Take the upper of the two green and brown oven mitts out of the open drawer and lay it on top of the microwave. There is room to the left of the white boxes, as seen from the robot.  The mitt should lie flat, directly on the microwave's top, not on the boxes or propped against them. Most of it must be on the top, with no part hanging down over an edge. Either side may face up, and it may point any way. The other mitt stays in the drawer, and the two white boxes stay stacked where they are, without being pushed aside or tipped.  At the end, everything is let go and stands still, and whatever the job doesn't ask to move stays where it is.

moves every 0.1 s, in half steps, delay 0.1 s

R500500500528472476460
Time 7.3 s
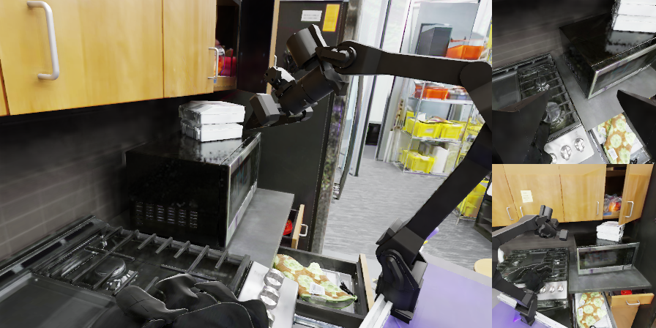C517 R509531420439561549564502577087

R500500500557444455460
R500498500572430442472
R500500500570432442493
R500498500570432444508
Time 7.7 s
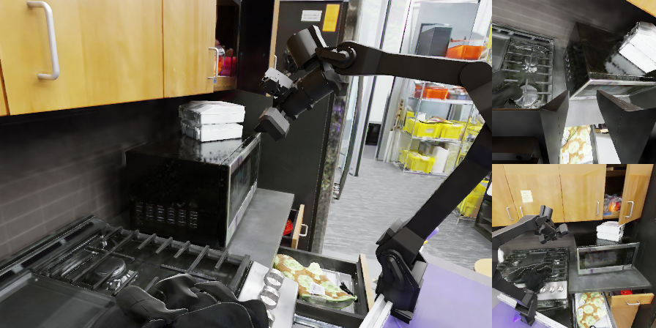C517 R509531420438562549526458587040

R500500500572432442500
R501500502572432442500
R501498502570432442500
R503498501542460466500
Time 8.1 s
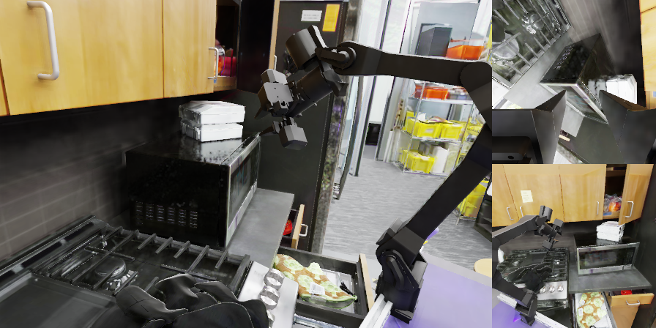C517 R509531420439562549465423553041

R500500500515486489500
hold
hold
hold
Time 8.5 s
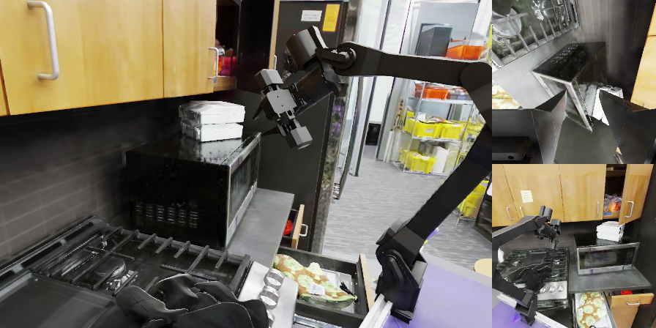C517 R509531420439562549452421539041

hold
R499500504
R497508518500500494500
R496518535500500487500
R494530554503500482500
R495542571501500477500
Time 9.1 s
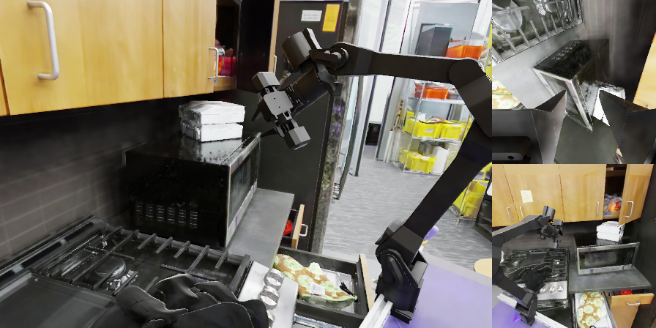C517 R508533425442565550447424538041

R498556585502500472500
R504568597500498468500
R512584610497496465500
R522596617495496464500
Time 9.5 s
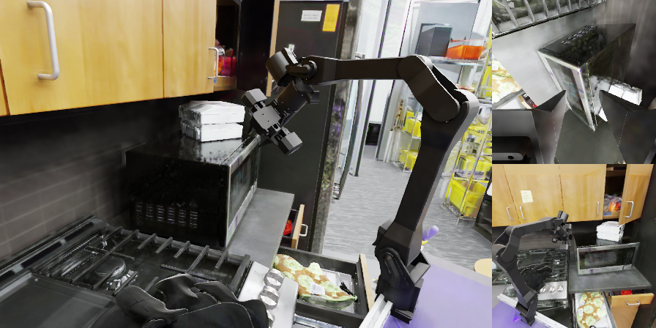C517 R508545442455575549433436537041

R536612621493494464500
R551626620490492463500
R564640616487490464500
R578652605483490466500
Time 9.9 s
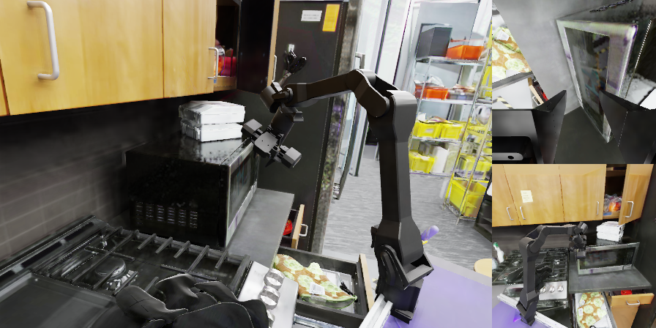C517 R516569466473587542418457537041

R590662593480488469500
R601666579478486471500
R607668560478486476500
R608666543477486480500
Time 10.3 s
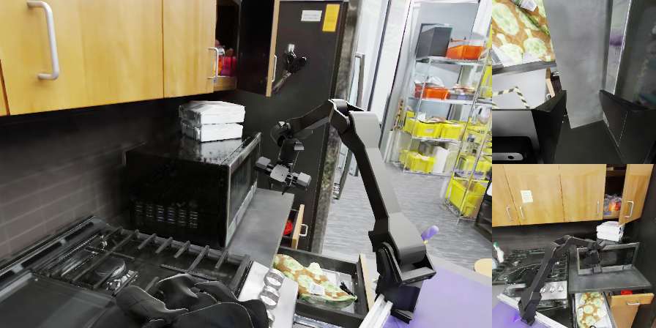C517 R535602484489596527408480534041

R609660526476488484500
R604650511477488486500
R597640494480488490500
R584624486481488493500
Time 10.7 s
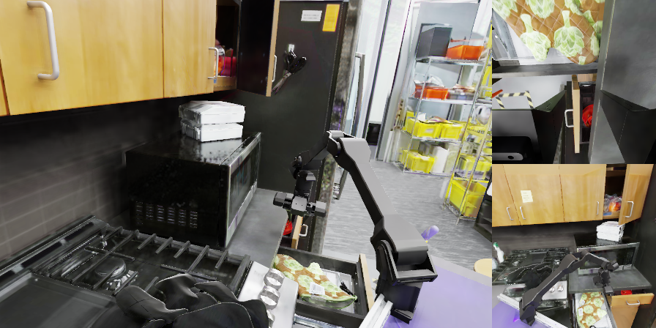C517 R556634487498599511404495527041

R571608480482490495500
R557584480486492496500
R541562483491494497500
R524536490496496499500
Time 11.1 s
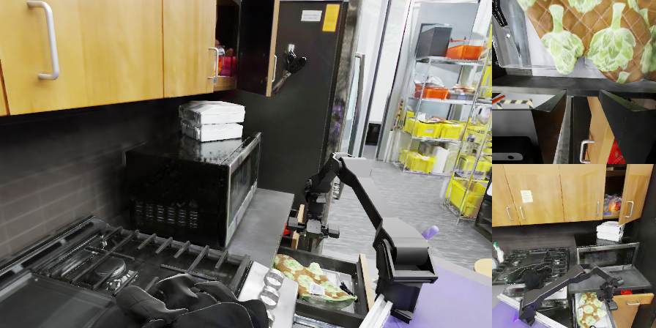C517 R570654483500600500402501521041

R510512497
hold
hold
hold
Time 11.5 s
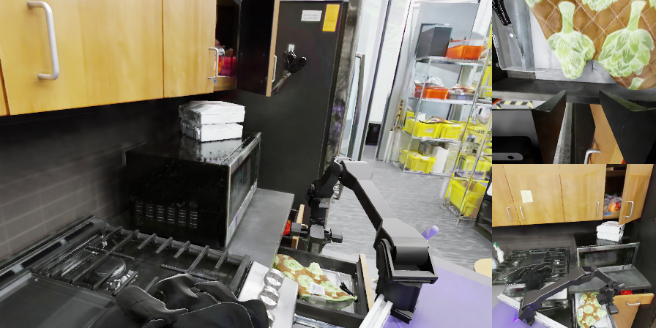C517 R572657482501600498402501520041

hold
R503510497496500499500
R508520491492500501500
R511526488492500502500
R511526488492500502500
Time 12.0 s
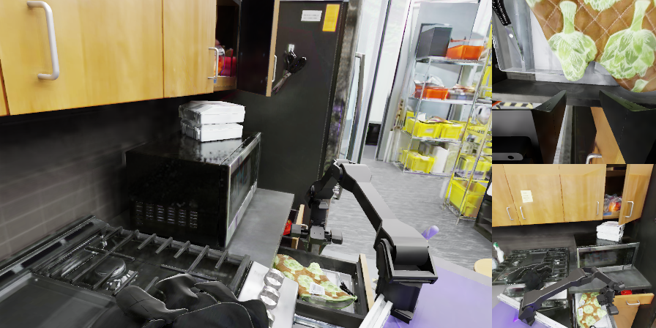C517 R573659481501600495402502520041

R508520493494500502500
R505518496
R503522497498500501500
R501524497
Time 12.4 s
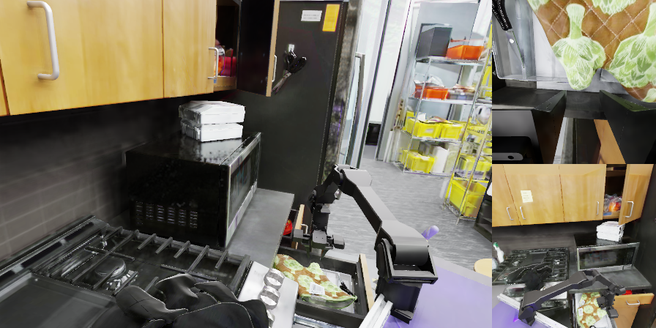C517 R574664480500600492402501520041

R501518497497500499500
R499514498
R500516500
R500516500
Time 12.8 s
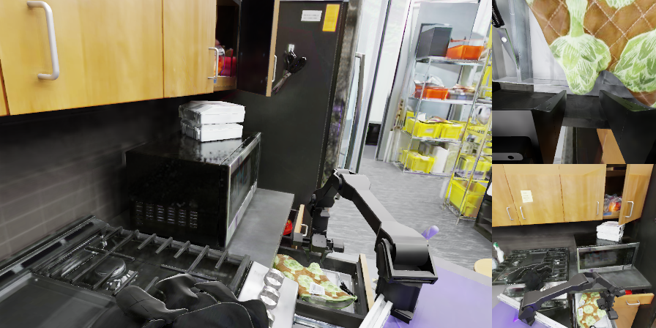C517 R574667479500600491402501519041

R500516500
R500512500
R501512496
R498508494
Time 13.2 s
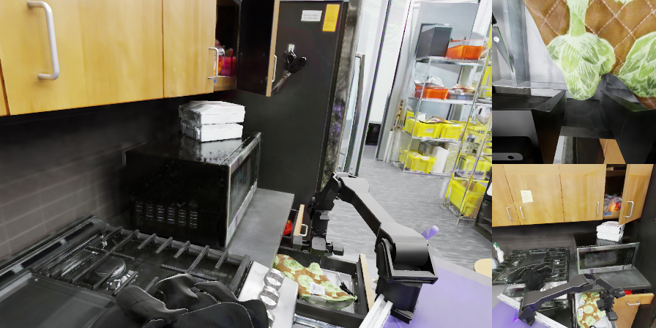C517 R574670479500600491402501519041

R498508494
R498506494
R499502492
R499502490
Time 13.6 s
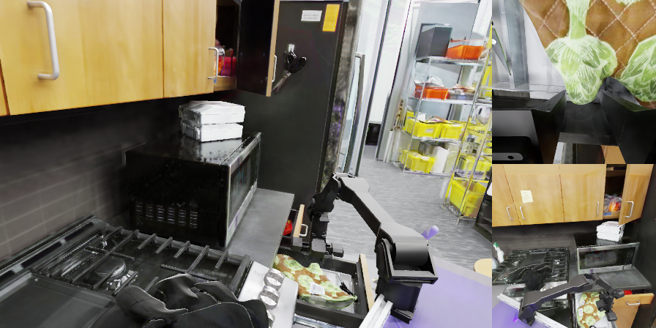C517 R574671478500600491402501519041

R497502490
R499502490
R496502489
R498502488
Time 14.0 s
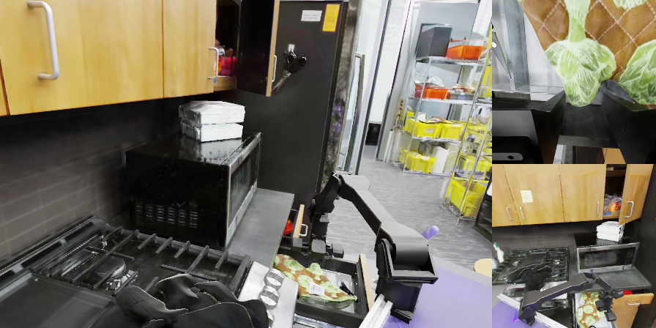C517 R574671477500600491402502519041

R498502488
R498502488
R499502492
R499502496
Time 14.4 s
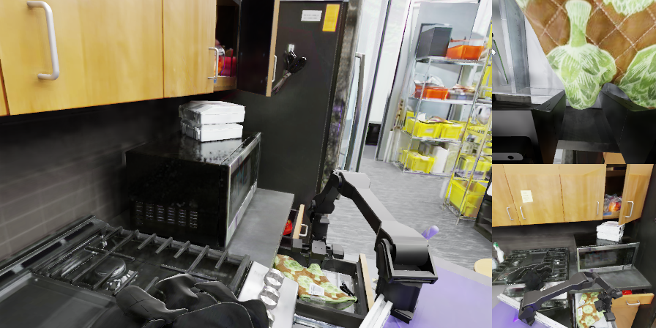C517 R574671475500600492402502519041

hold
R499502496
hold
hold
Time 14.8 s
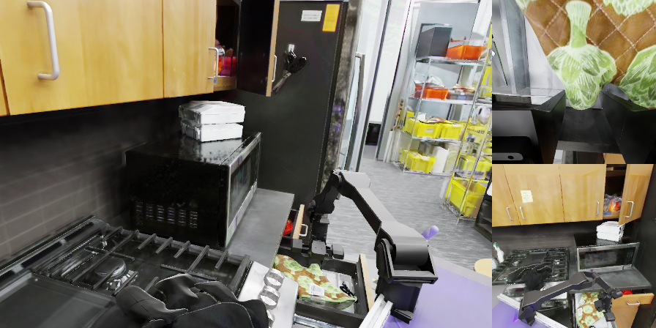C517 R574671475500600492402502519041

hold
R499502498500500500460
R500500500500500500460
R500500500500500500465
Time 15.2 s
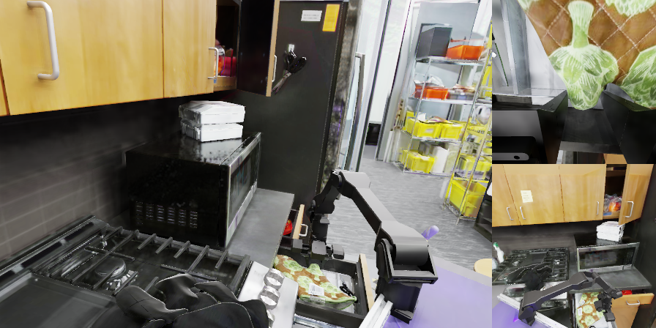C517 R574671475500600491402502519036

R500500500500500500466
R500502500501500502466
R500502500500500500466
hold
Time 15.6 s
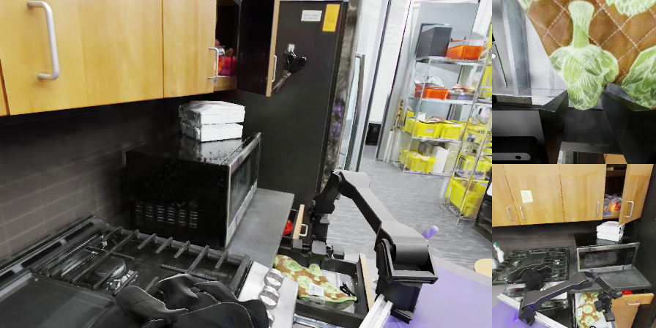C517 R574671475500600491402502520035

hold
hold
hold
R501488497
R500476500
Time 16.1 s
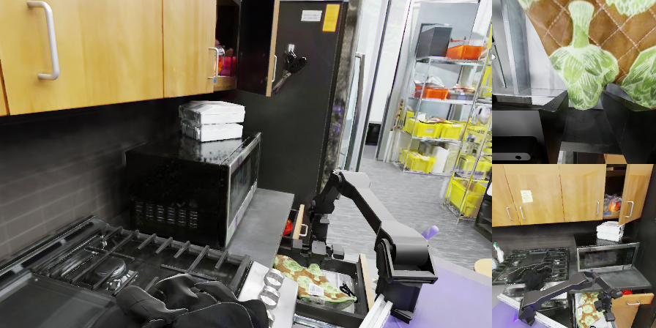C517 R574671475500600491402502519035

R500470500
R503466501
R503472501
R510476499
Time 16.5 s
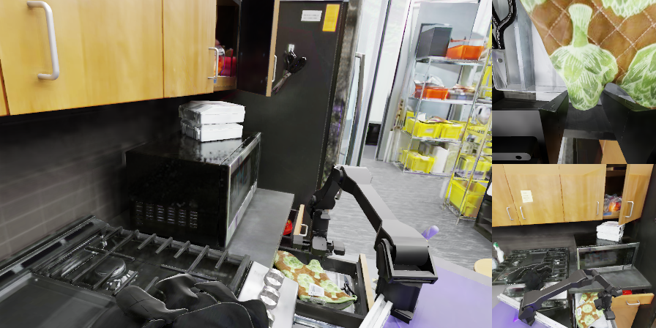C517 R574666475500600491402502519035

R516478497
R522476497
R522474497
R517482495
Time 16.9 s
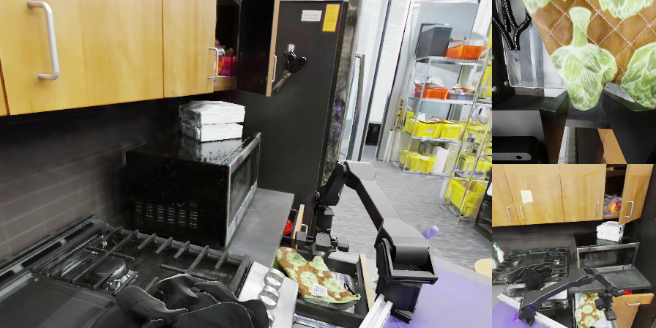C517 R577661474500600492402501520034

R508490499
hold
hold
hold
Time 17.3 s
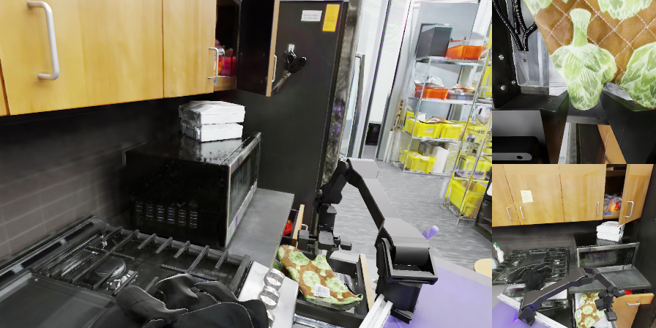C517 R578660474500600491402501520034

R501496502
hold
R500488500
R503476501
R501468502
R499468503
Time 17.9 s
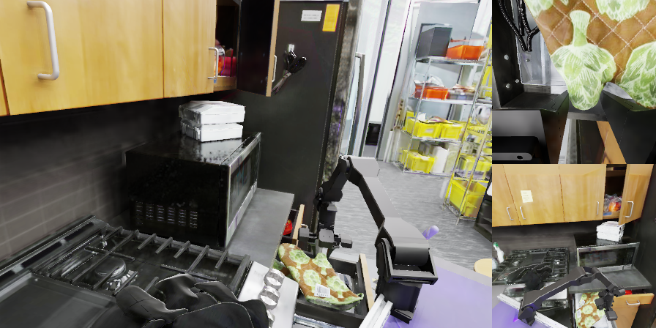C517 R578657474500600491402502520034

R498468501
R498480501
R499492503
hold
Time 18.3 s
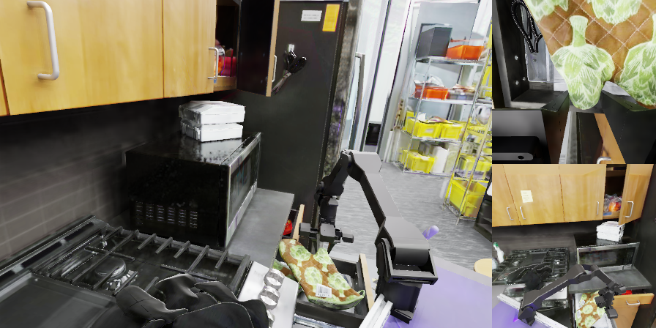C517 R578652473500600491402502520033

R497498503
R499498504
hold
hold
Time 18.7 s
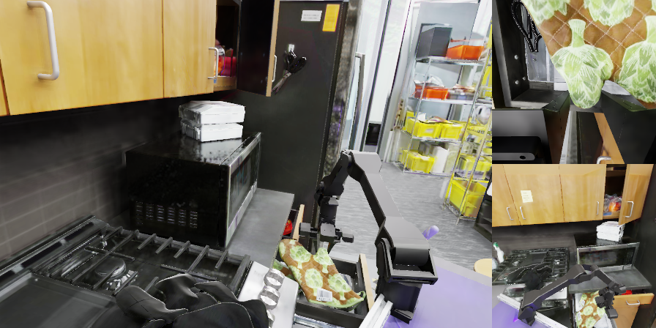C517 R578652474500600491402502520032

hold
R498512501
R497524499
R499530498
R500522500
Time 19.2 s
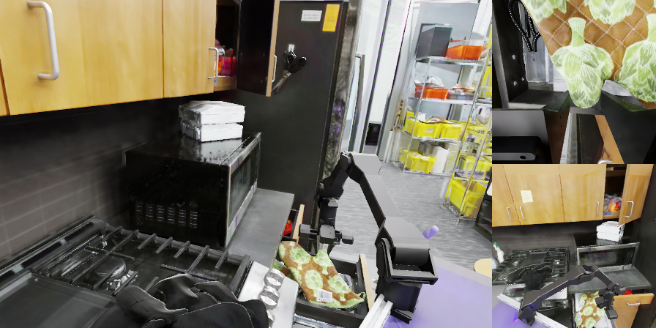C517 R578655474500600491402502520031

R498522501
R498526501
R500528500
R499520498
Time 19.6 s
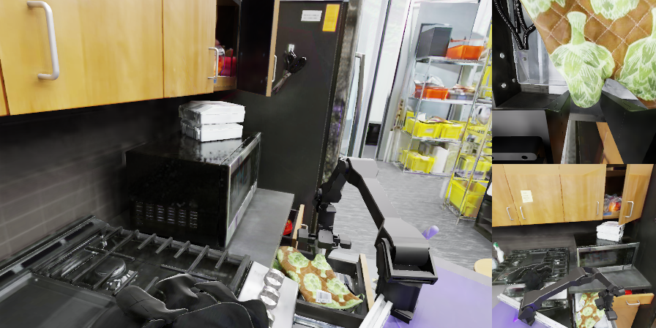C517 R578660474500600492402502519030

R497516499
R494516500
R494518500
R494516500
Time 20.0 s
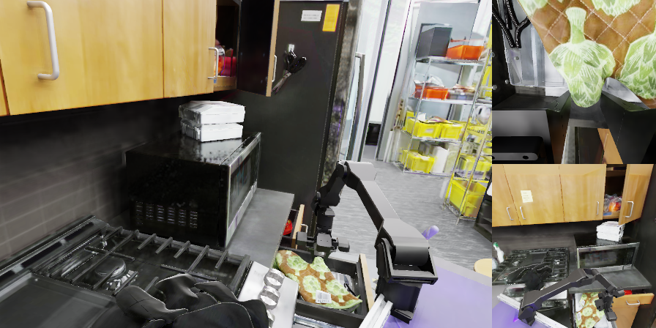C517 R577663475500600492402502519029

R496512499
R495512497
R495512497
R497512499
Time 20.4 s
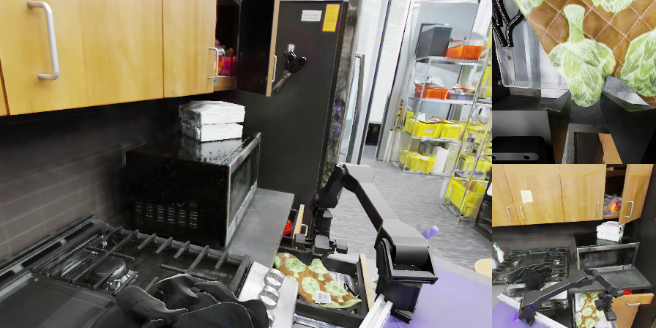C517 R575665475500600492402502519028

R497512499
R497512497
R497510497
R497510497
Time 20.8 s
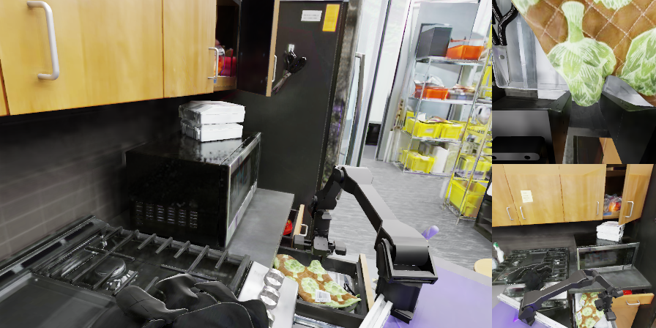C517 R575667475500600492402502519028

R497510497
R499512496
R499512496
R499512496
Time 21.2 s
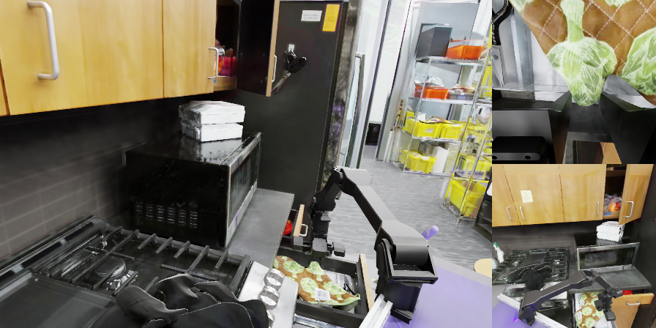C517 R574668476500600492402502519027

R499512496
R499512496
R499510496
R499506498
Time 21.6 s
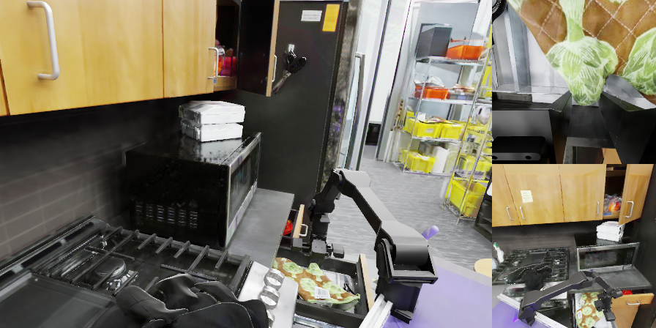C517 R574670476500600492402501519027

R501504497
R503502495
R501504496
R501502497
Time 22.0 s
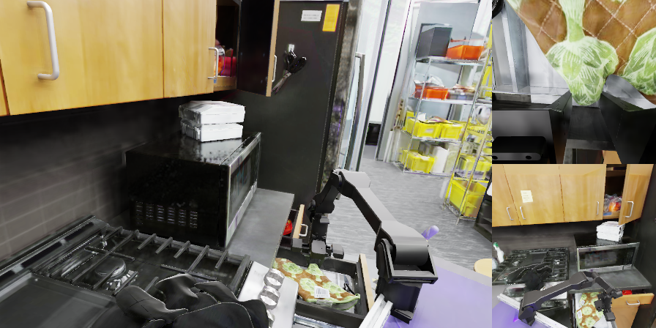C517 R573670476500600492402501519027

hold
hold
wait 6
R500500500500500500518
R502500499501500502518
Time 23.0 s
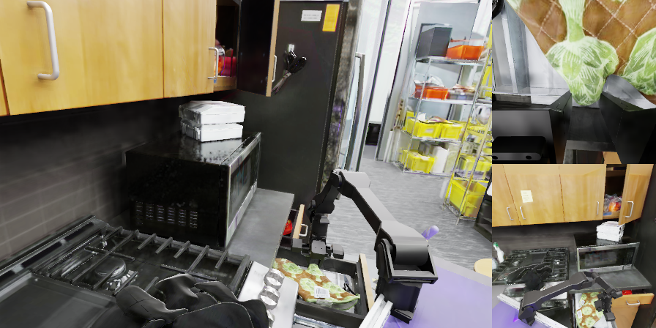C517 R574670475500600492402501519027

R500500500500500500517
hold
hold
hold
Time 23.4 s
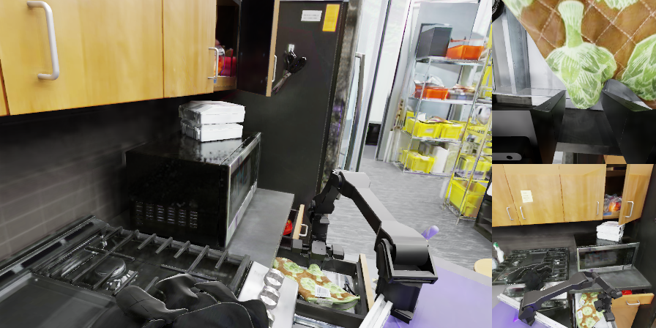C517 R574671475500600491402502519042

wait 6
R499500496500492500500
R498502492500482500500
R499502492500482500500
R499504496500490500500
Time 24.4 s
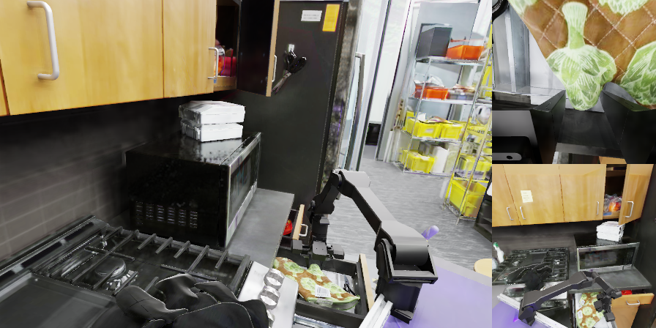C517 R574671474501600491401502513043

R499506498
R499504498
R499504496
R499504496
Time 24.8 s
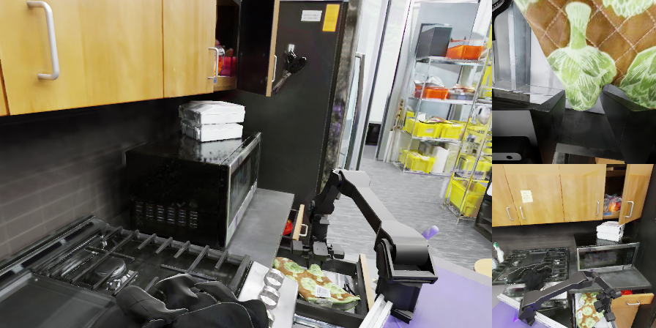C517 R574671474501600491401502510043

hold
R501504497
R499504498
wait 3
R499504496
hold
R499504496
hold
R499502498497500499460
R499502498497500499460
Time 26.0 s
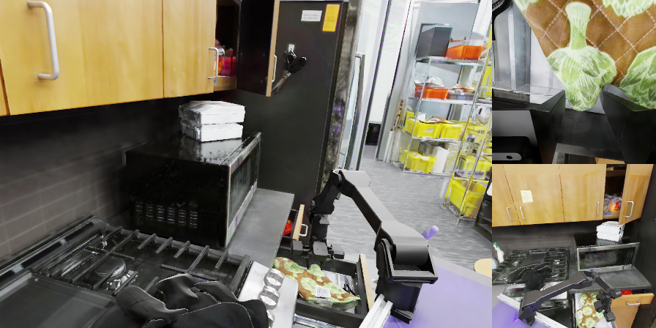C517 R574671474501600491401502510040

R499504498500500500464
R499504496500500500465
R499502496498500501465
hold
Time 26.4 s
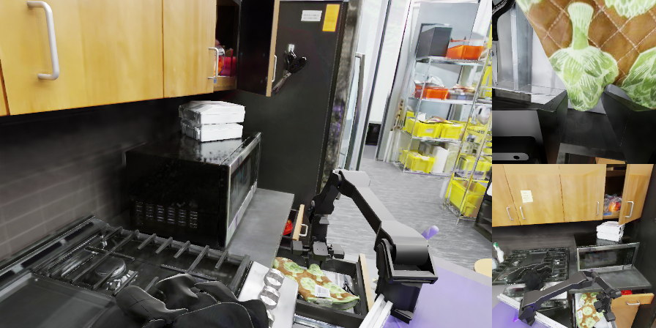C517 R574671474502600491401502510037

R499504498
R499504498
hold
hold
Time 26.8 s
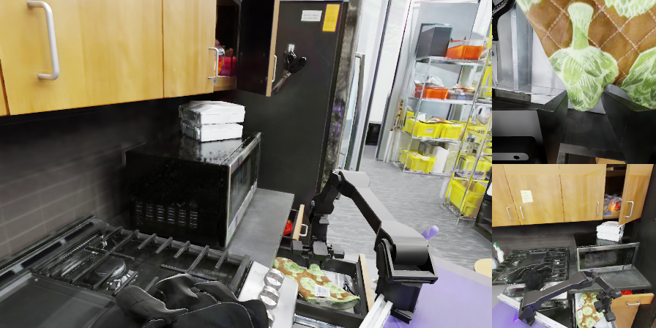C517 R574671474501600491401502510037

R501504496
R501504496
R499502496
R499502496
R499504496
hold
R499502496
R499502496
R499502498
R499500498
R499496498
R499494496
R500488500
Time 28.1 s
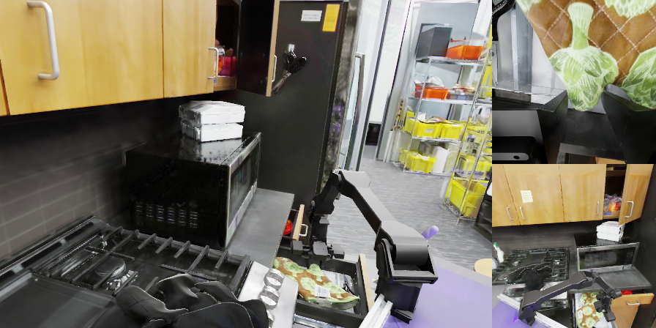C517 R574671474501600491401502510037

R500484500
R501480502
R501478502
R503480501
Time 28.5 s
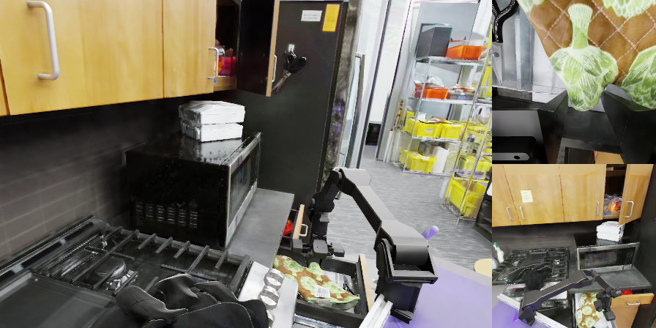C517 R573668474501600491401502510036

R501480502
R501482502
R503490501
R501494502
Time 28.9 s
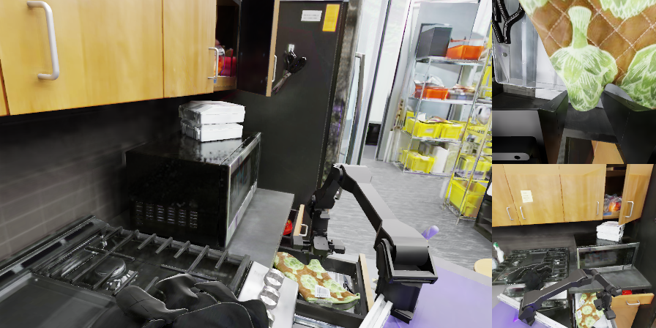C517 R573665474501600491401502510036

hold
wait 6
R504496501504502499490
R511492503506506498490
R517488501506510500490
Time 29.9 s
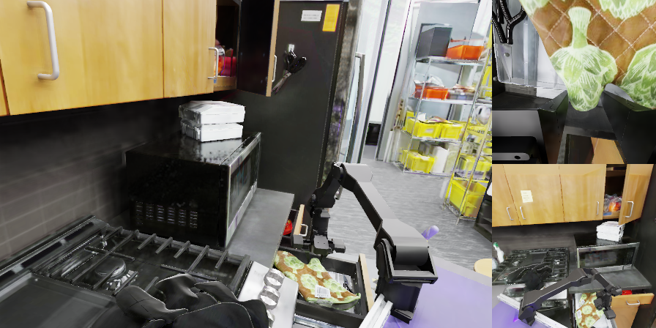C517 R573664474501600492401502511036

R518486503508510499490
R511480503514508498490
R508474499516506497490
R504480499512502498490
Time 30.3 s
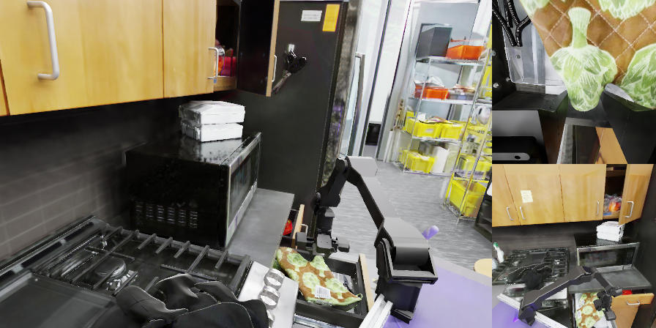C517 R576661474502600499401502517036

R503478501514500498490
R501474497516500497490
R499470498518500496490
R498478501514500498490
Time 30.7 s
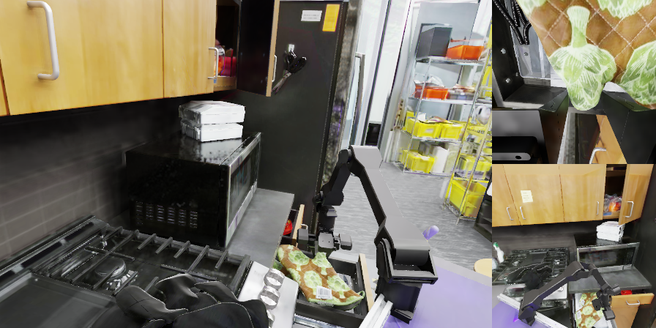C517 R578656474505600508402503518035

R496478499514500498490
R494474495516500499490
R494470494518498498490
R494470495516498499490
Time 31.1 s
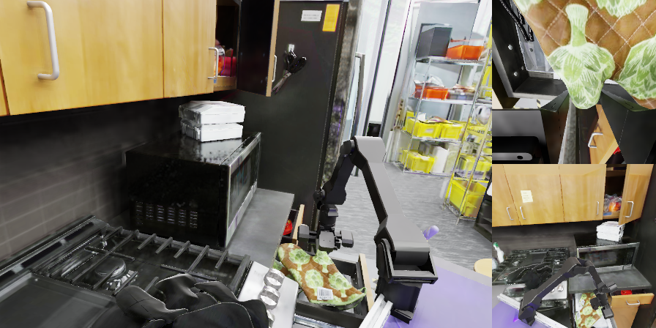C517 R577651473507598519402503518033

R494474494516500497469
R495474491518500496471
R496472489518500496472
R496472489518500498472
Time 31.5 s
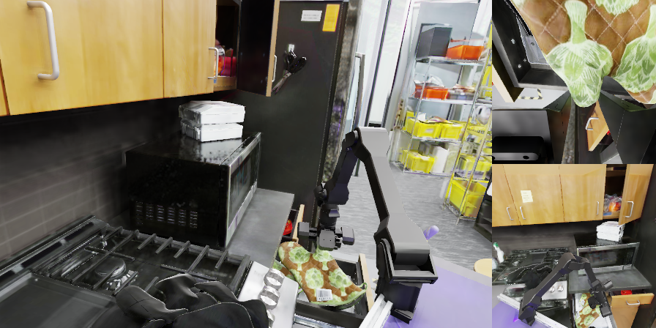C517 R577645472509595531402503518028

R498482492512500498473
R497484490512500498490
R496478489514500498490
R496474487518498496490
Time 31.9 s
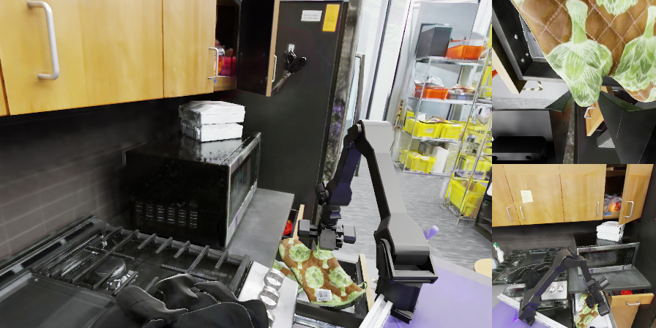C517 R576641470510591540402503518027

R495476485516500497490
R497484490512500498490
R496484489512500498490
R495480485514500498490
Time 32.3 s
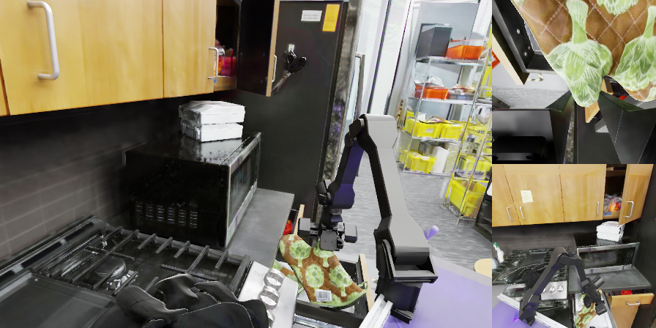C517 R575636468512586549402503518026

R496476482516500497490
R496478482516500497490
R498488488510500499490
R498488488510500499490
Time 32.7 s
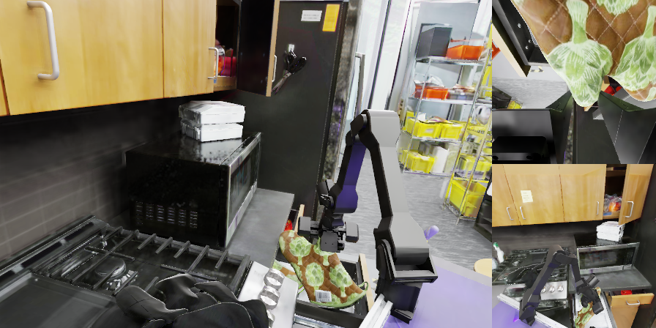C517 R575632465513580558402503518026

R498480486512500498490
R496476482514500498490
R496478482514500498490
R497476484514500498490
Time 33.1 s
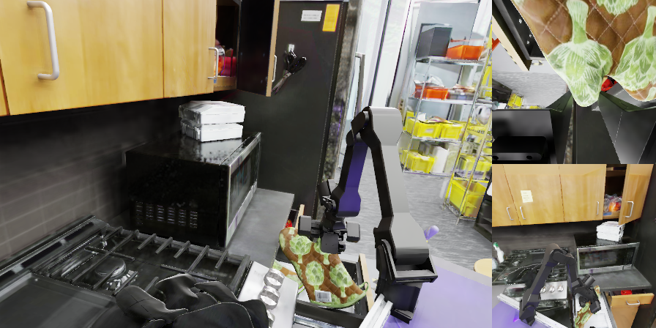C517 R574628463514575565402503517026

R498474486512500498490
R498472486511500496490
R499480490508500498490
R499478492508500499490
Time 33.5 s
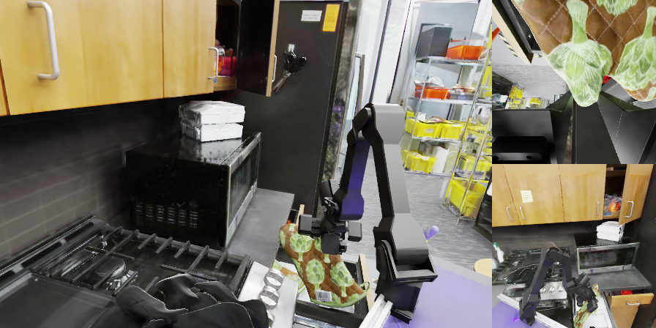C517 R573623460515570570402503517026

R500472494508500499490
R500472494508500499490
R499478496
R499480496
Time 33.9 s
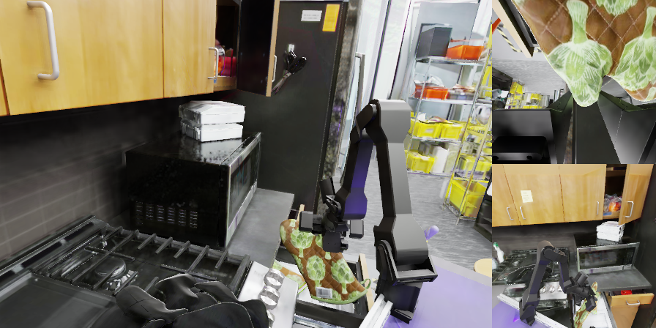C517 R573618458515566573402503517026

R500486500
R502494499
hold
hold
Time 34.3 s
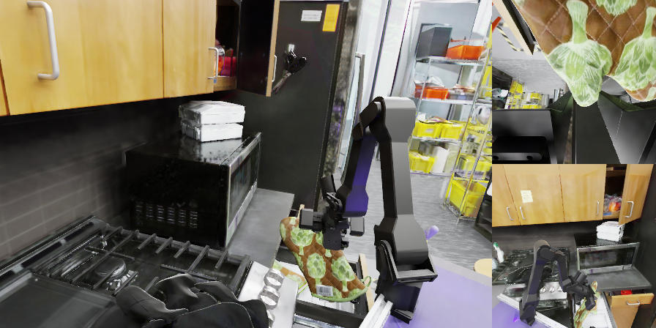C517 R573616458515566574402503517026

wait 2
R506506505498498507490
R511516507493496513490
R510520512490494516490
R511524513488494516490
R511524513490496516490
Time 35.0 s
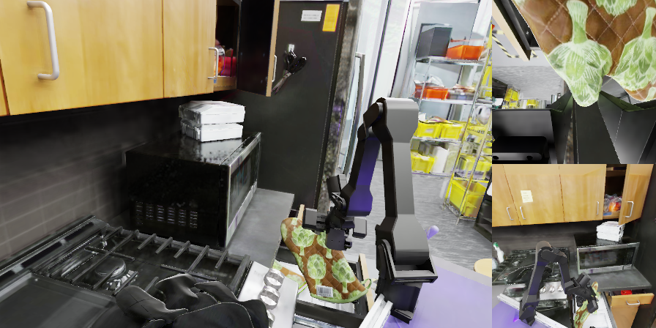C517 R575619459507570571401495515026

R507516510493496513490
R507518510493496511490
R506522513489496512490
R507524515487496512490
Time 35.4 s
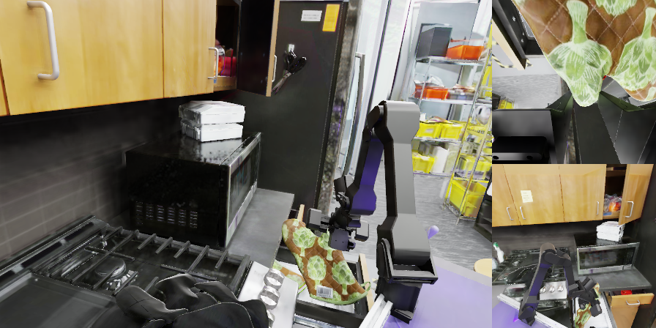C517 R577623461499575566402487513026

R509524514489498512490
R505518509492498509490
R505518509492498507490
R502522514490498507490
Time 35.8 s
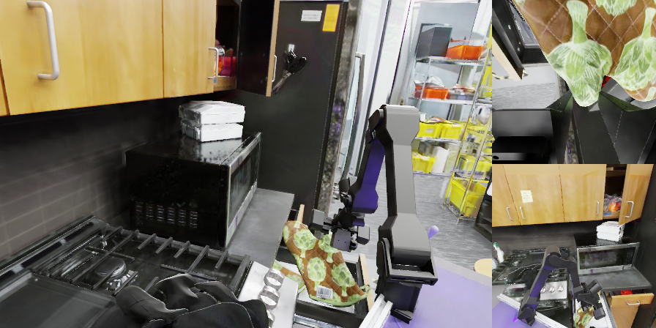C517 R578627464493579561403481513026

R505526515488498510490
R505526515488496510490
R504522513488496510490
R504524511488498508490
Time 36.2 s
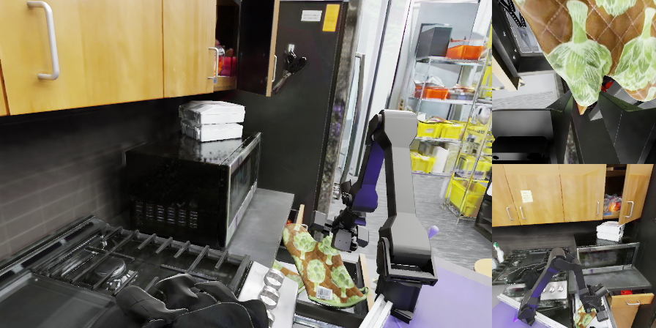C517 R579632466487583554404476513026

R504528511488498508490
R502528512488498508490
R501528510485498507490
R503526510485500507490
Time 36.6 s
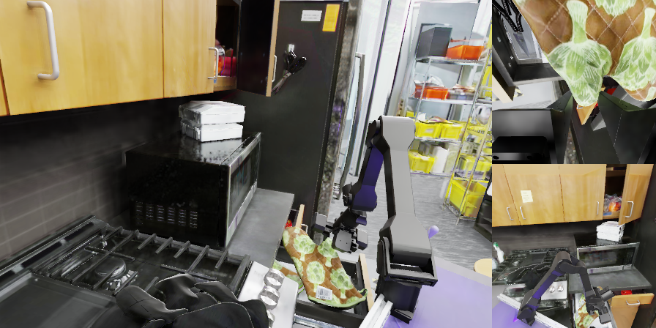C517 R580637469482586547405472515026

R501528510485500507490
R502528508485500505490
R503528510485498505490
R502530508485500505490
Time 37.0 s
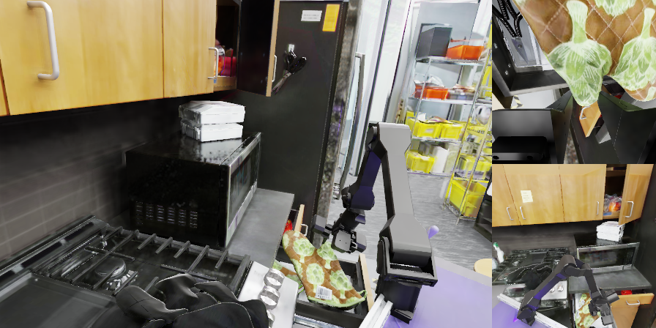C517 R580642471478590538406470517026

R499522504489500504490
R501522504487500504490
R501528504485500505490
R502530506483500505490
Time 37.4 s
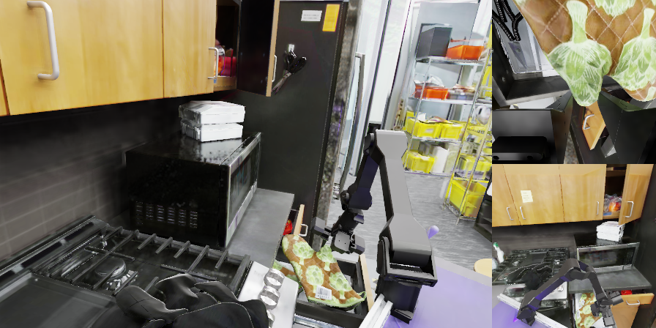C517 R581647472476592530407469520026

R501532504483500505490
R501520504489500504490
R500522500489500504490
R500528500487500504490
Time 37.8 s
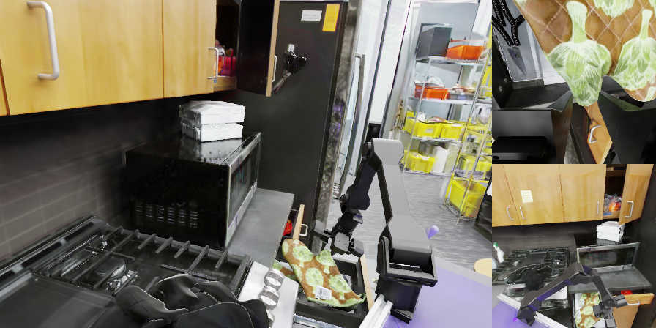C517 R581652473473594521408468523026

R501528504486500502490
R500526500486500502490
R501522497489500504490
R499520498489500504490
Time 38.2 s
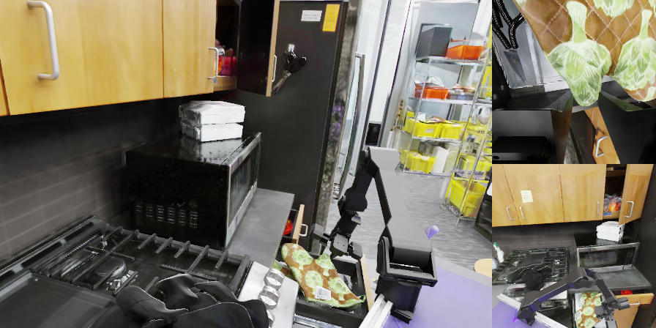C517 R582657474471595513409469526025

R499518498489500504490
R500516500490500503490
R499516498492500502490
R499516498492500502490
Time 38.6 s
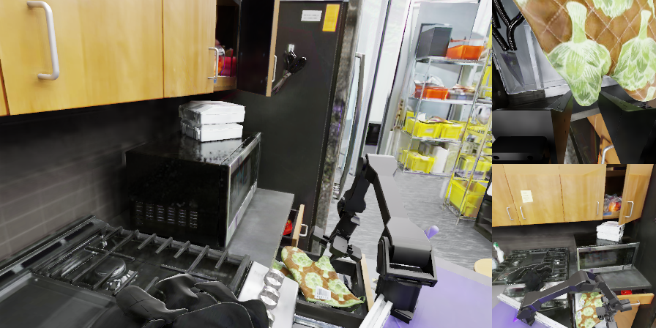C517 R582660474469595507409469528025

R499514498492500502490
R499512498494500502490
R499510498
R499510498496500501490
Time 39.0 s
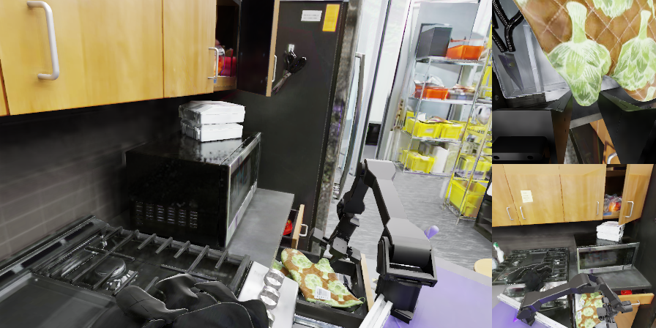C517 R582663474468595504410469529025

R499510498494500502490
R499510496494500502490
R499510498494500502490
R499512496492500502490
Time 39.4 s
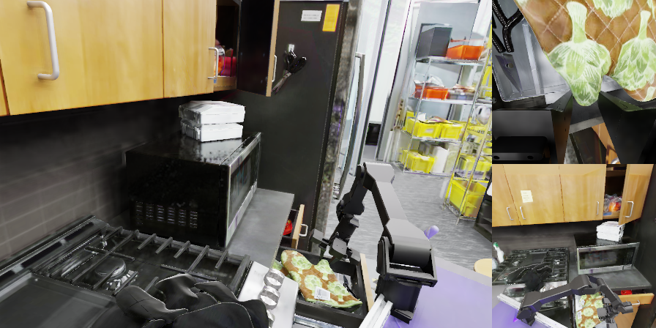C517 R582664474468595501410469530025

R499512496492500502490
R499510498
R499512496494500502490
R499512496494500502490
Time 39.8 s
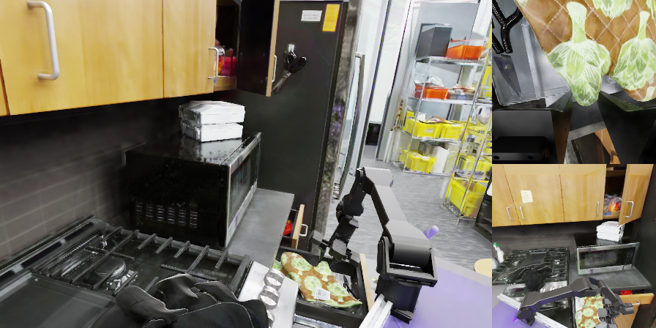C517 R582666474466594497410469532025

R501508497
R499506496
R499504496
R499504496
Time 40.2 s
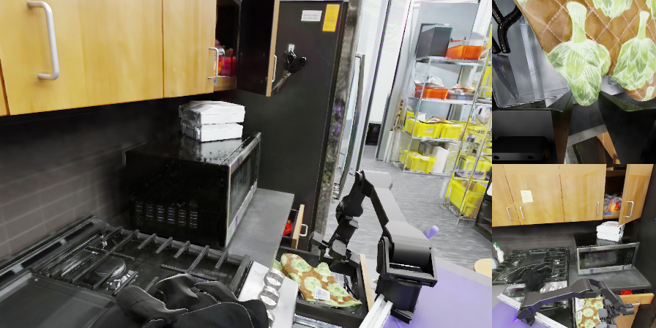C517 R582667474466594496411469532025

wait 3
R499502498498500501519
R502500499498500501519
R500500500500500500518
hold
hold
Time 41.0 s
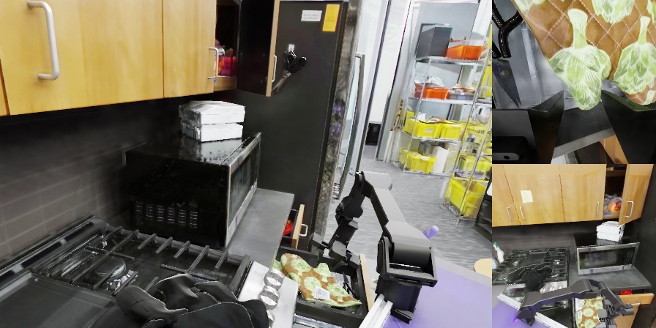C517 R581668473465594494411469533045

R503498501
hold
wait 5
R500500506501500491500
R501500508501498483500
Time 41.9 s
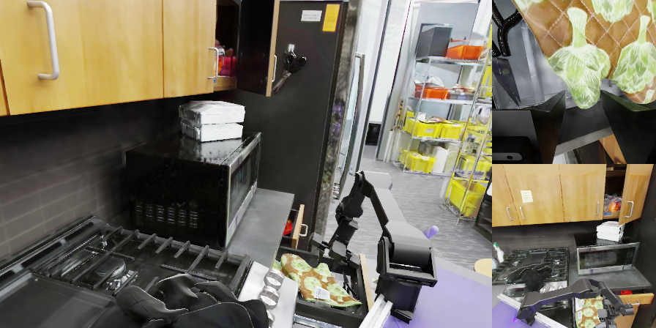C517 R581668473466594495411469532042

R501502510501498477500
R500502506503498482500
R500502506505498475500
R501502504504496467500
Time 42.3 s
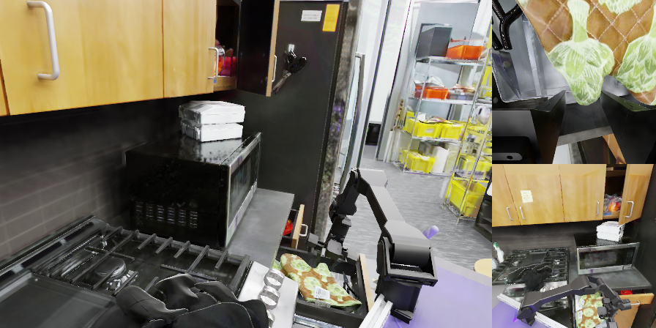C517 R582668475480598496407482531042

R503502501504496461500
R503502501504496461500
R501500502503498476500
R501500502502500493500
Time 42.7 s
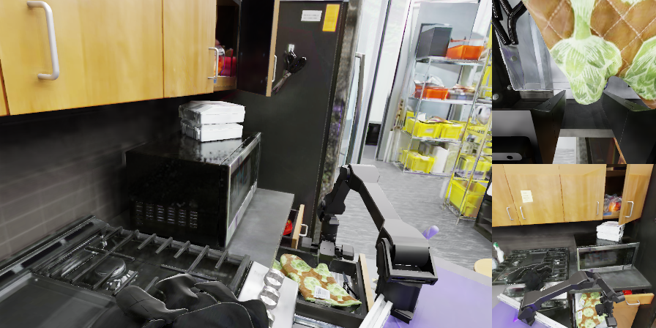C517 R582669475504600498404505527042

hold
hold
hold
hold
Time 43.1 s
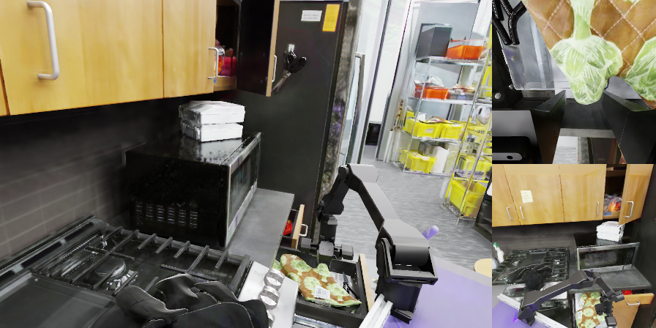C517 R582669475505600499404505528042

R497502499
R494504495498496501500
R494508494
R496508493
R498506492
R497504490
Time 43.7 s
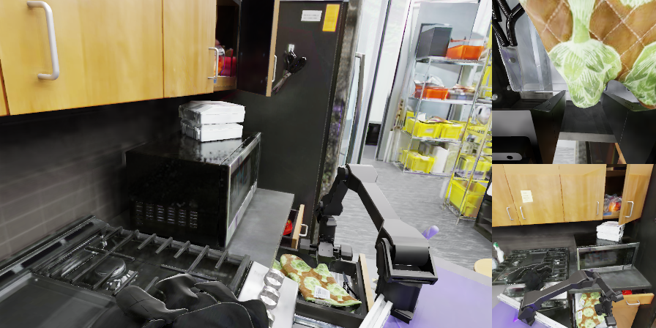C517 R582669474505600499404505526042

R496502489
R498502492
R499502496
hold
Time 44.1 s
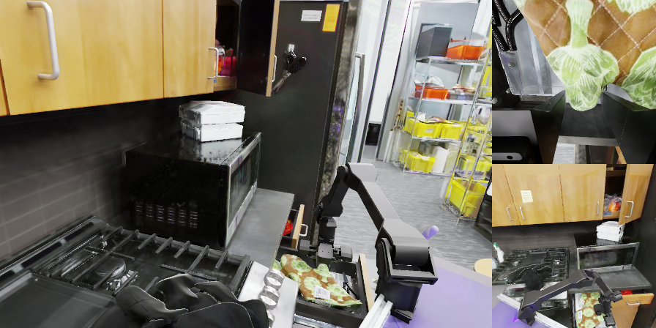C517 R581670473505600499404505526042

hold
R499502498498500501460
R499502498498500501460
R500502500500500500465
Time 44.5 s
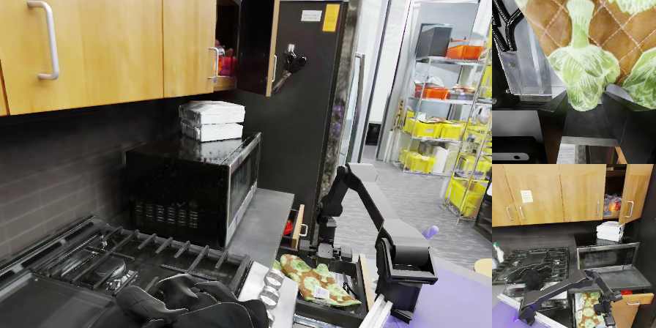C517 R581670473505600499404505526036

R499502498500500500466
R501500497500500500466
R500500500500500500466
hold
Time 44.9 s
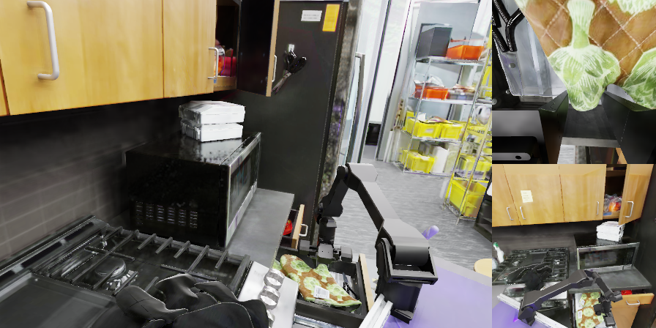C517 R581670473505600499404505526035

hold
hold
hold
R500494500502500499490
R500490500506500498490
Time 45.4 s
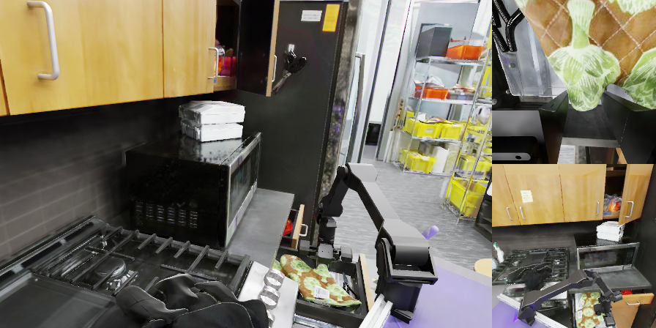C517 R581670473505600499404505526035

R500480500510498497490
R500474500514498498490
R500482500510500499490
R500482500510500497490
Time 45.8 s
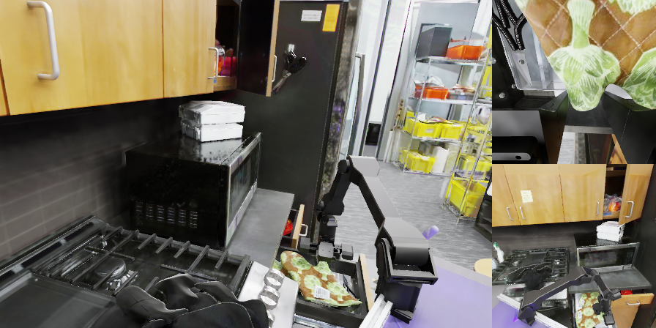C517 R581666474506600506404505526035

R500474500513500496490
R499470498515500495490
R501470497515500495490
R500470500517500495490
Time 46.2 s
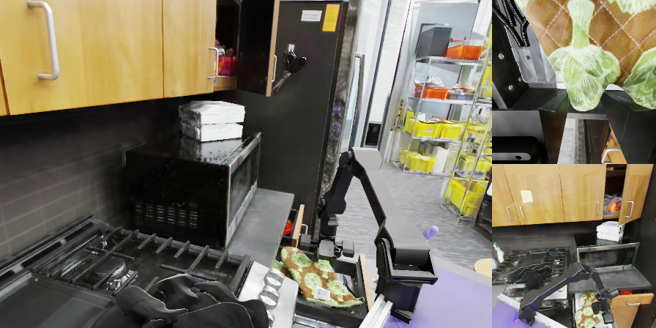C517 R581661473509598515404505526035

R499470498517500495490
R499470498517500495490
R501482497510500497490
R499482498510500497490
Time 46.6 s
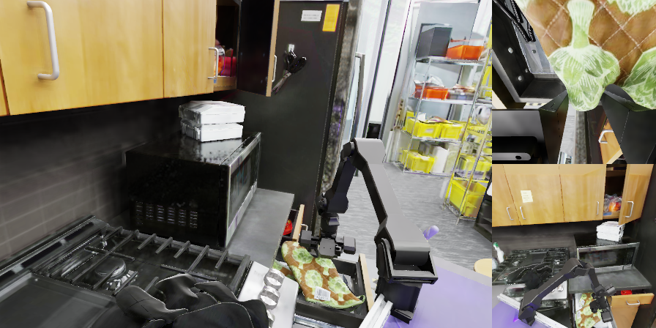C517 R581655473513596525404506527035

R497474497513500496490
R496468495517500495490
R497468497517500495490
R497476499512500498490
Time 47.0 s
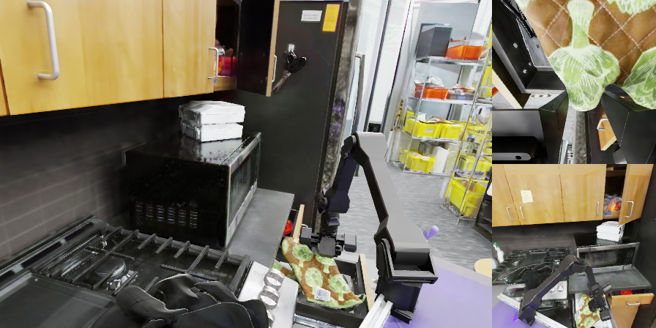C517 R581650472516593534404506527035

R496478495511498496490
R496472495515498495490
R494470494517498495490
R496470493517498495490
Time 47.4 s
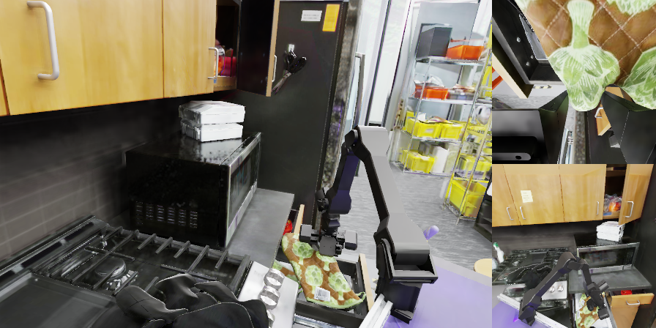C517 R580646471518589543404506527035

R497476497514498498490
R494478494512498498490
R494474494513498496490
R494470494515496495490
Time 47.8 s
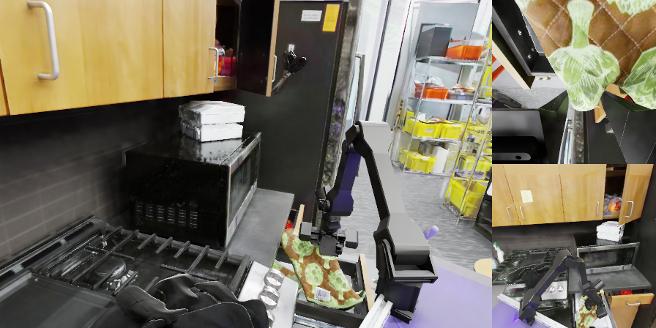C517 R579641470519584551404506526035

R493470492515496495490
R493472492515496495490
R491472492516498497490
R493472492514496498490
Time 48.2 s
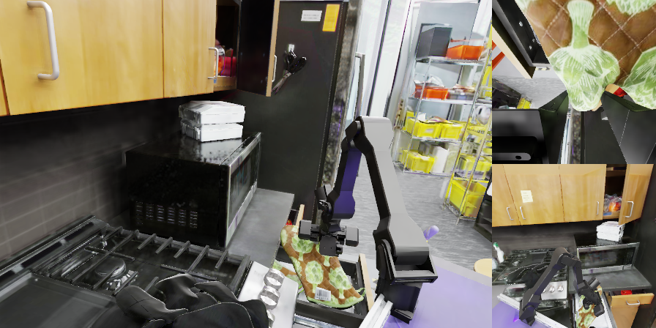C517 R578636468520578560403506525035

R493470492514496498490
R493470490515496495490
R491470490515496495490
R494480495510498497490
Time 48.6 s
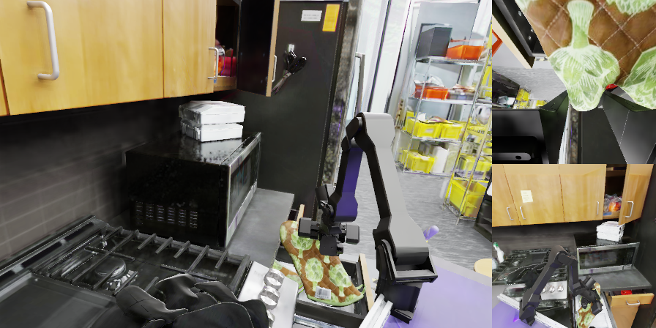C517 R576630466520571567403506523035

R494480495510498497490
R496474493512496498490
R493468492514494498490
R494470494512496498490
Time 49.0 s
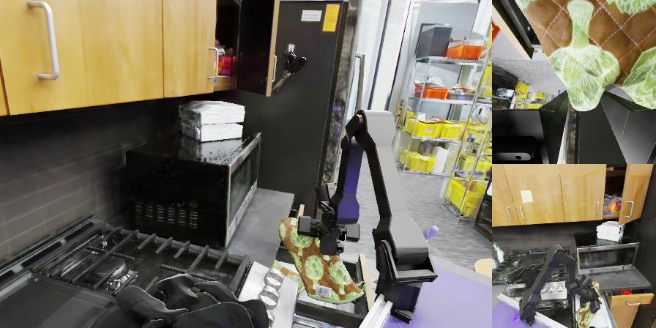C517 R575626465520565573402506521035

R492470494512496498490
R494480495508498498490
R494478495508496498490
R494472495510496497490
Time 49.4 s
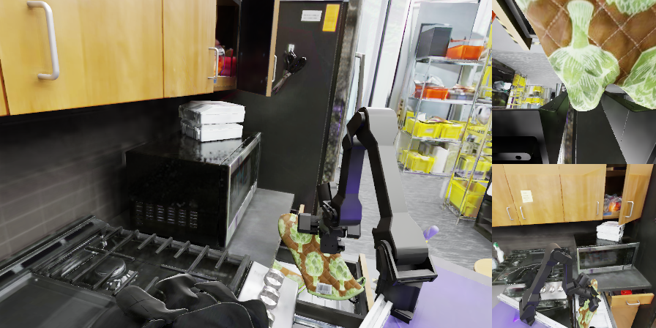C517 R574621463519560578402506519035

R494468495512494498490
R492468496512494498490
R495476497508496499490
R495476497506496498490
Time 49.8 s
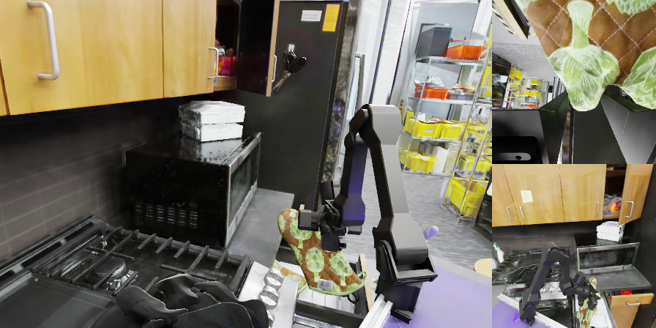C517 R573616463517555582401506516035

R497472499508496498490
R495468497508494499490
R496478499506496500490
R498480501506498500490
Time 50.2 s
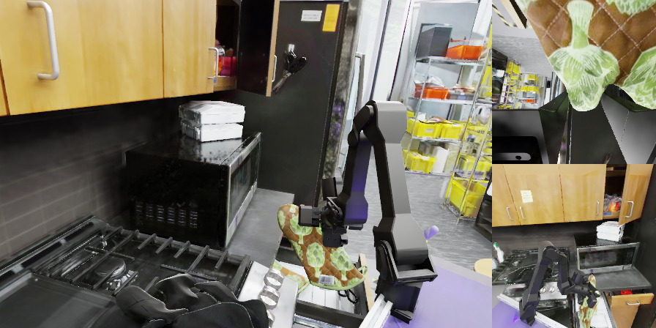C517 R572610462515551585401506513035

R498476501506498500490
R497482499
R500492500
hold
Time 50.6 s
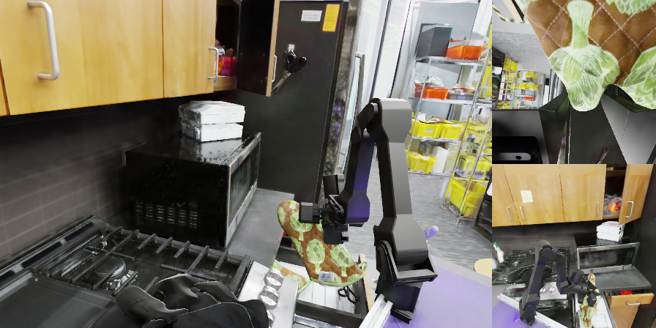C517 R572607462514548586401506512035

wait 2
R497496503
R494492506501502508490
R489484512502504518490
R484476516501506529490
R480470517501508535490
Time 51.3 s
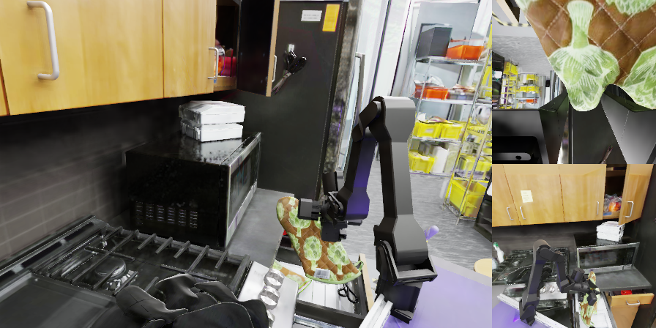C517 R570605463512549586401498514035

R477462520501510542490
R474454519500512546490
R471446515497514551490
R471440509496514554490
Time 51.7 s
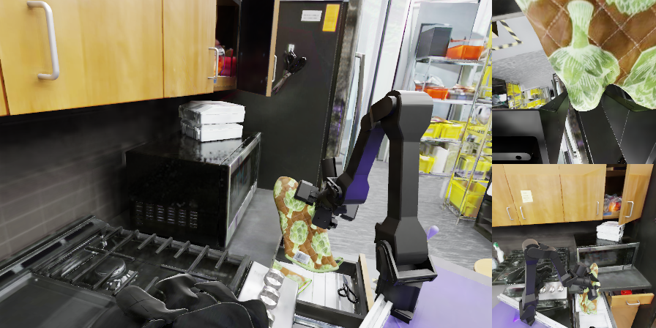C517 R567599466505551586406474521035

R472434505495516556490
R474432498492516555490
R474430491492516555490
R474432485491516551490
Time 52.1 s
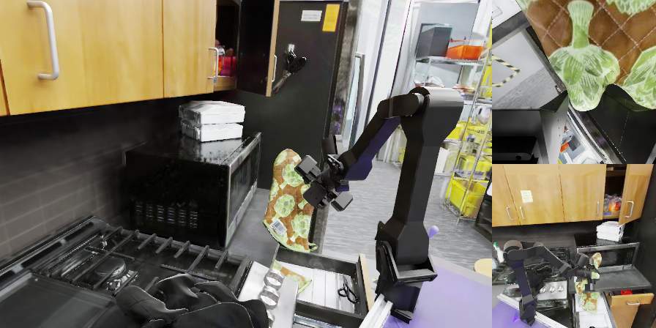C517 R560584467494555583428440535035

R477436482492516549490
R483440478491514543490
R486446477491512538490
R489454478493510532490
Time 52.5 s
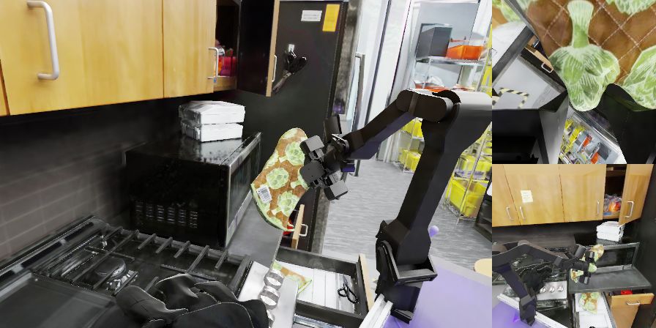C517 R556572463485557581455423546035

R493468483495508523490
R495482491496504514490
R499492496
hold
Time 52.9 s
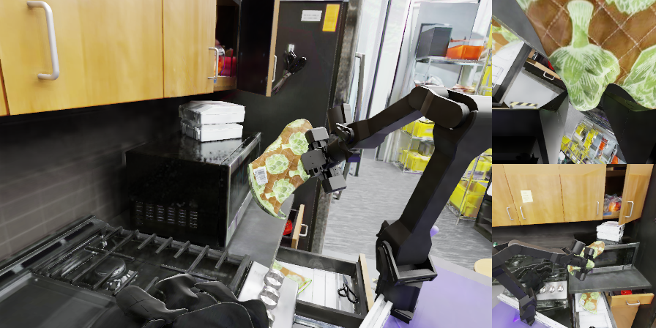C517 R555567460481558579468420551035

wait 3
R496498501
R492498502499502504490
R487496504495506512490
R478498505493508517490
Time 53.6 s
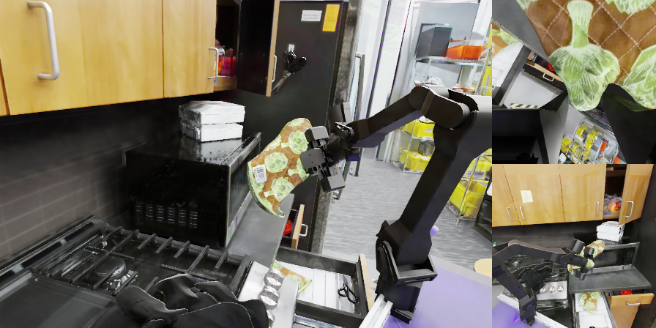C517 R554566460480558579470419551035

R470496505490508522490
R464496505489510525490
R459496504486514530490
R453496504485514532490
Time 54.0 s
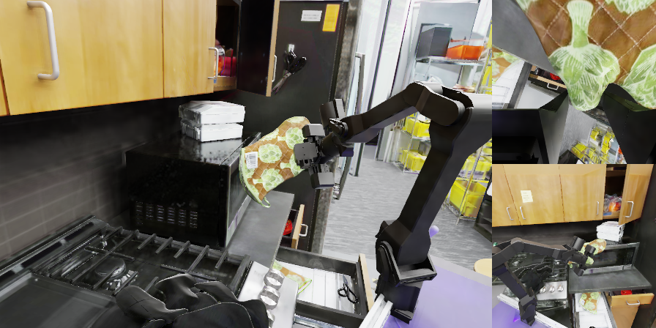C517 R548565461476560576487420558035

R451496503481516533490
R446494502480518536490
R444494501478518536490
R441494500478520536490
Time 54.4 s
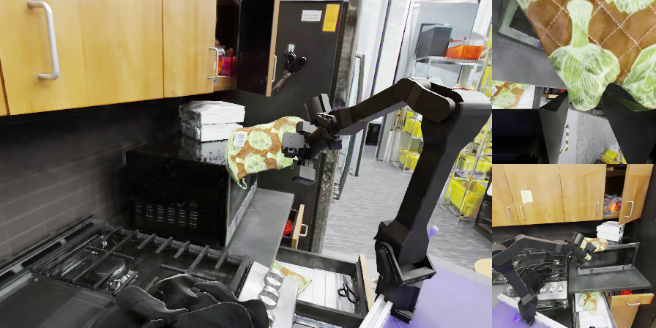C517 R538564462470563572513428568035

R441496498476520537490
R437496495475522535490
R441496493475522533490
R440498490475520533490
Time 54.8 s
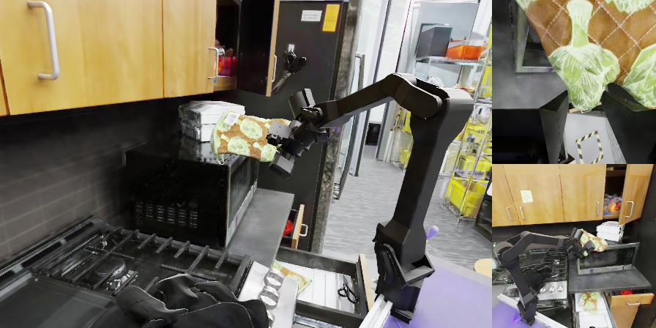C517 R525563461464566566539447575035

R443498491474520531490
R446498488476520529490
R450498487476520524490
R454500487479518521490
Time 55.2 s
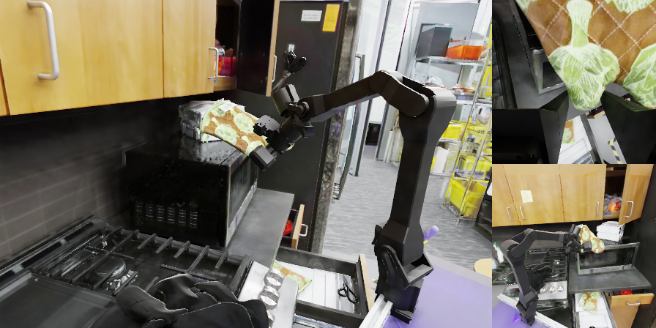C517 R514562459460569560559470575035

R459500490481516519490
R465500490484514516490
R472500490487512512490
R481502493490508509490
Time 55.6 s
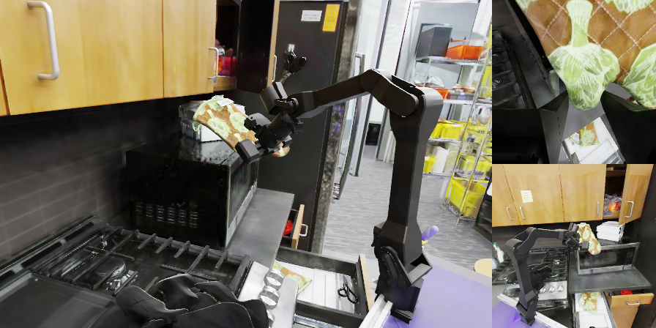C517 R506562457457571555570487571035

R488500495494504506490
R495500497
hold
hold
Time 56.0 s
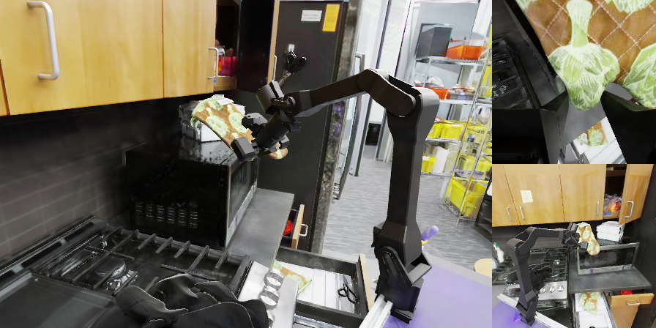C517 R505562456456572554572492569035

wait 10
R494502506494500494490
R492504513486502490490
R488504514484500488490
R490502514486500490490
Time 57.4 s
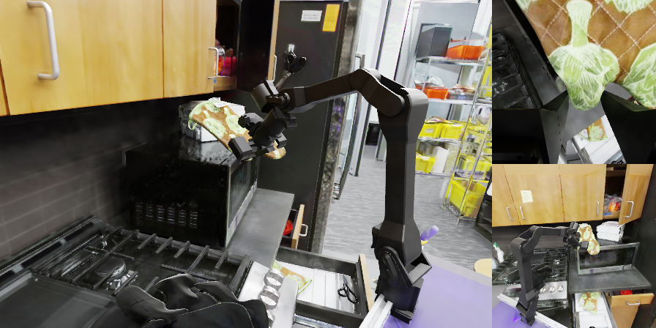C517 R503563457459576551572493569034

R491502511489500491490
R493500511489502493490
R493502511489500493490
R492502509491500492490
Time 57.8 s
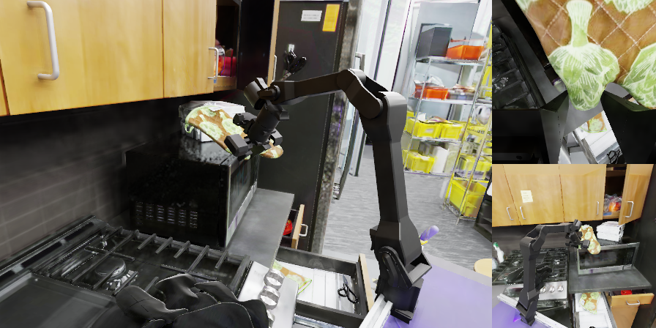C517 R501563460465583543572494569034

R492502509492500494490
R496502508494500495490
R495502506494500494490
R495502506494500494490
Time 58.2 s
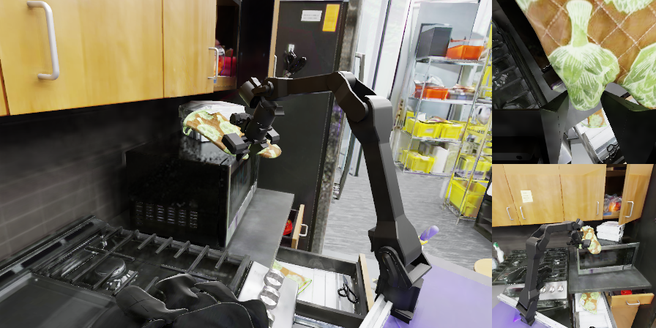C517 R500564461469587538572495569034

R494502506492500494490
R496504508492500494490
R495502506492500494490
R497502505494500495490
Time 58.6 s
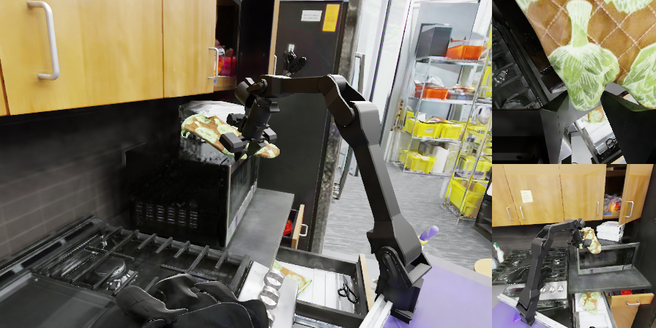C517 R499565462473590534572496570034

R497502505494500495490
R497504505492500494490
R495506504491500492490
R495506504491500492490
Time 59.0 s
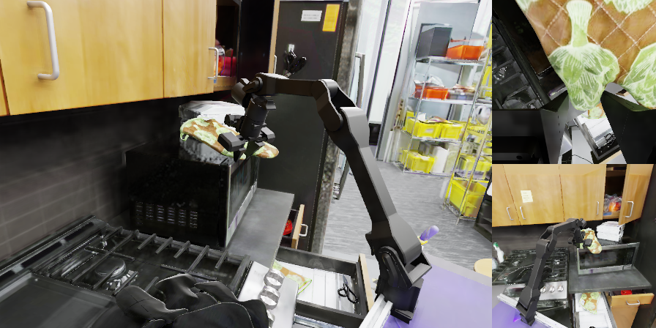C517 R499566463476593529571496570034

R497502503
hold
hold
hold
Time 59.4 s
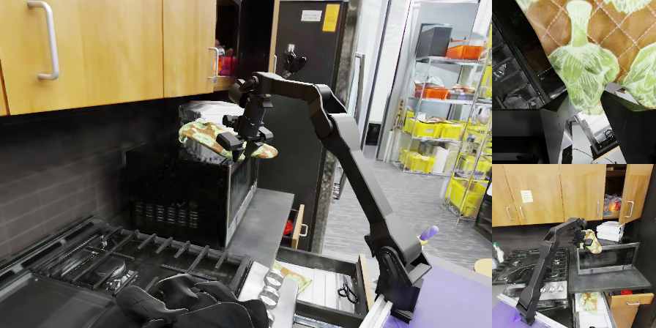C517 R498566464479594526571497570034

hold
R499500498500500500514
R500502500500500500512
R500502500500500500511
hold
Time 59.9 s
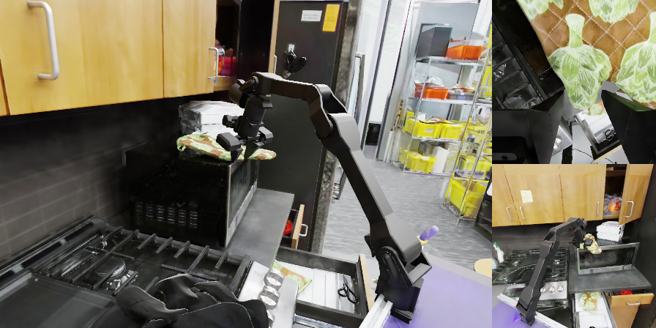C517 R498566464479594526571497570046

hold
hold
hold
hold
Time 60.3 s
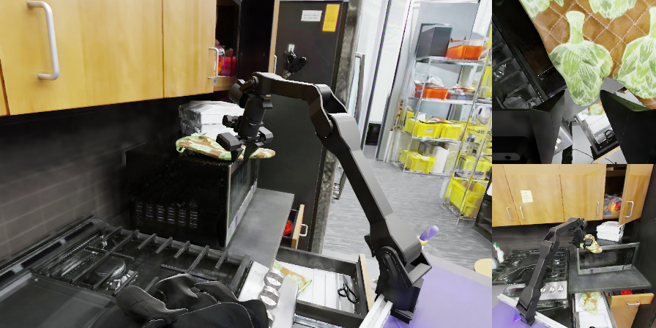C517 R498566464479594526571497570044

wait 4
R508492493
R516488484501500502500
R517484482
R514486485503500501500
R517484493505498503500
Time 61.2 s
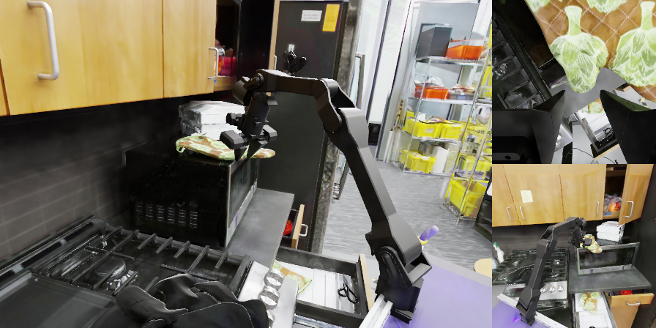C517 R501564461478594527572497570044

R518480498508496504500
R518478498508494504500
R516476499508494504500
R519486507507490502500
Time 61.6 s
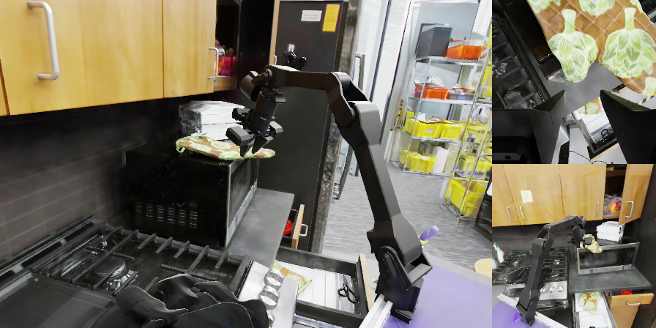C517 R505560461475592531570495571044

R520496517508484499500
R521500521508482498500
R521498519508484498500
R521498521508484498500
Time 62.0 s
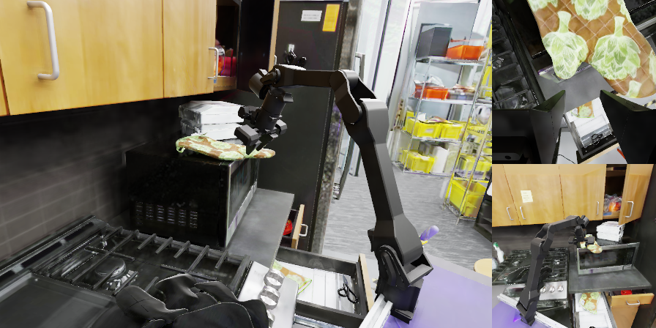C517 R509558464472590533562491578044

R521498521508484499500
R519498521510484499500
R519500519508484498500
R519500519508484498500
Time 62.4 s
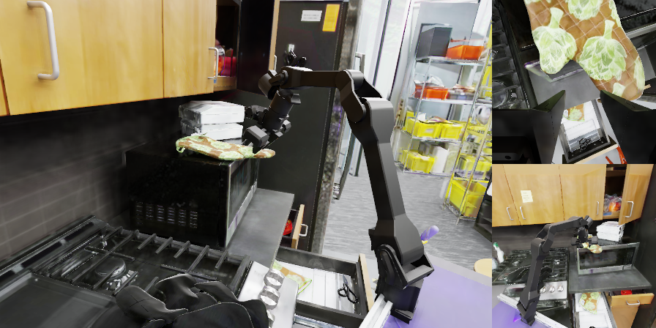C517 R513558468469589534554486583044

R519498519510482499500
R521498521510484497500
R521498519510484497500
R521498519510484497500
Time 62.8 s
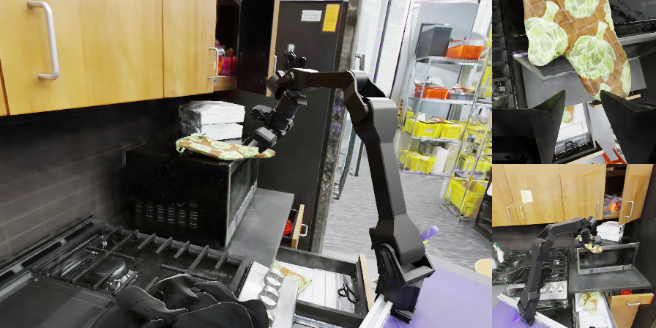C517 R517558472466587536543480588044

R521500521510484497500
R519498521511484496500
R519498519511484496500
R521500519510484497500
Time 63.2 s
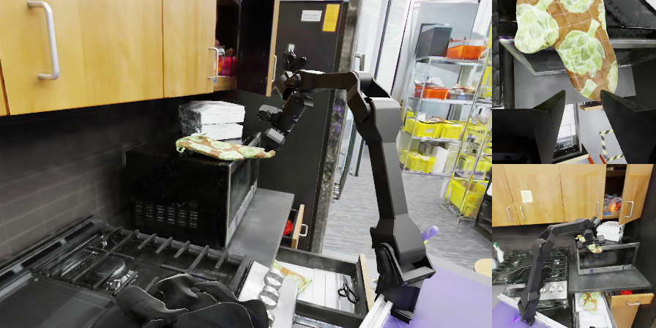C517 R521558476464585538533473591044

R521498521511484496500
R522498522511484496500
R521502521511484496500
R519498519511484496500
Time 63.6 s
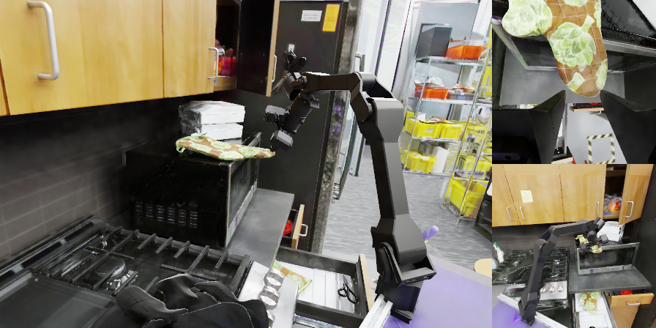C517 R525558480461583540522466591044

R519500519511484496500
R519498521511484496500
R519500519511484496500
R517510514510490497500
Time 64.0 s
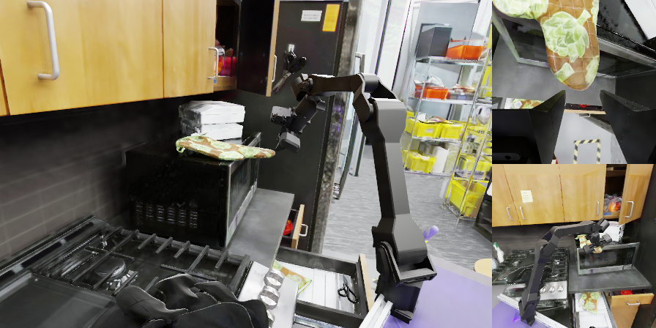C517 R530557484459581542511458590044

R513522508506494498500
R510530505503494497500
R510522505503494497500
R506524505
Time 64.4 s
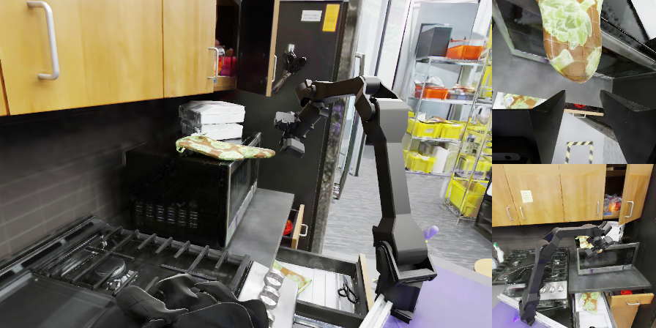C517 R532561485458580543506455589044

R501528502
R502530499
R502530499
R500522500
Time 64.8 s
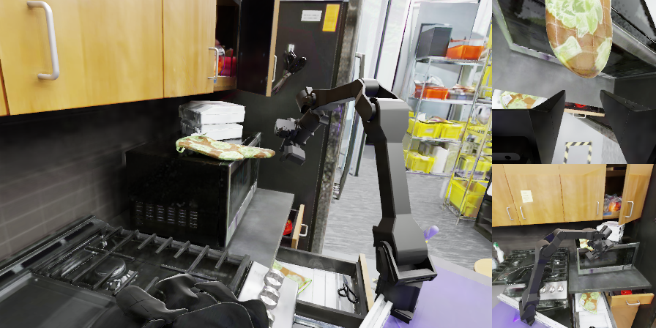C517 R533567486458580543505454589044

R488514502
R475506502499500503500
R469506501
R480504502
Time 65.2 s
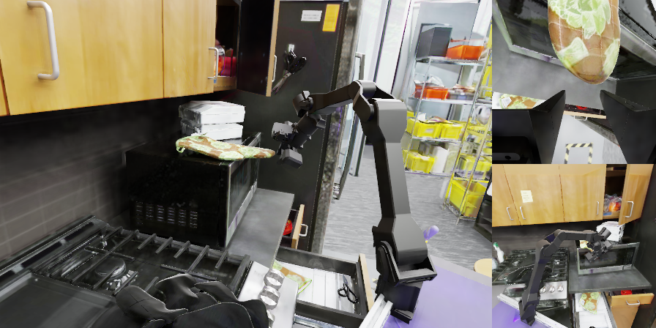C517 R530569486457579543505454589044

R480500502499498503500
R476500503
R470500503497498503500
R475500502
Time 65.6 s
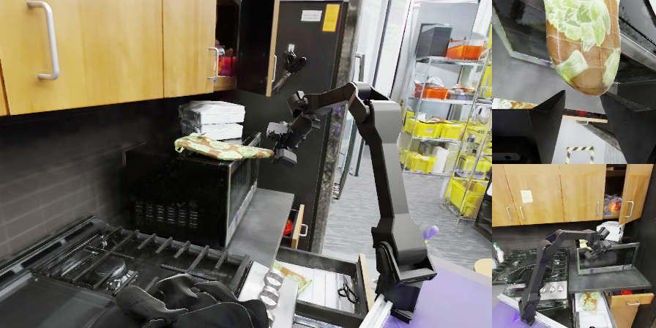C517 R526570486456579542505455589044

R478500503
R473502502499498503500
R469500501
R477502501497498503500
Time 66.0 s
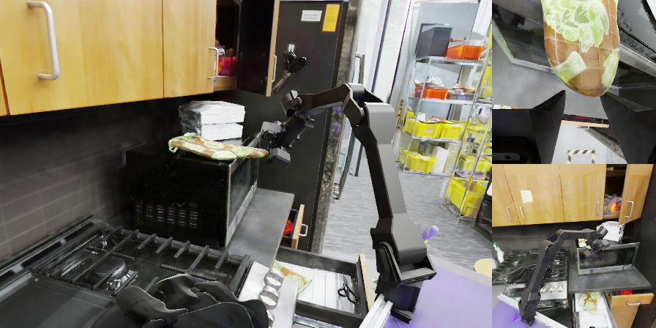C517 R521570487454579541505456590044

R477502501
R476500503
R473500500497500503500
R477500501
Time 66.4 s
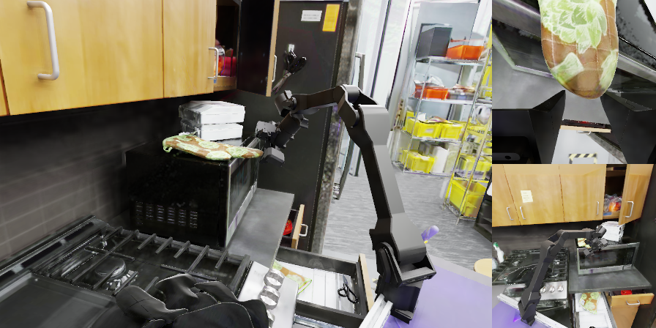C517 R516570487453579539505458591044

R480500502
R480502502
R482500502498498501500
R484502501
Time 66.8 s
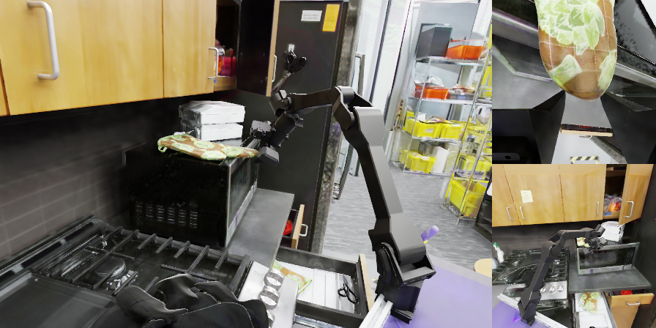C517 R512570487452579538505459591044

R485500500
R485500500499500503500
R488500502
R492502501
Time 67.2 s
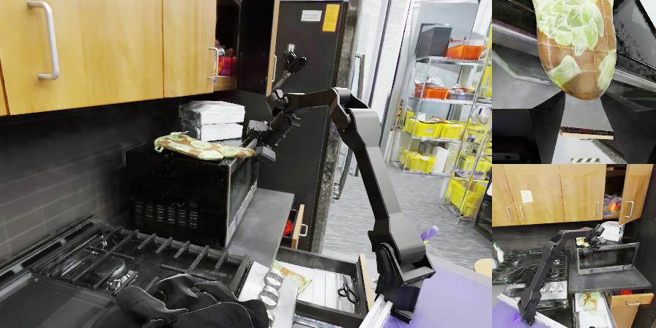C517 R509570487452579537505460591044

R492500501
R490500501
R488500502
R490500501498500501500
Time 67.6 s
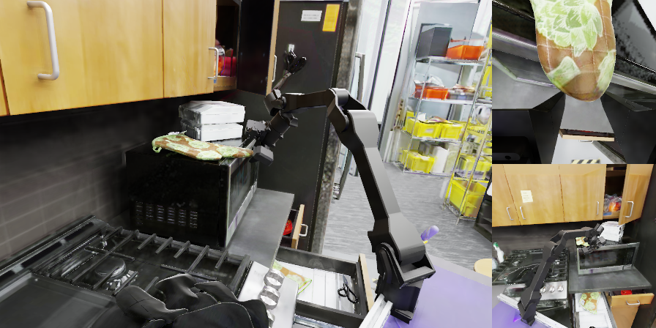C517 R508570487451579537505460592044

R489500499
R490500501
R490502501
R490502501498500501500
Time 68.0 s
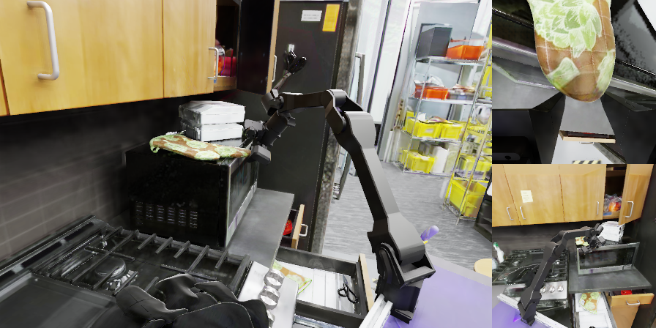C517 R506570487451579536505461592044

R490502501
R492502501
R496502499
hold
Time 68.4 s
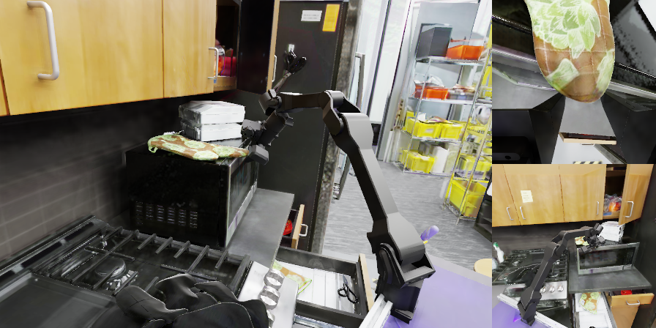C517 R504570488451579536505462592044

hold
hold
R525476500
R586430500505502494500
R632392494507504489500
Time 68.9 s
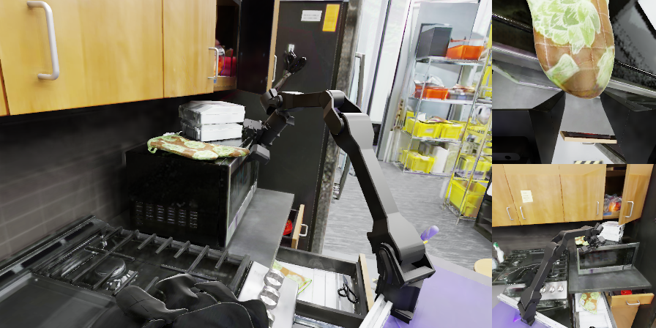C517 R508568487452580536505462592044

R616402488507504489500
R554454491503502495500
R508492498
R497500499
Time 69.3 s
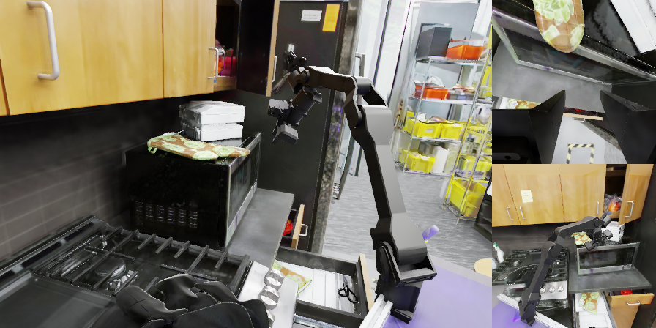C517 R525552486456581540505458591044

hold
hold
hold
hold
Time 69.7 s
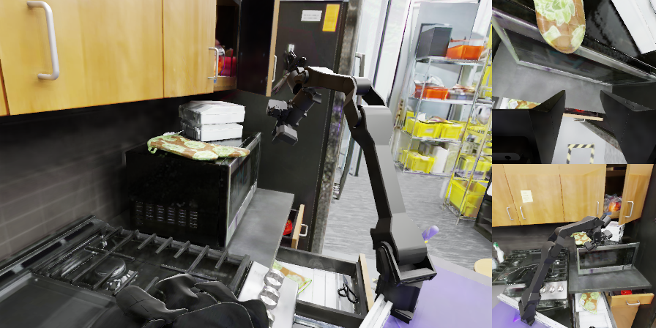C517 R525552486456581540505458591044

hold
hold
hold
hold
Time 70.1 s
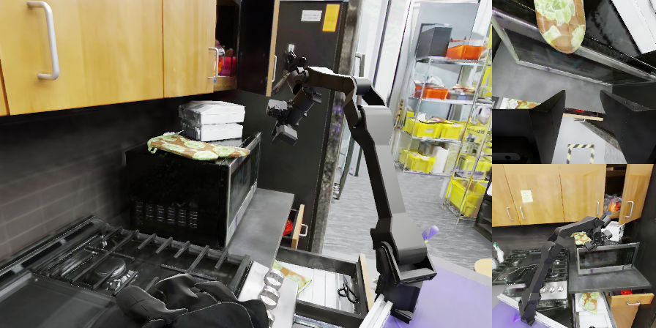C517 R525553486456581539505458591044

hold
hold
hold
hold
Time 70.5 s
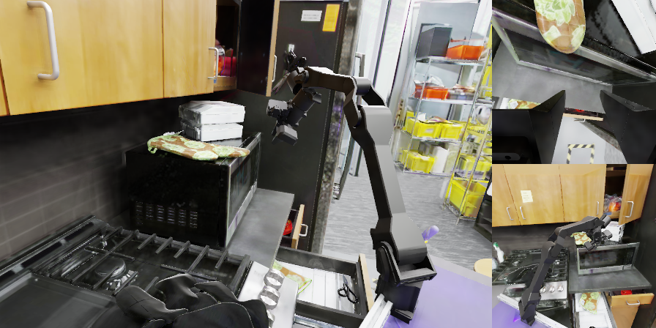C517 R525553486456581539505458591044

done
